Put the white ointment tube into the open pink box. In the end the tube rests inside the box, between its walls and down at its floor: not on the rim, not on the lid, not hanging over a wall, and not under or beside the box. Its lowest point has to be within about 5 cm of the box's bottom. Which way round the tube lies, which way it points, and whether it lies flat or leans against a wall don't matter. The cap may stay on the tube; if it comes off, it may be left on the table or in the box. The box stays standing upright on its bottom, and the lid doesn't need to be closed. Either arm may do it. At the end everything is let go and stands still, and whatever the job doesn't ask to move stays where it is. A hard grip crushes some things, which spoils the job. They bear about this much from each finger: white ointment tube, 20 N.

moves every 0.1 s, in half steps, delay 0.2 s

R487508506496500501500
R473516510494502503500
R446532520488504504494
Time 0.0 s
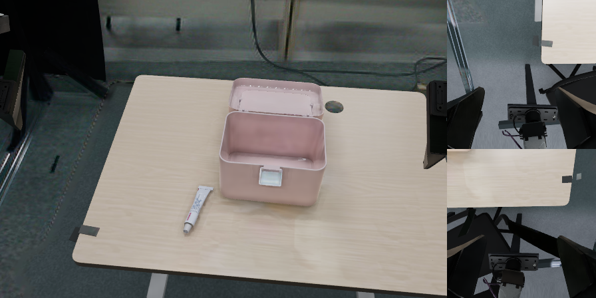C546 R584621362504589546599502488087 L408622384504589546599501489087

R425548529482506503494
R407562538480510499493
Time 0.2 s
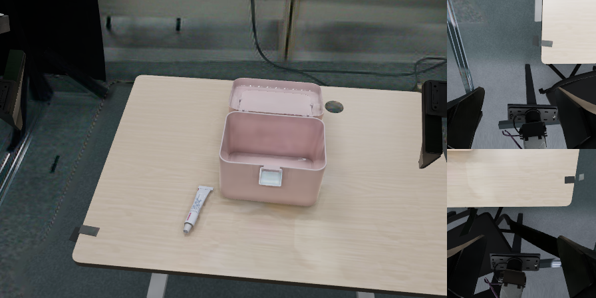C546 R580622363502589545599503490085 L408622384504589546599501489087

R399570543481516495500
R395572544486520490495
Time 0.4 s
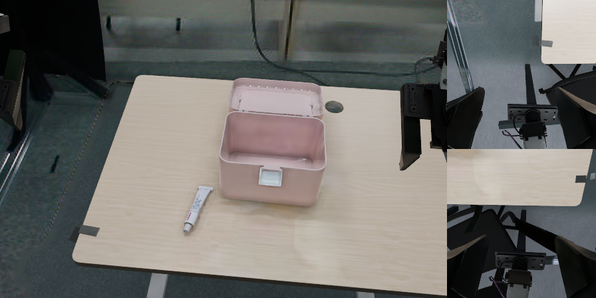C546 R572626365500592540600503492081 L408622384504589546599501489087

R395572544492524485500
R396570546500524484495
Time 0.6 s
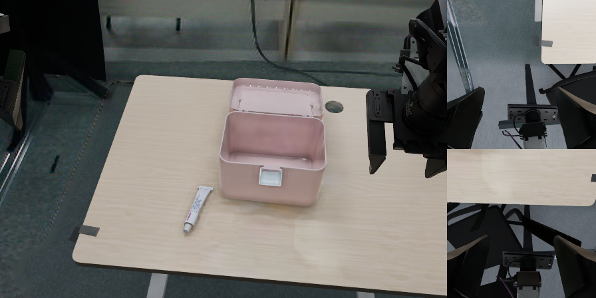C546 R564631368501593535600502493078 L408622384504589546599501489087

R398572548505524481500
R398572548511524482494
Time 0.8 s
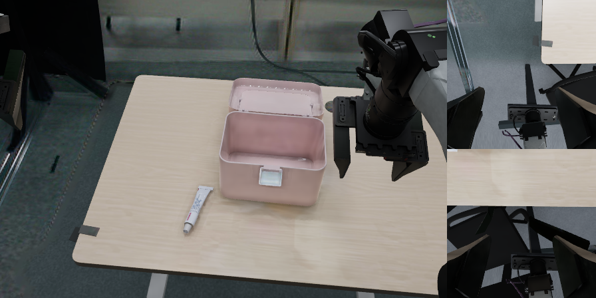C546 R554637371504594533600498491076 L408622384504589546599501489087

R398572549517522481500
R396570550524522484495
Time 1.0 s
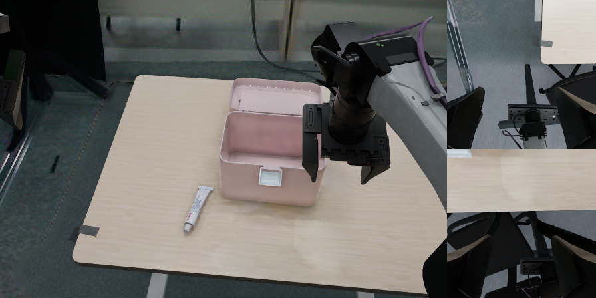C546 R542644374510594533599493489072 L408622384504589546599501489087

R396570550528520486500
R394570550530520487495
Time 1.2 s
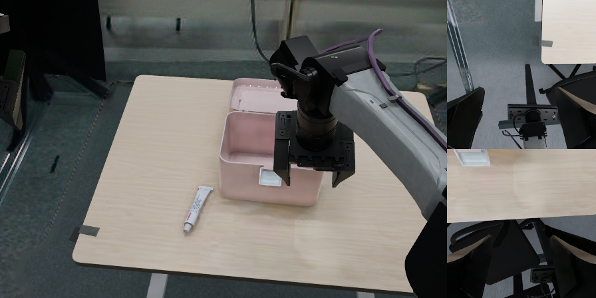C546 R535648376513593535599491488069 L408622384504589546599501489087

R392570550533518491500
R390572551535516493494
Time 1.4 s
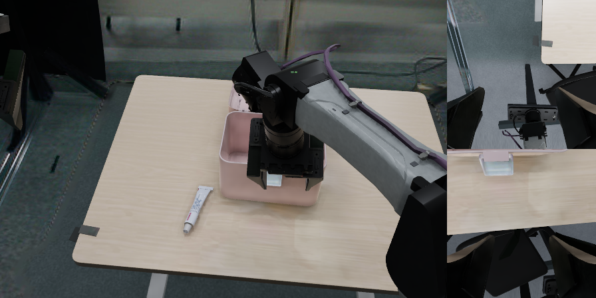C546 R523655380517590541598488485066 L408622384504589546599501489087

R388568551540516496500
R388566549543516502495
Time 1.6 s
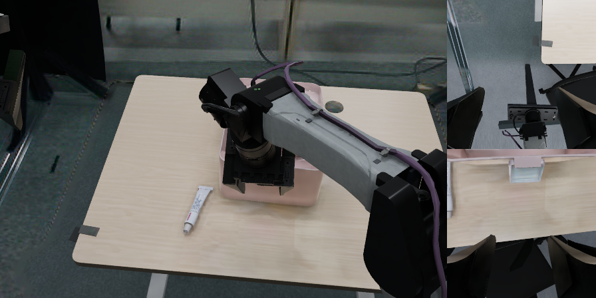C546 R513662382519587546598487483063 L408622384504589546599501489087

R386562549545514505500
R398550548544514508500
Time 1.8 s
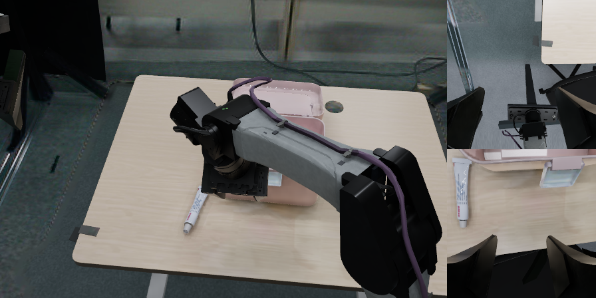C546 R504669384520583552597488481060 L408622384504589546599501489087

R409542544540514508500
R433526538533512507500
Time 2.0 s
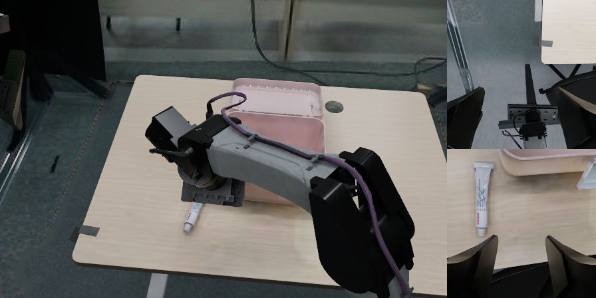C546 R497674386520579557597490480059 L408622384504589546599501489087

R451510536529512506500
R472496528521510505500
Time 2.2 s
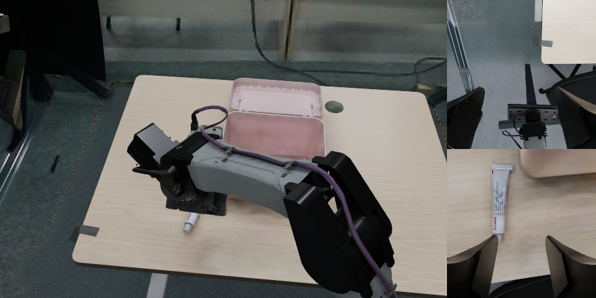C546 R489680388519575564597494478059 L408622384504589546599501489087

R485490522516508502500
R494490515512506500500
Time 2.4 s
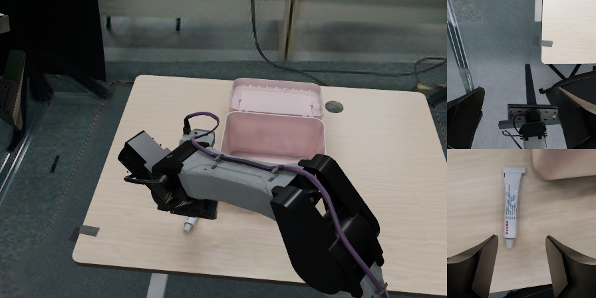C546 R486681389519572566597497476059 L408622384504589546599501489087

R498492510510506499500
R499494508508506497500
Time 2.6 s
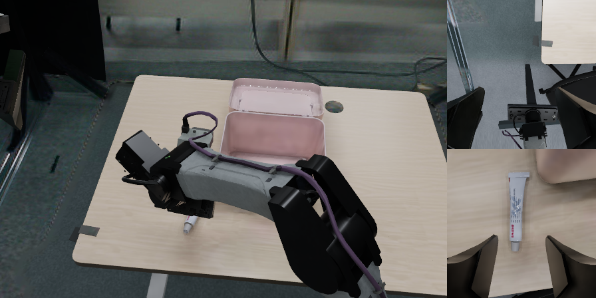C546 R485680390518571568597499475059 L408622384504589546599501489087

R501496506506504497500
R499498506505504495500
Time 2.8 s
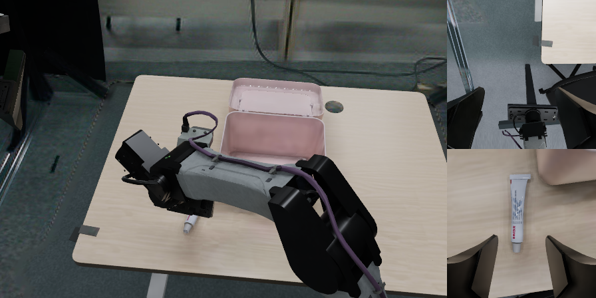C546 R485680391518571568597499475059 L408622384504589546599501489087

hold
hold
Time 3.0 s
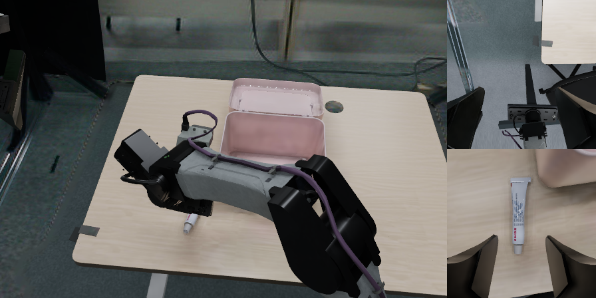C546 R485679391519570569596500474059 L408622384504589546599501489087

R505504495
R508502497
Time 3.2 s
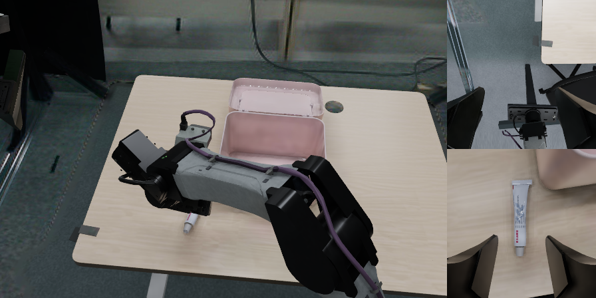C546 R484680392520568570596499473059 L408622384504589546599501489087

R506502497
R506500497
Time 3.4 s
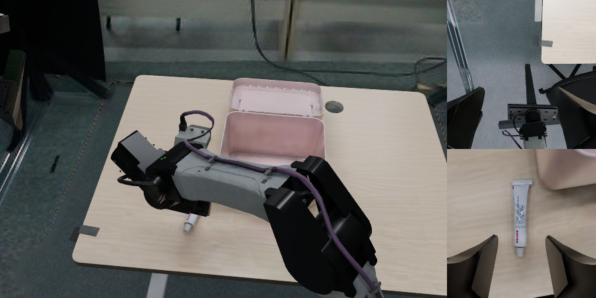C546 R484679392520568570596499473059 L408622384504589546599501489087

R504500497
R504502497
hold
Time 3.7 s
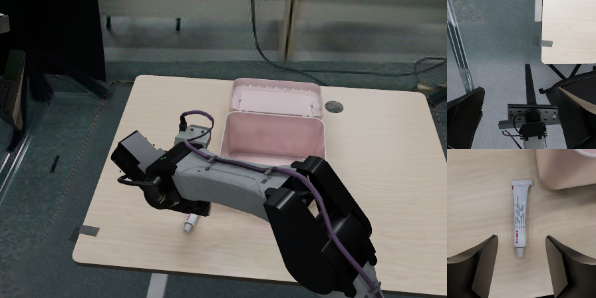C546 R485680392521568570596499473059 L408622384504589546599501489087

hold
hold
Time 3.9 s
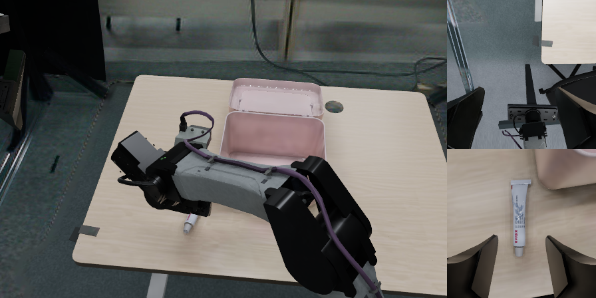C546 R485680392521568570596499473059 L408622384504589546599501489087

R501514504498500500495
R499526510500500500495
R500546516500500500491
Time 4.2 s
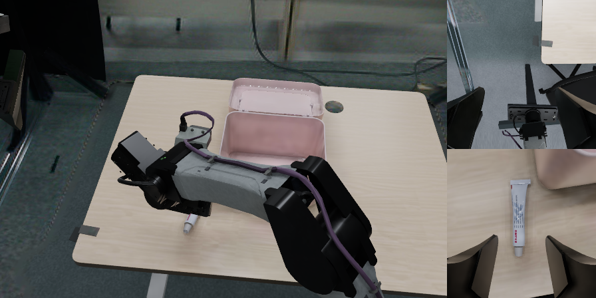C546 R485680392521568570596498473058 L408622384504589546599501489087

R500558516500500500493
R499560518
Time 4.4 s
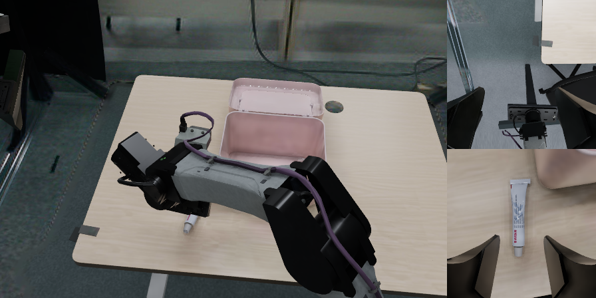C546 R485681392522568570596497473052 L408622384504589546599501489087

R501556520
R503546520
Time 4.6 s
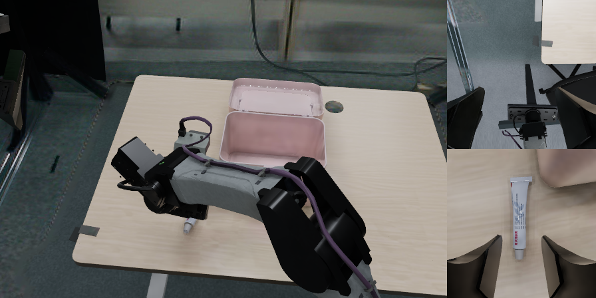C546 R484684392522568570596497473048 L408622384504589546599501489087

R503538518
R502534514
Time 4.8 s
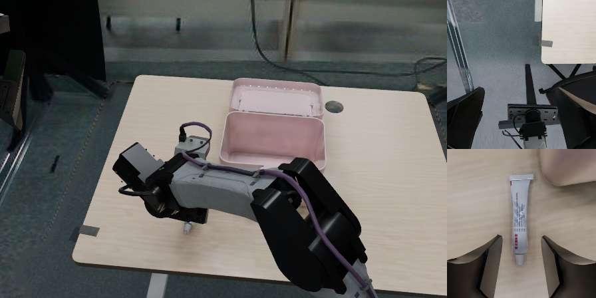C546 R485689393522568569596497472048 L408622384504589546599501489087

R502534512
R503532510
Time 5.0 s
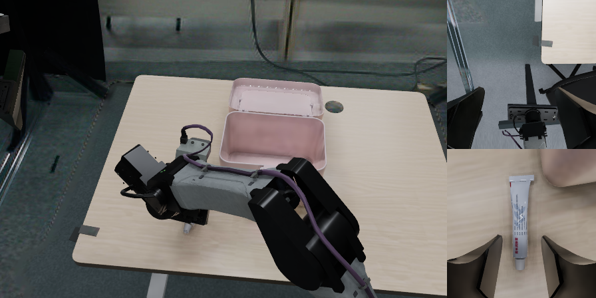C546 R484690394522568570596498472048 L408622384504589546599501489087

R505534509
R505534509
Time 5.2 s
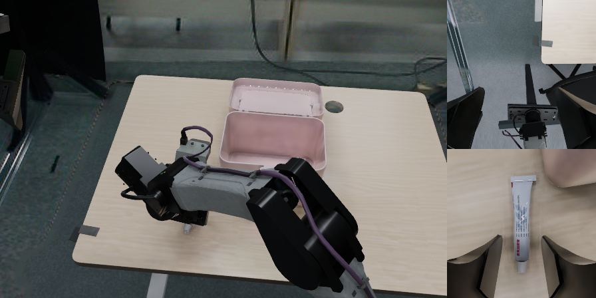C546 R484691394522568570596498472048 L408622384504589546599501489087

R505530509
R505526507500498500495
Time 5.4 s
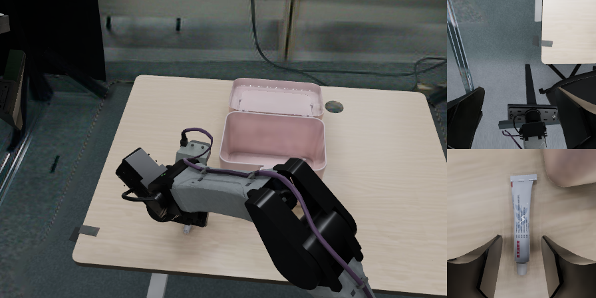C546 R484692394522568570596498472048 L408622384504589546599501489087

R505520505500498500495
R505518505500498500490
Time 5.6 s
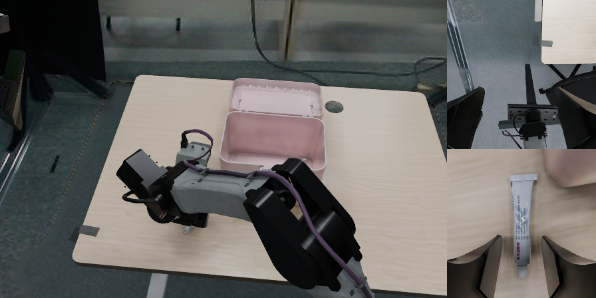C546 R484693394522568570596498472046 L408622384504589546599501489087

R505518505498498500490
R507518505498498498490
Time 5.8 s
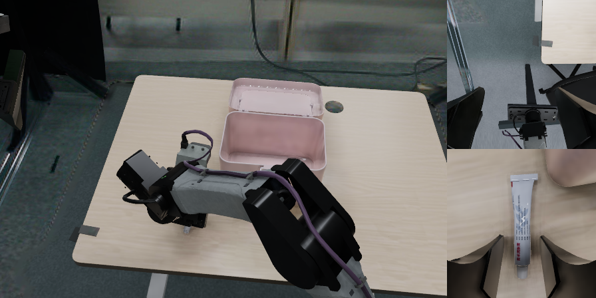C546 R484693394522568570596499472042 L408622384504589546599501489087

R505516503498498498490
R502512502498498500490
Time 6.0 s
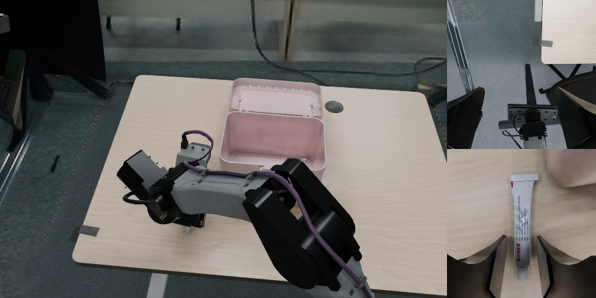C546 R485694395522568570596498472033 L408622384504589546599501489087

R498506500498498500490
R498502498500498502490
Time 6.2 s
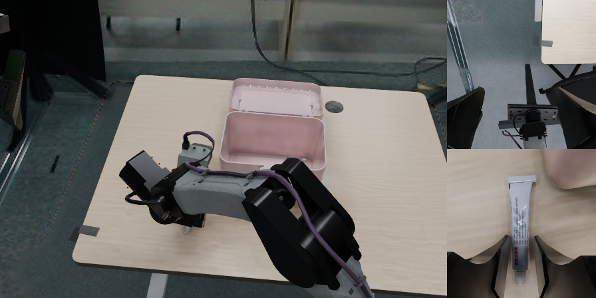C546 R485695395522568570596498472027 L408622384504589546599501489087

R498502498498500502495
R500502498498500502495
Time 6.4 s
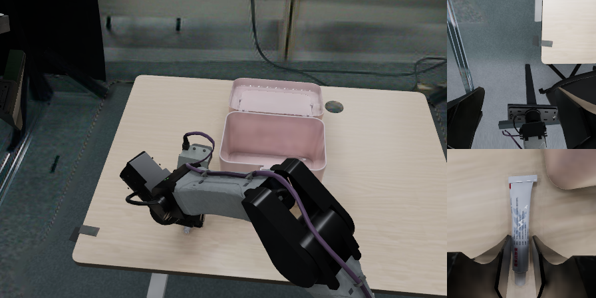C546 R485695395522568570596498472025 L408622384504589546599501489087

R499502496498500500495
R499502496498500500505
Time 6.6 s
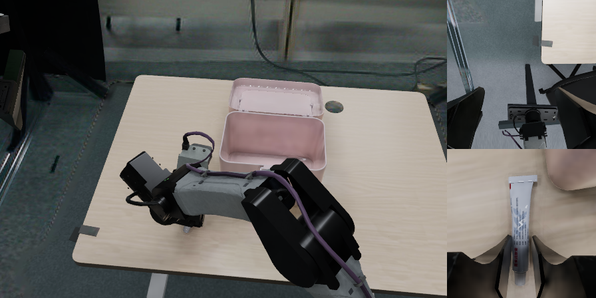C546 R485695396522567571596498473025 L408622384504589546599501489087

R499502496
R499502496
R499502496
R499502496
R499502496
R499502496
R499502496
hold
R498484498498498502500
R496468499501498506500
R494434499503496510500
R492400499506494513500
R494356501509488517500
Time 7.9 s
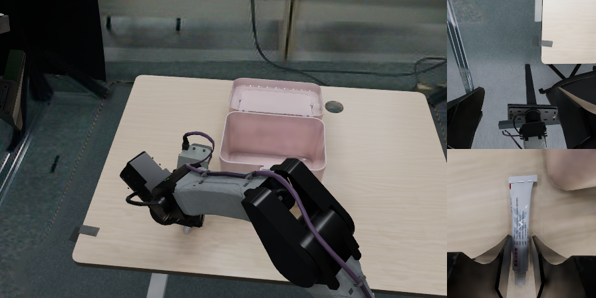C546 R485695396521568571596498473025 L408622384504589546599501489087

R497314507513486520500
R502290514517480520500
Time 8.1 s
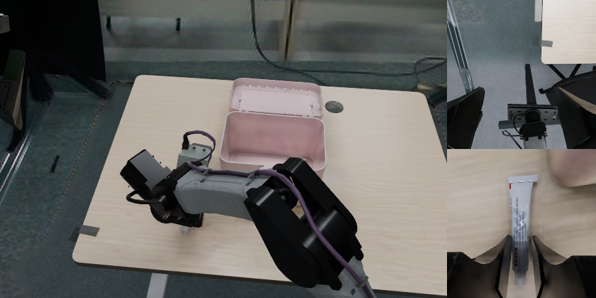C546 R484692394517571569597500475025 L408622384504589546599501489087

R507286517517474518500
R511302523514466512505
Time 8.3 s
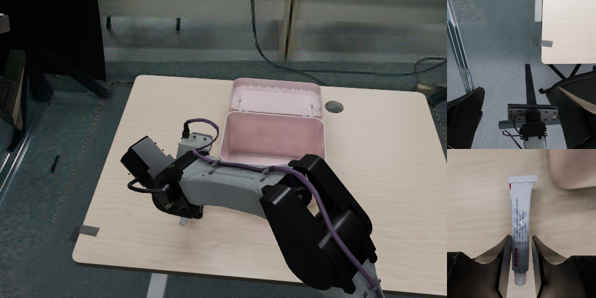C546 R483680394510571570598506479022 L408622384504589546599501489087

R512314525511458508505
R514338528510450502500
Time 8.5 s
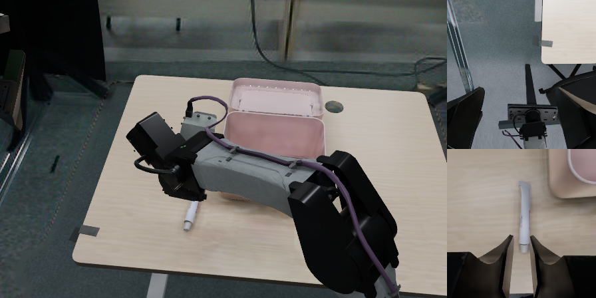C546 R484671395505570571598510484019 L408622384504589546599501489087

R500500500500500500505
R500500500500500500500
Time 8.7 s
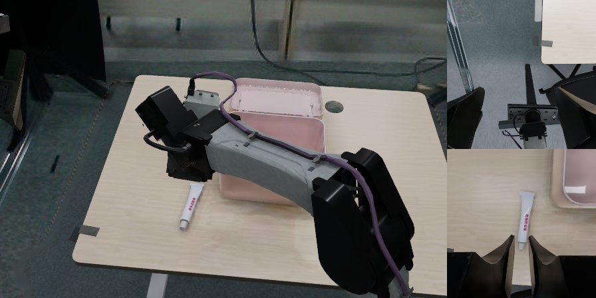C546 R485661397496570571599512493016 L408622384504589546599501489087

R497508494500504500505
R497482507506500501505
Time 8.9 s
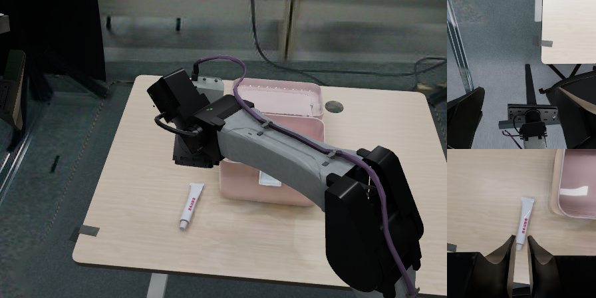C546 R486659398494571570599512496013 L408622384504589546599501489087

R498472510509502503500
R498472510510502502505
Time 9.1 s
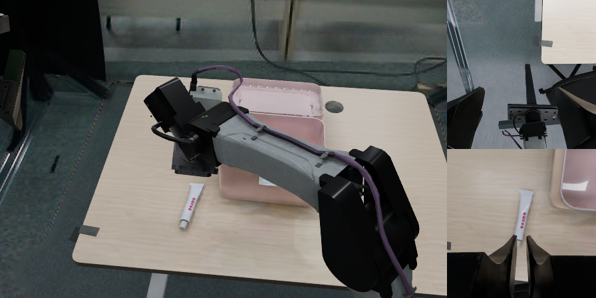C546 R486662397494573568599511496009 L408622384504589546599501489087

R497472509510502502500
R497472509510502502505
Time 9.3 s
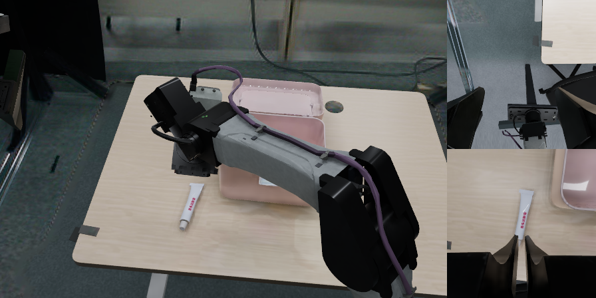C546 R486662397494573568599511496007 L408622384504589546599501489087

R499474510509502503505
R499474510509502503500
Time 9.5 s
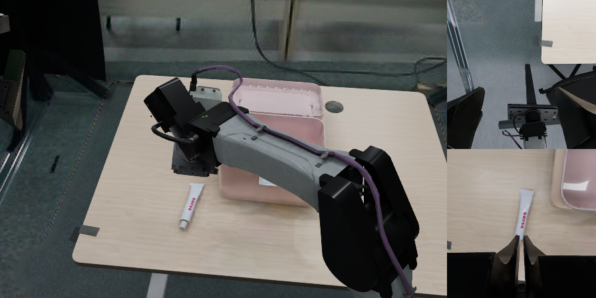C546 R486662397494573568599511496004 L408622384504589546599501489087

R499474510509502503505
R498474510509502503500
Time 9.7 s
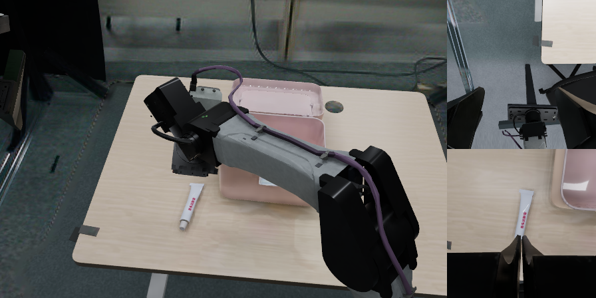C546 R486662397494573568599511496001 L408622384504589546599501489087

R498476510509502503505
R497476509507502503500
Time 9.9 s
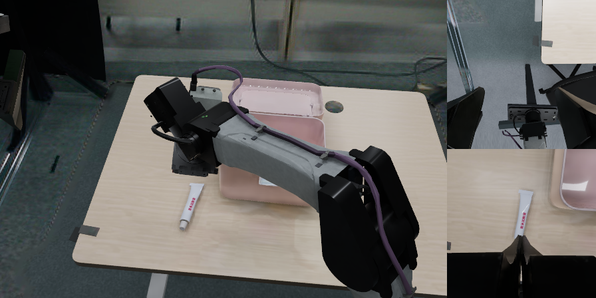C546 R486662397495573568599511496000 L408622384504589546599501489087

R495478507507500503500
R495482505
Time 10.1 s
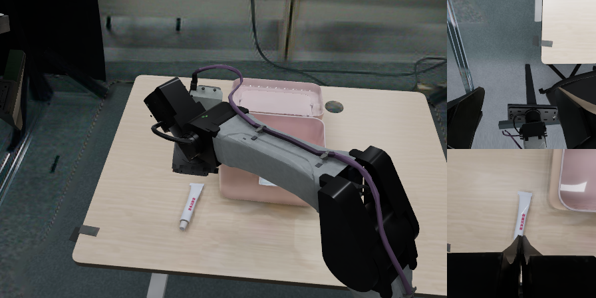C546 R486662398496572569599511495000 L408622384504589546599501489087

R498488500
R498490498
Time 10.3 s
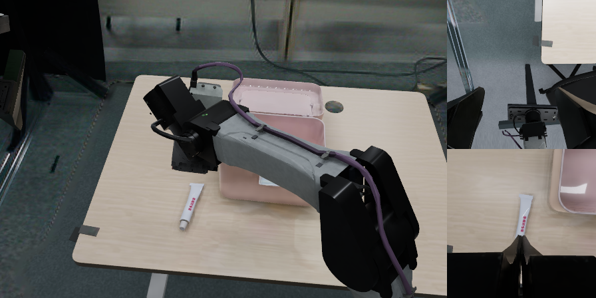C546 R486661398495571570599511495000 L408622384504589546599501489087

R500492498
R500494498
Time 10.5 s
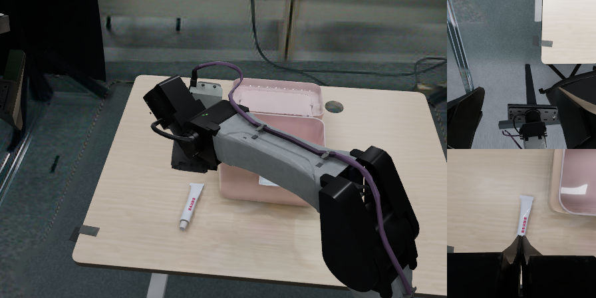C546 R486660398495571571599512495000 L408622384504589546599501489087

R498496498
hold
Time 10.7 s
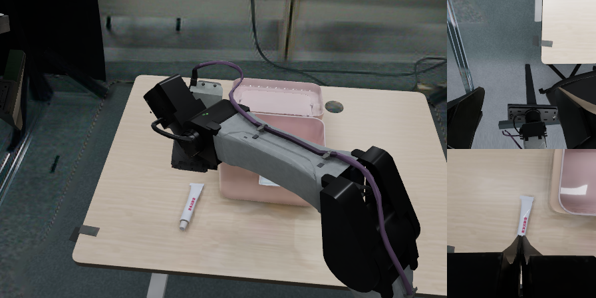C546 R486659398495570571599512495000 L408622384504589546599501489087

hold
hold
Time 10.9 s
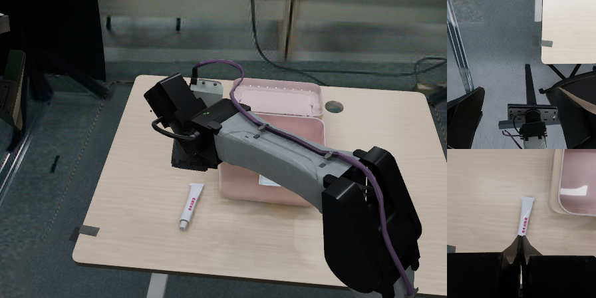C546 R486659398495570571599512495000 L408622384504589546599501489087

R495520495497504496540
R491536493497506494540
R484570486496514488540
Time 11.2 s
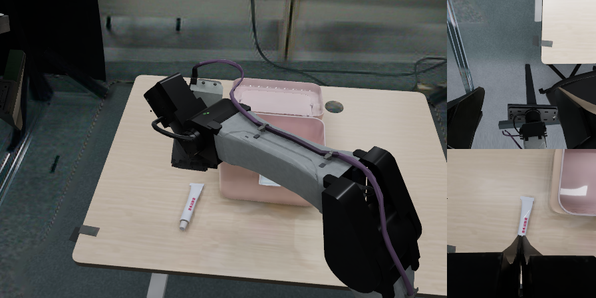C546 R486659398495570571599512496013 L408622384504589546599501489087

R479608481494522485520
R481638481493526481513
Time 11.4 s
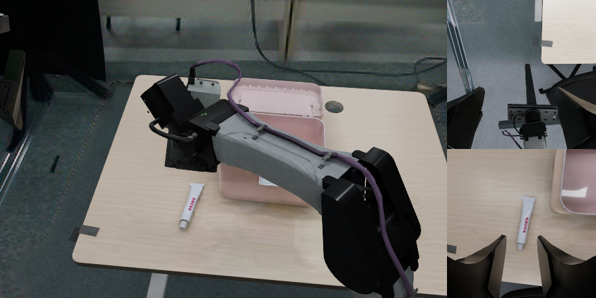C546 R484658397496569573599511495044 L408622384504589546599501489087

R487658480493528477500
R500634484495524479500
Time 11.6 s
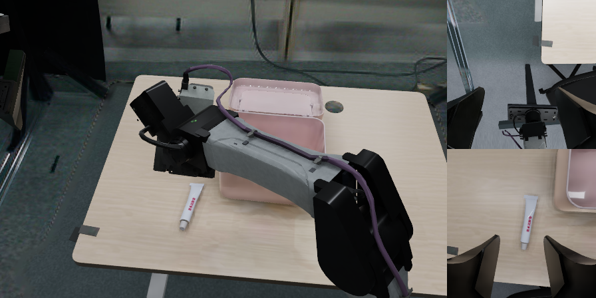C546 R481664396500568573599509492057 L408622384504589546599501489087

R506606489497522482500
R514572496498516488500
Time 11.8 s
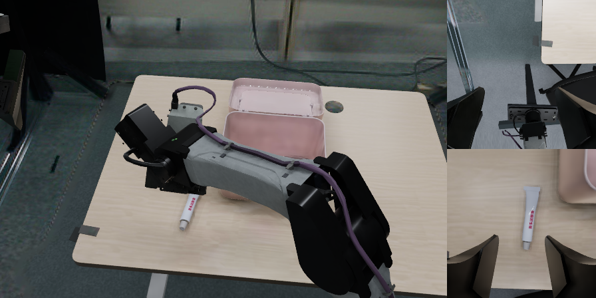C546 R479673394507569572599504487057 L408622384504589546599501489087

R516556500497514490500
R516552500495510491500
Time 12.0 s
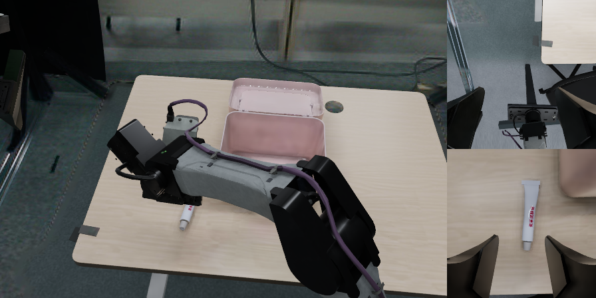C546 R478675393509568572599503485057 L408622384504589546599501489087

R514554498495508491500
R516558496492506489500
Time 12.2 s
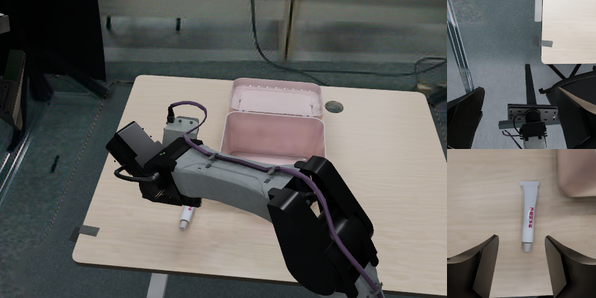C546 R478675394510567573599503483057 L408622384504589546599501489087

R516558496492506489500
R513554494493506491500
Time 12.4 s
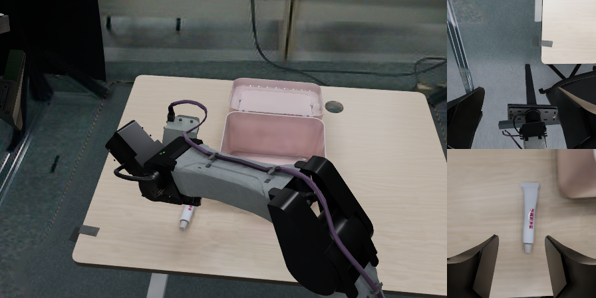C546 R479676394511567573598503482057 L408622384504589546599501489087

R511536494493504493500
R509516495495502497500
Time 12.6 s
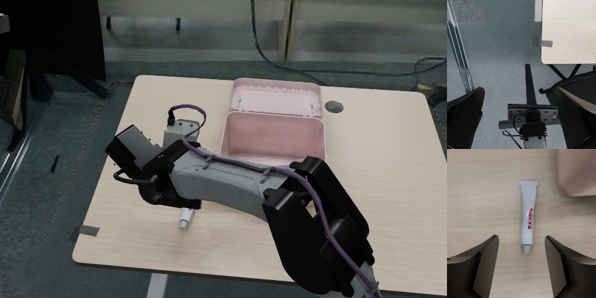C546 R479680394513568572598500481057 L408622384504589546599501489087

R510504497
R508500497
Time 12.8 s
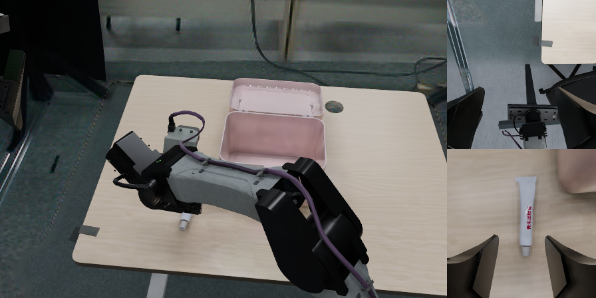C546 R479682394514569571598500480057 L408622384504589546599501489087

R508502497
R505500495
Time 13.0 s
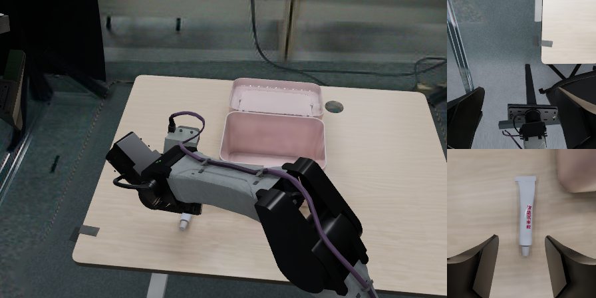C546 R479682394514569571598500480057 L408622384504589546599501489087

R506500497
R504500497
hold
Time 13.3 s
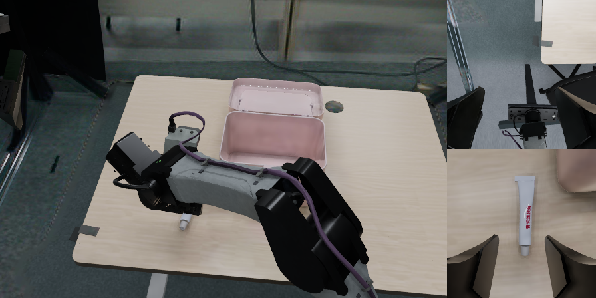C546 R479682394515569571598499480057 L408622384504589546599501489087

hold
R505510505500502498495
R508522513500504498495
R509538519500506498492
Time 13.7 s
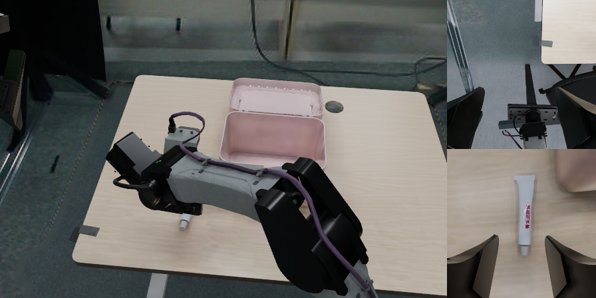C546 R480682393515569571598499480056 L408622384504589546599501489087

R509552523500506498495
R509558523499506496500
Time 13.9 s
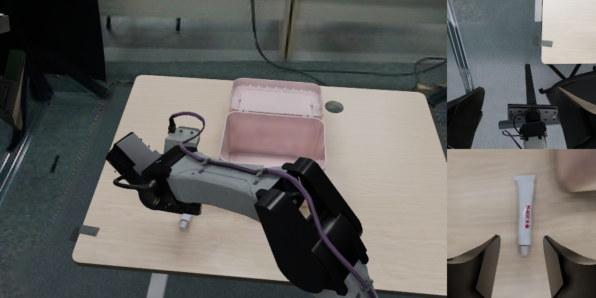C546 R480683394515569571598499480052 L408622384504589546599501489087

R506552523502506500500
R499540522504504501500
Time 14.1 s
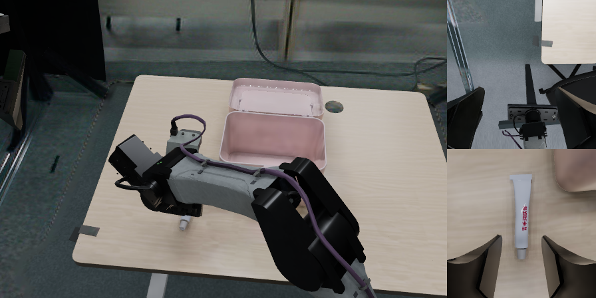C546 R481686394517570570598497479049 L408622384504589546599501489087

R497532521507504503500
R497530521507504503500
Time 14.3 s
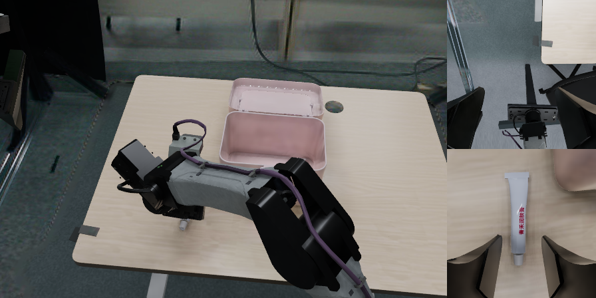C546 R482690395519570569598495478048 L408622384504589546599501489087

R499532518505504503500
R499530518505504503500
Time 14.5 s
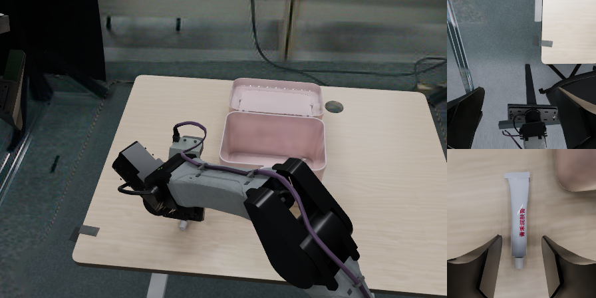C546 R482691395519570569597496478048 L408622384504589546599501489087

R499530518505504503500
R498530516505502503500
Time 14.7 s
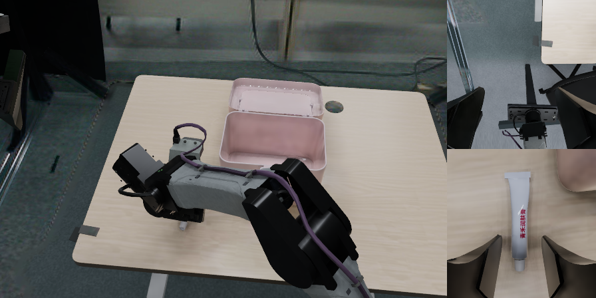C546 R482692395519570569597495478048 L408622384504589546599501489087

R498526516505502503495
R498522514505502503495
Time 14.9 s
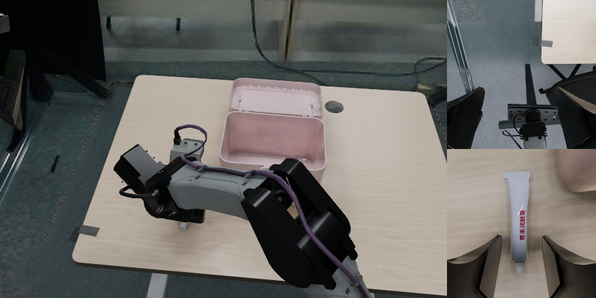C546 R482693396519570569597496478048 L408622384504589546599501489087

R496516515505502503490
R496516515504502501490
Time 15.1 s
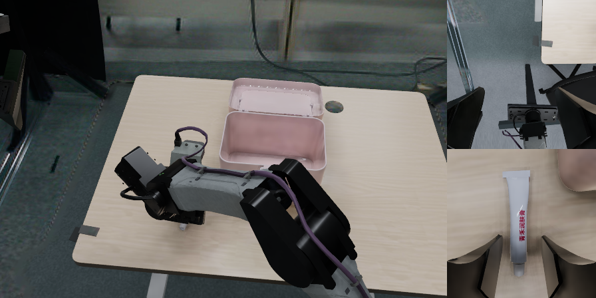C546 R482694396519570569597496478044 L408622384504589546599501489087

R498514514504502501490
R498514514504502501490
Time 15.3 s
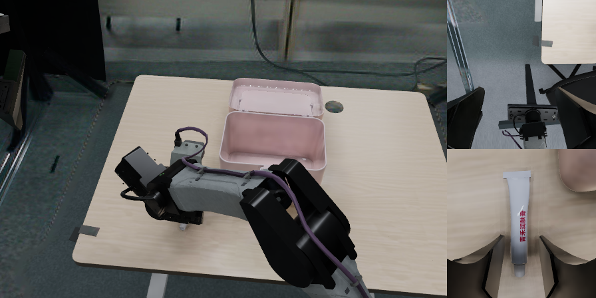C546 R482694396519570569597496478036 L408622384504589546599501489087

R498512512502502502490
R499506508502502502490
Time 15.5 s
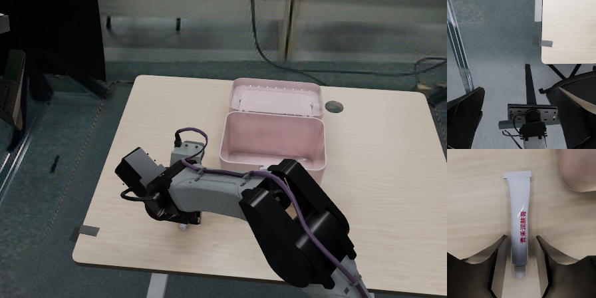C546 R482695396519569570597497477030 L408622384504589546599501489087

R501506504500500500490
R502506502500500500490
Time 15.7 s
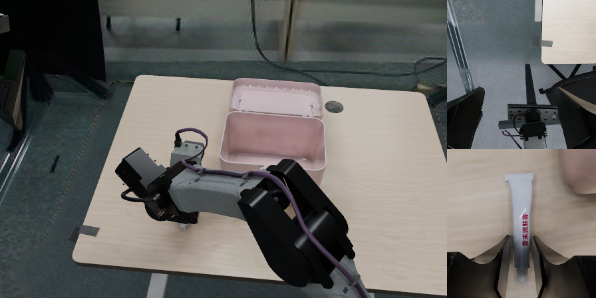C546 R482695397518568571597498477025 L408622384504589546599501489087

R502506500498500498495
R502506500498500498495
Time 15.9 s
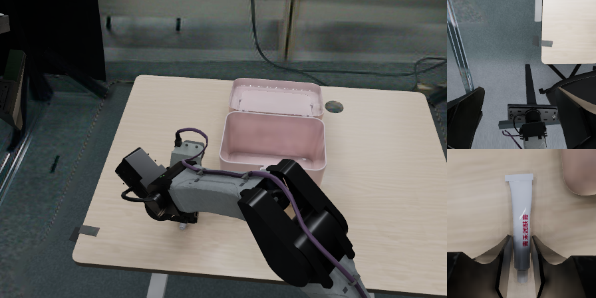C546 R481695398518568571597498477024 L408622384504589546599501489087

R502506498498500498495
R502506498498500498505
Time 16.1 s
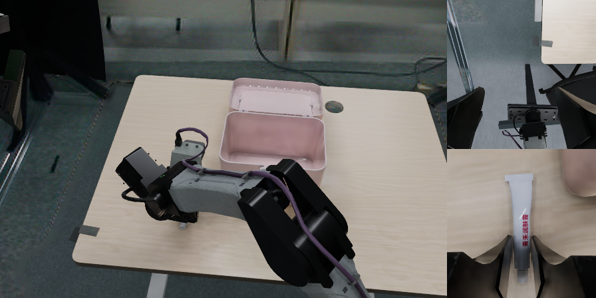C546 R481695398518568571597498477024 L408622384504589546599501489087

R502506498
R502506498
R501506496
R501506496
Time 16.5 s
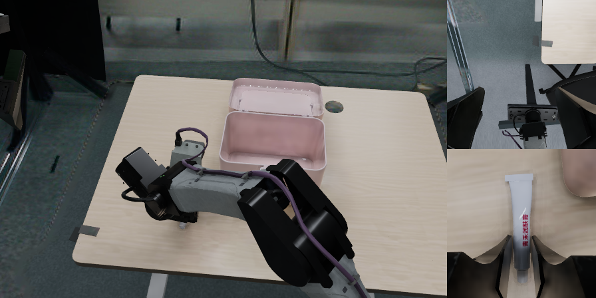C546 R481695398519568571597498476024 L408622384504589546599501489087

R501506496
R501504496
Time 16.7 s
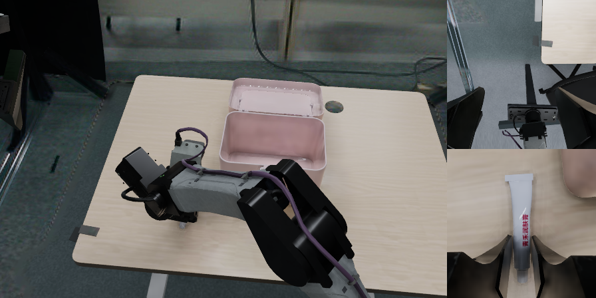C546 R481695398519568571597498476024 L408622384504589546599501489087

R501504496
R499504496
R501504496
R501504496
R501504496
R500494498
R498486498500500502500
R496472501503500506500
R494458503505500507500
R492450503505500509500
R491442505508498511500
R493442505508500511500
R493442505508500511500
R493442505508498511500
R493442505508498511500
R492442503508500511500
R490444503507500509500
R489446506509500509500
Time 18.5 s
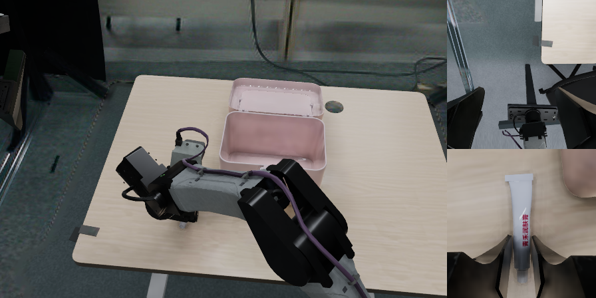C546 R482695398518568571597499476024 L408622384504589546599501489087

R489452508509500507500
R491466505507500505500
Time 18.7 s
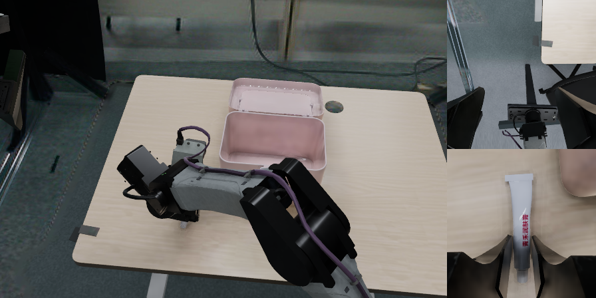C546 R482693398517568571597500476024 L408622384504589546599501489087

R494484503
R496498503
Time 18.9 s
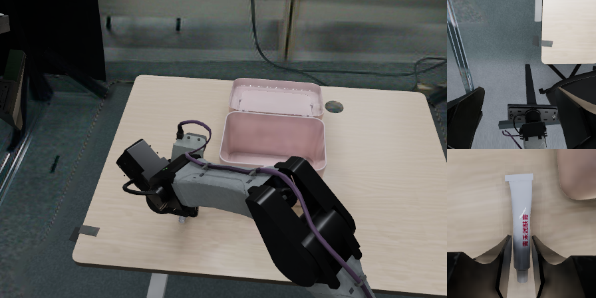C546 R481689398516567572597502476024 L408622384504589546599501489087

R496500503
hold
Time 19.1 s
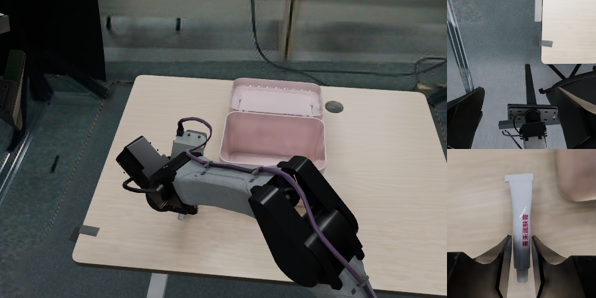C546 R481688399516567572597503476024 L408622384504589546599501489087

R499500504
R499500504
R499500504
R499500504
hold
R500504502
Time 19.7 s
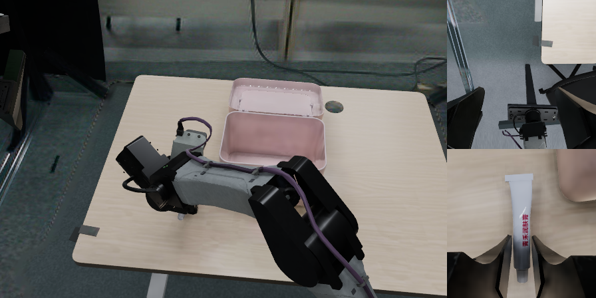C546 R481688399516567573597503476024 L408622384504589546599501489087

R502506502
R502506500
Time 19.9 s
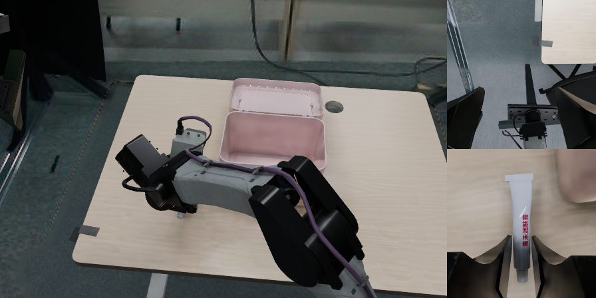C546 R481688399516567573597503476024 L408622384504589546599501489087

R502506500
R502506500
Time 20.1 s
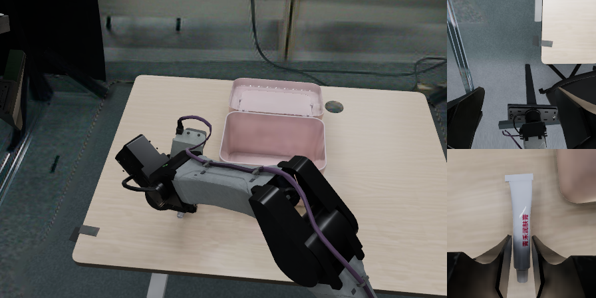C546 R481687399516566573597503476024 L408622384504589546599501489087

R500494498498494500500
R500482498494490501500
R498458498492480503500
R494434501489468506500
R497402505487458508500
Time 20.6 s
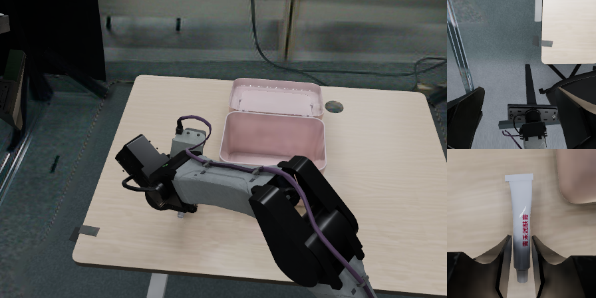C546 R481688399515567573597502477024 L408622384504589546599501489087

R497378509487450510500
R497370509489444510500
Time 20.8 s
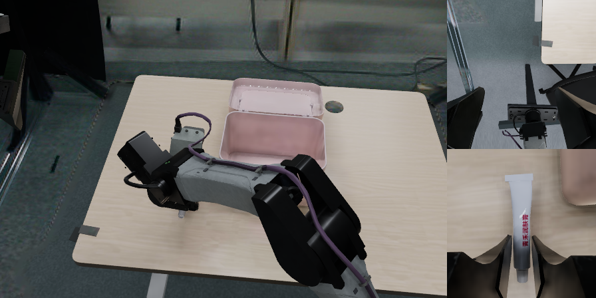C546 R481685399510570571599501485024 L408622384504589546599501489087

R497376505489438508500
R504394497490434503500
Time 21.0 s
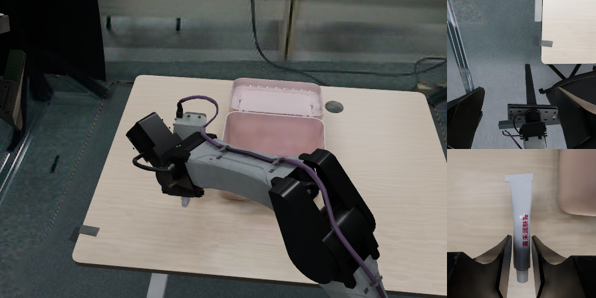C546 R482675402501571570600504495024 L408622384504589546599501489087

R507406495492432501500
R514412496494432501500
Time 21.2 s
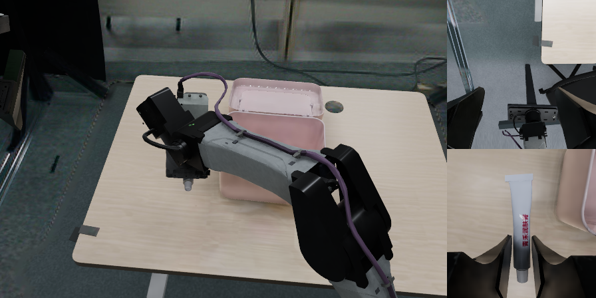C546 R483667404492572569600505507024 L408622384504589546599501489087

R516410500498432502500
R520410501502432502500
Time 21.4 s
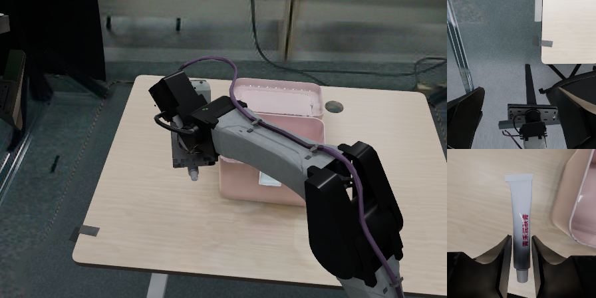C546 R485664404486574566599504517024 L408622384504589546599501489087

R524412500504430501500
R527416504506430501500
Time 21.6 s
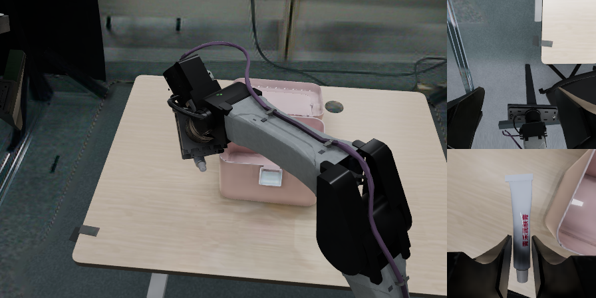C546 R487660406479575562596503529024 L408622384504589546599501489087

R529422506508428501500
R538436509510428501500
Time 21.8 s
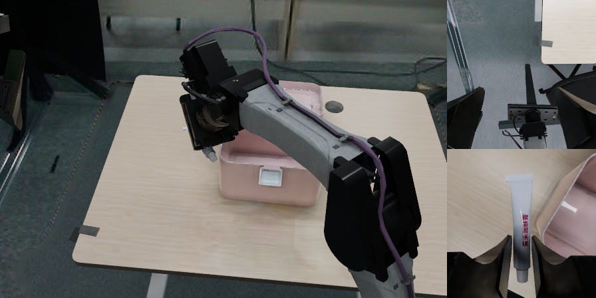C546 R491655408472575559591502541024 L408622384504589546599501489087

R542450510510428499500
R553470516510428499500
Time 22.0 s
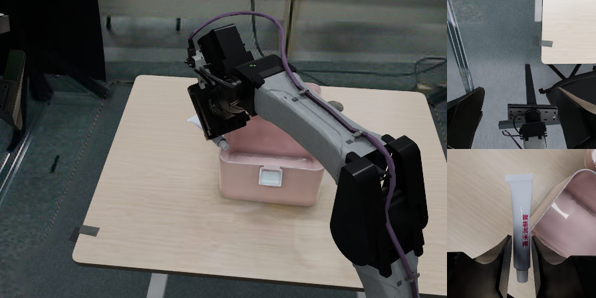C546 R496650412464575556583499555024 L408622384504589546599501489087

R558482522510428499500
R567516530506430499500
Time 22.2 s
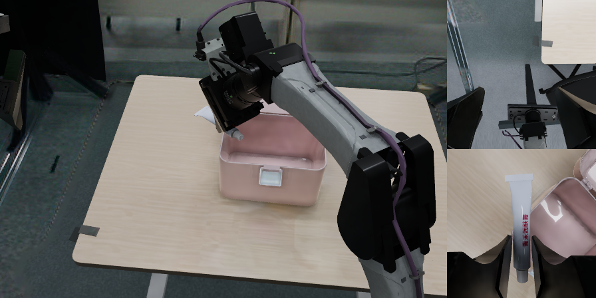C546 R501648413460575553577497563024 L408622384504589546599501489087

R572550536502432500500
R563574527496440501500
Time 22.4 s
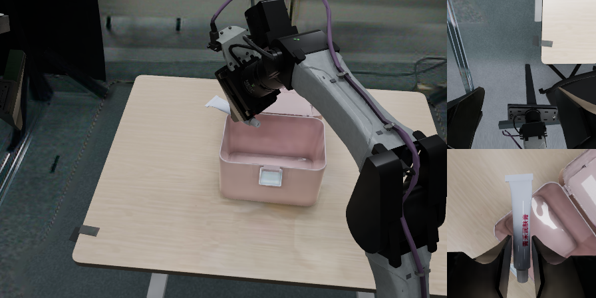C546 R508644417454573551569493572024 L408622384504589546599501489087

R553578516494446503500
R525554504497456507500
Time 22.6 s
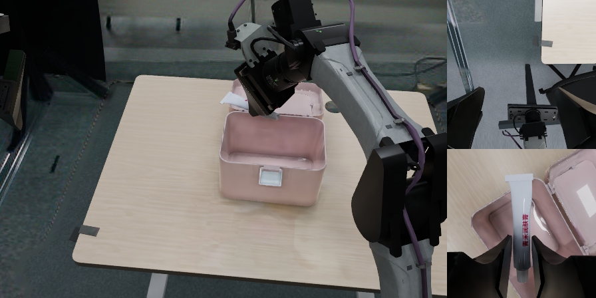C546 R517646422450573546560490579024 L408622384504589546599501489087

R506532499499462510500
R487514496500472512500
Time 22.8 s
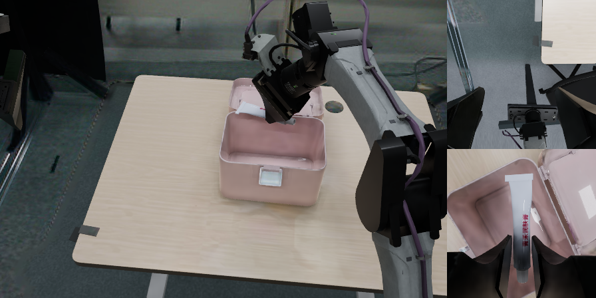C546 R526654425448576539552491585024 L408622384504589546599501489087

R477508493500478512500
R474510490498482512500
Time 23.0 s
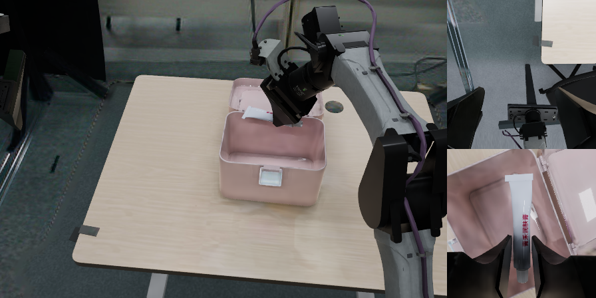C546 R527655425446576538547490588024 L408622384504589546599501489087

R476512489496484513500
R476512489496486513500
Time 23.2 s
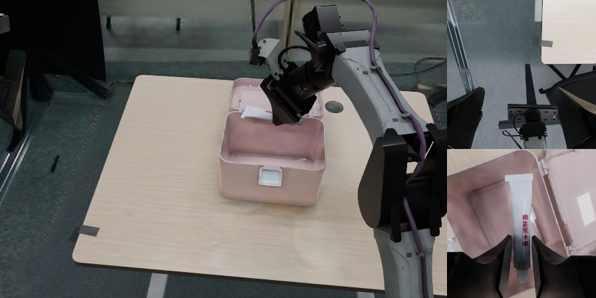C546 R526654425446575537546489588024 L408622384504589546599501489087

R478512491494488513500
R480514491494490511500
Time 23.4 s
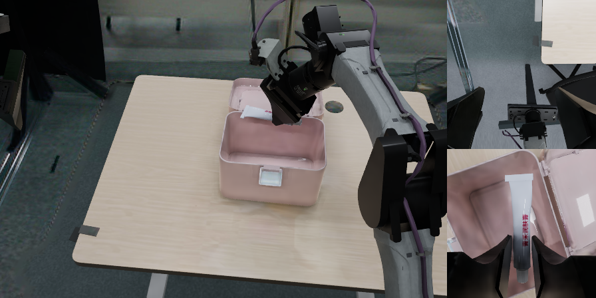C546 R526654425445575537545489589024 L408622384504589546599501489087

R485514492495492509500
R491508495497494505500
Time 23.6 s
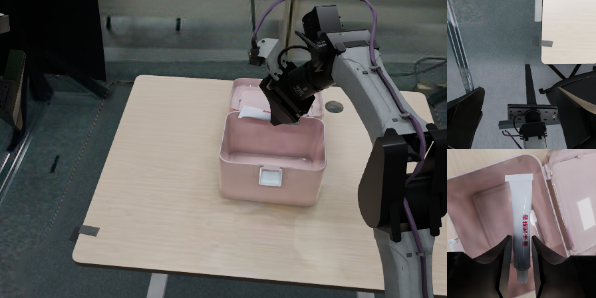C546 R525655424442574535543491590024 L408622384504589546599501489087

R495504497
hold
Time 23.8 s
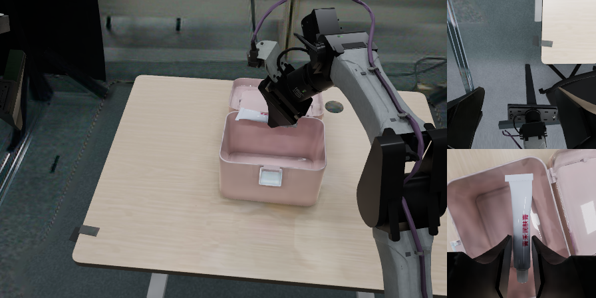C546 R524655424440573533541493591024 L408622384504589546599501489087

hold
hold
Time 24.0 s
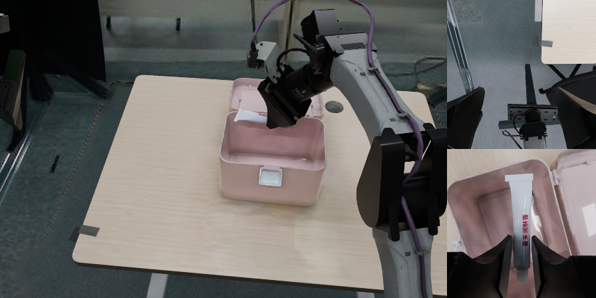C546 R523656424439573532540494591024 L408622384504589546599501489087

R502498500
R502496500
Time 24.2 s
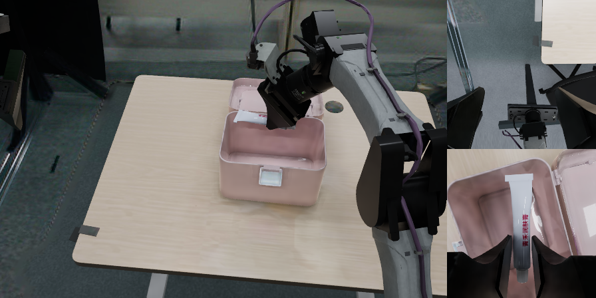C546 R523656424439573531540494591024 L408622384504589546599501489087

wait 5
R504516499497498496500
R506534499497496494500
R510562499494492489500
R512590498490488485500
R514602500489486483500
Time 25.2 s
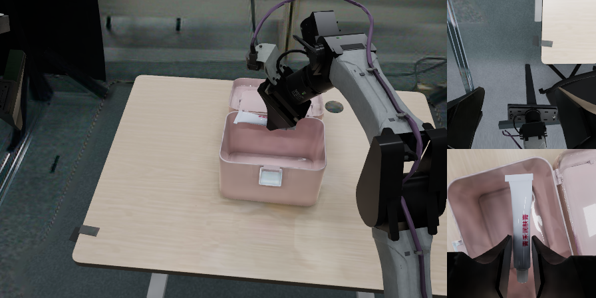C546 R523657423439573531539494592024 L408622384504589546599501489087

R516612496487486482500
R517602493489486481500
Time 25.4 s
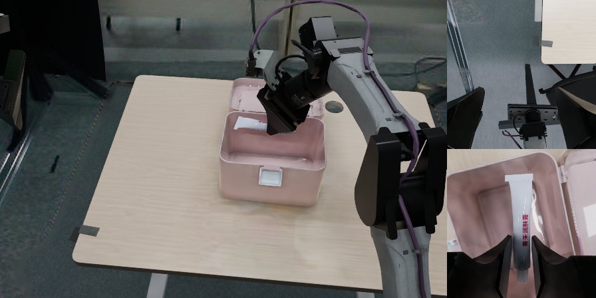C546 R524664424440576527535495594024 L408622384504589546599501489087

R517590491489488481500
R515572492492490485500
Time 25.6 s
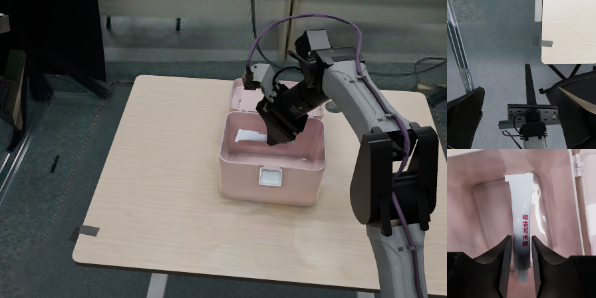C546 R524671424442578523531496595024 L408622384504589546599501489087

R513562492492490485500
R511552492494492487500
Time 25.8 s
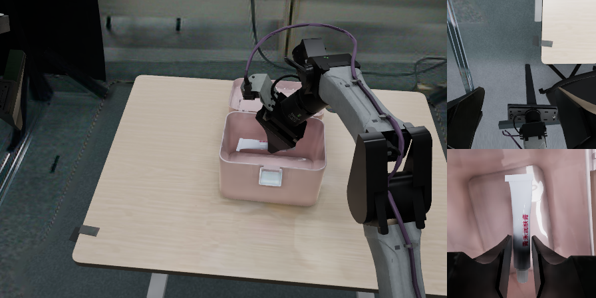C546 R525677424444580520528496596024 L408622384504589546599501489087

R509548493494492489500
R507540495495494491500
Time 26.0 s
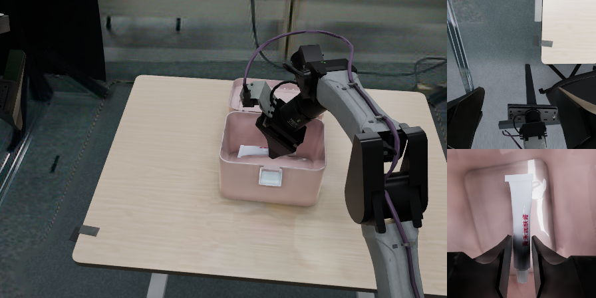C546 R526680423445582518526497596024 L408622384504589546599501489087

R507536495495494491500
R505530495495496491500
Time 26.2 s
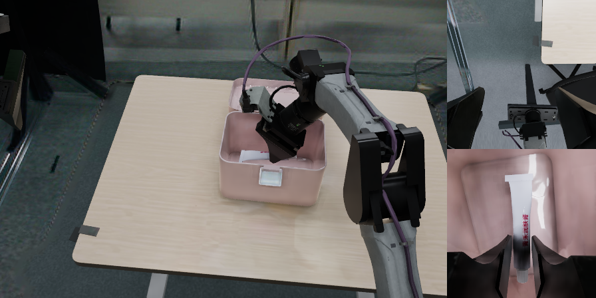C546 R526682423446583517525497597024 L408622384504589546599501489087

R505526495497496492500
R505522495497498492500
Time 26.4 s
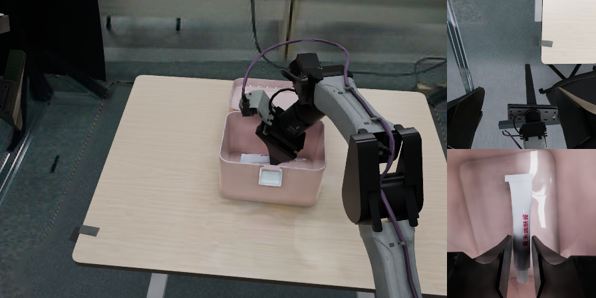C546 R527684423447583515524498597024 L408622384504589546599501489087

R505524495497496492500
R505526495495498493500
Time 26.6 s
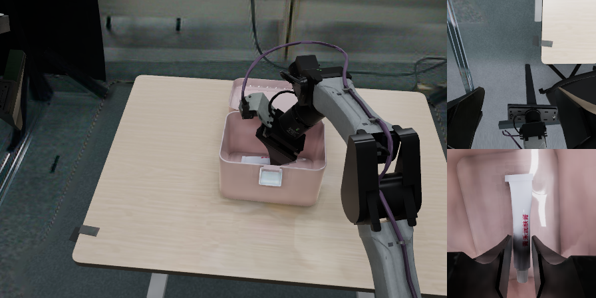C546 R527685423447584514523498597024 L408622384504589546599501489087

R505526495495498493500
R503520495495498495500
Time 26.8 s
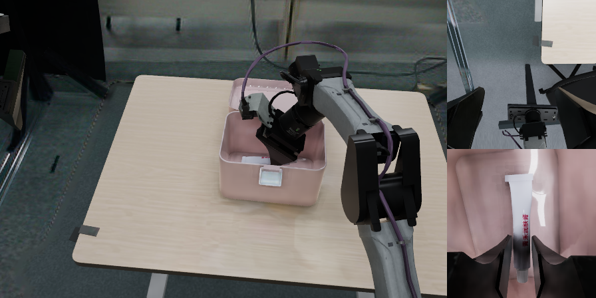C546 R527686423448584514522498597024 L408622384504589546599501489087

R503512495497498494500
R501508496
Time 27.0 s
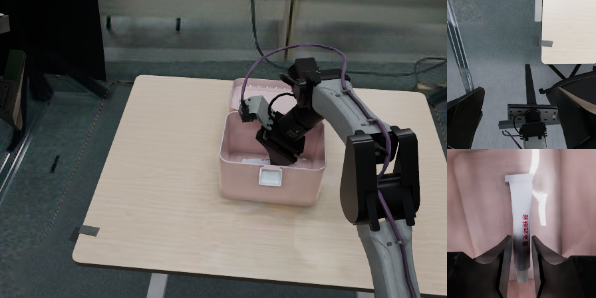C546 R527688423448585513522499598024 L408622384504589546599501489087

R501508496
R501508496
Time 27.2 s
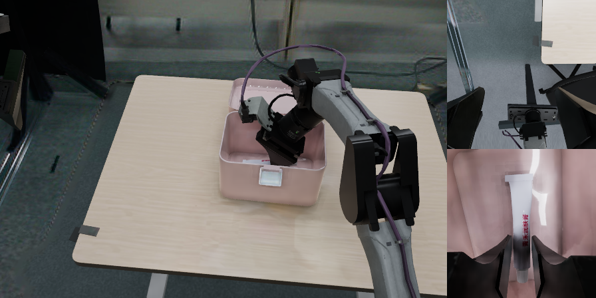C546 R527688423448585513522498598024 L408622384504589546599501489087

R504508497
R502506498
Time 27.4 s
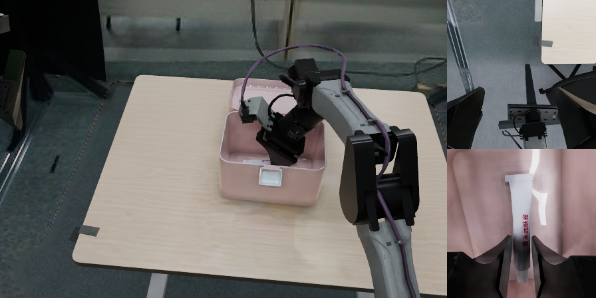C546 R528688423449585513522498598024 L408622384504589546599501489087

R502506498
R500502498
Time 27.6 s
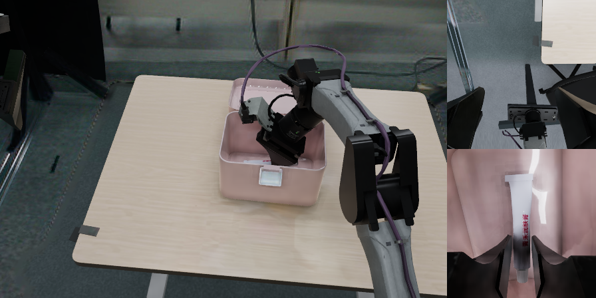C546 R528688423450585513522498598024 L408622384504589546599501489087

hold
R498500498500500500518
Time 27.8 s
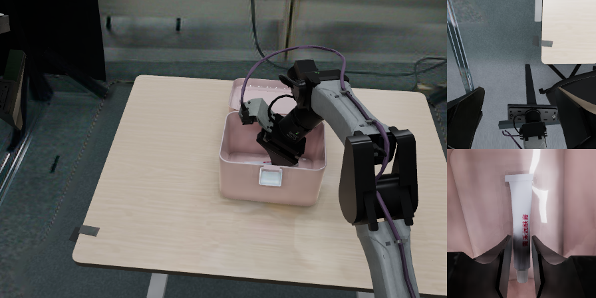C546 R528689423450586512522499598024 L408622384504589546599501489087

R498500500500500500518
R498500500500500500513
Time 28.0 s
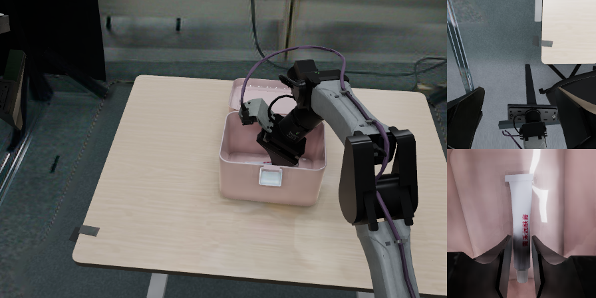C546 R528689423450586512522499598026 L408622384504589546599501489087

hold
hold
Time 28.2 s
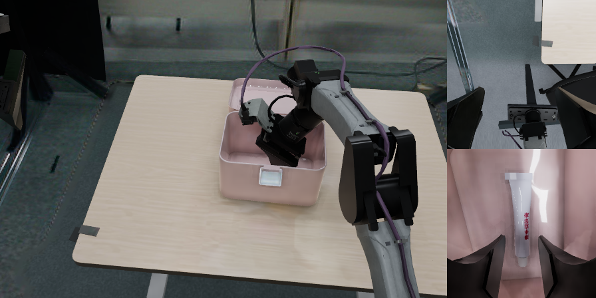C546 R528689423450586512522499598041 L408622384504589546599501489087

hold
R496482501503504504500
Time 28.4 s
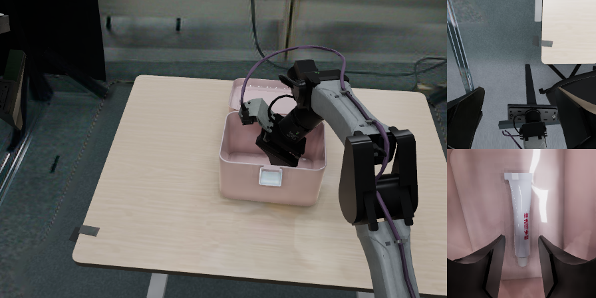C546 R528689423450586512522499598041 L408622384504589546599501489087

R494464501503506506500
R490428501508512511500
R486392502511516517500
R482350505516520524500
R482358505517516522500
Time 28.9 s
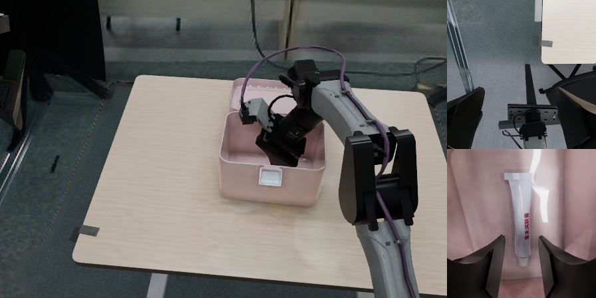C546 R528688423450586512524500597041 L408622384504589546599501489087

R481340505518518526500
R482346505518520526540
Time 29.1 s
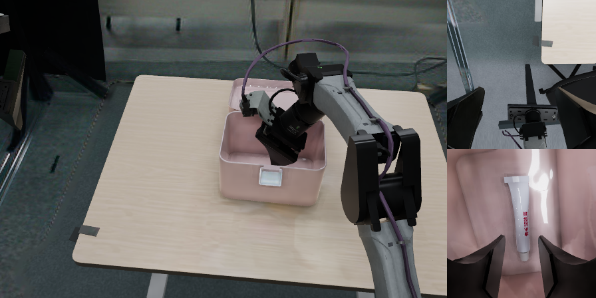C546 R527679423448584517528498596041 L408622384504589546599501489087

R482346505516520528540
R486358500516518524530
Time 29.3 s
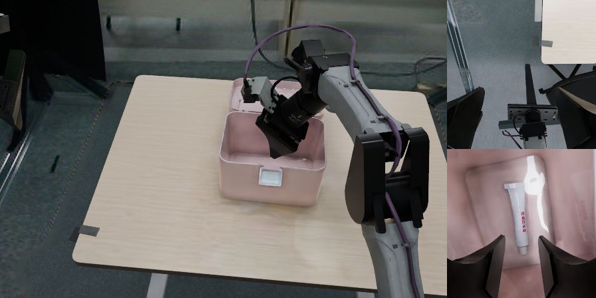C546 R526674424446582521531496595049 L408622384504589546599501489087

R486368500515514522507
R489398496511510519500
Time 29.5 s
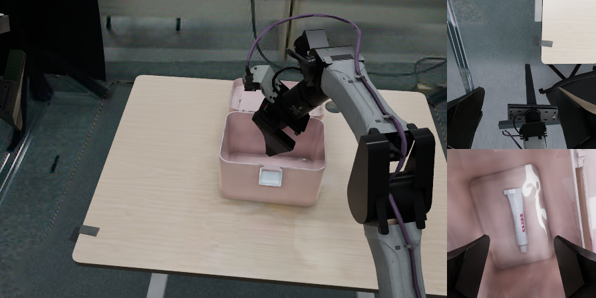C546 R525666425444579526536495593082 L408622384504589546599501489087

R493420495508506515500
R497434492508504513500
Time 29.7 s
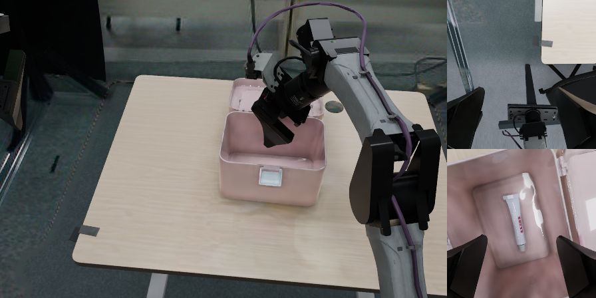C546 R525661425443577529539495592086 L408622384504589546599501489087

R497438494510504511500
R497440494510502511500
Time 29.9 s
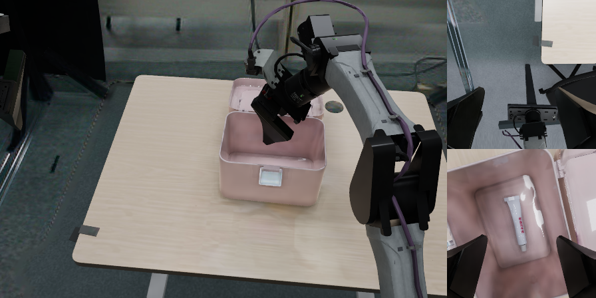C546 R524661424442577528539496592086 L408622384504589546599501489087

R497440494510502511500
R495446497509502509500
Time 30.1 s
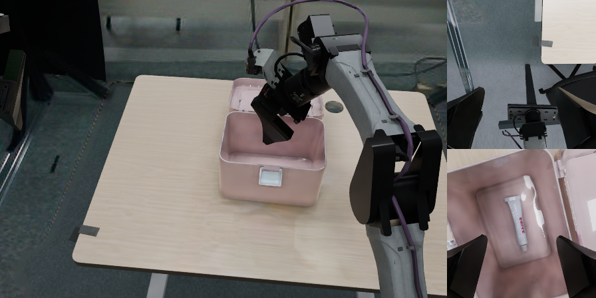C546 R524660424442576528540496592086 L408622384504589546599501489087

R496462499507500507500
R499486504
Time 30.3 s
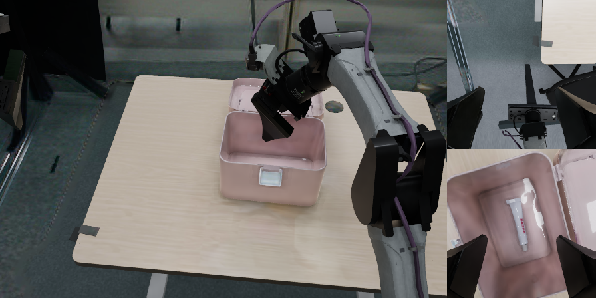C546 R524655423440574531540495591086 L408622384504589546599501489087

R501506506
R503512508
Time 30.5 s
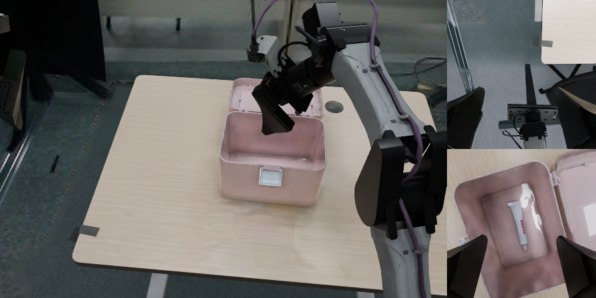C546 R523651423439572532540494591086 L408622384504589546599501489087

R503512508
R503508508
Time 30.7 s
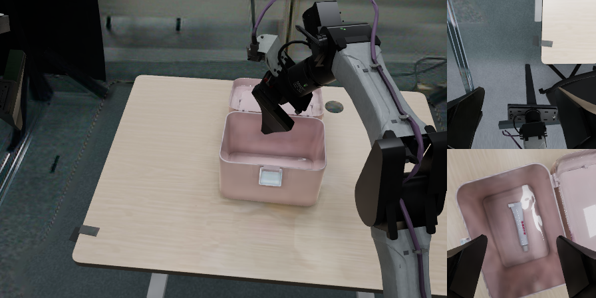C546 R523652423439572531540494591086 L408622384504589546599501489087

R503508506
R501508504
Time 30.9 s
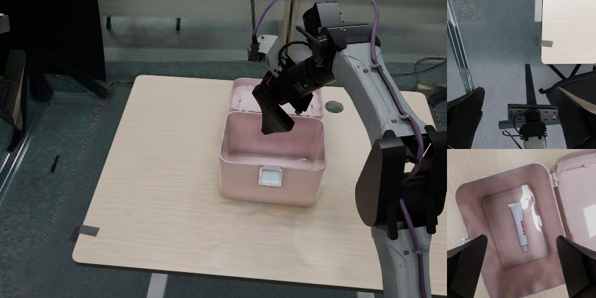C546 R523652423439572532540494591086 L408622384504589546599501489087

R501508504
R501508504
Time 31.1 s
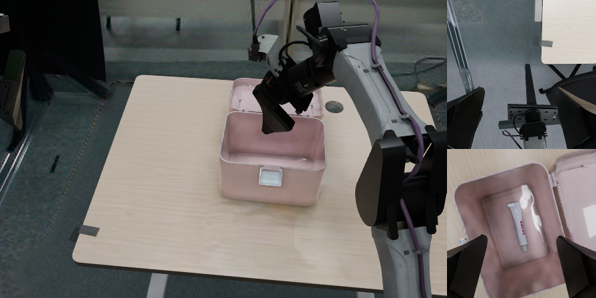C546 R523652423439572532540494591086 L408622384504589546599501489087

R500508502
R500508502
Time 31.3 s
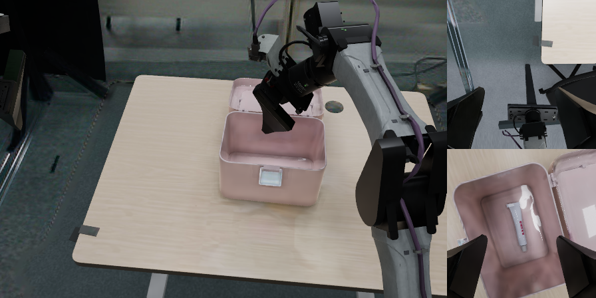C546 R523652424439572532540494591086 L408622384504589546599501489087

R500508502
R500508502
R500508502
R500508502
R500506502
R500506502
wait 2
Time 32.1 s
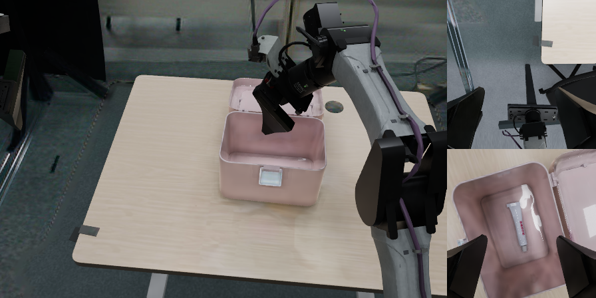C546 R523653424439572532540494591086 L408622384504589546599501489087

R500496500
R500496500
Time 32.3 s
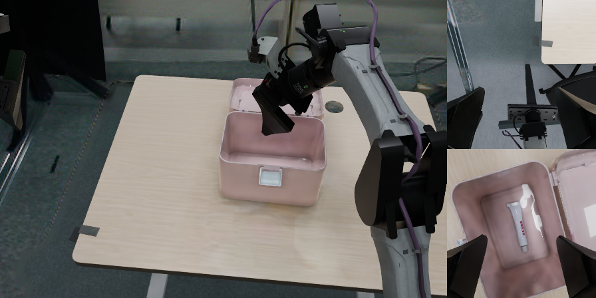C546 R523653424439572531540495591086 L408622384504589546599501489087

done
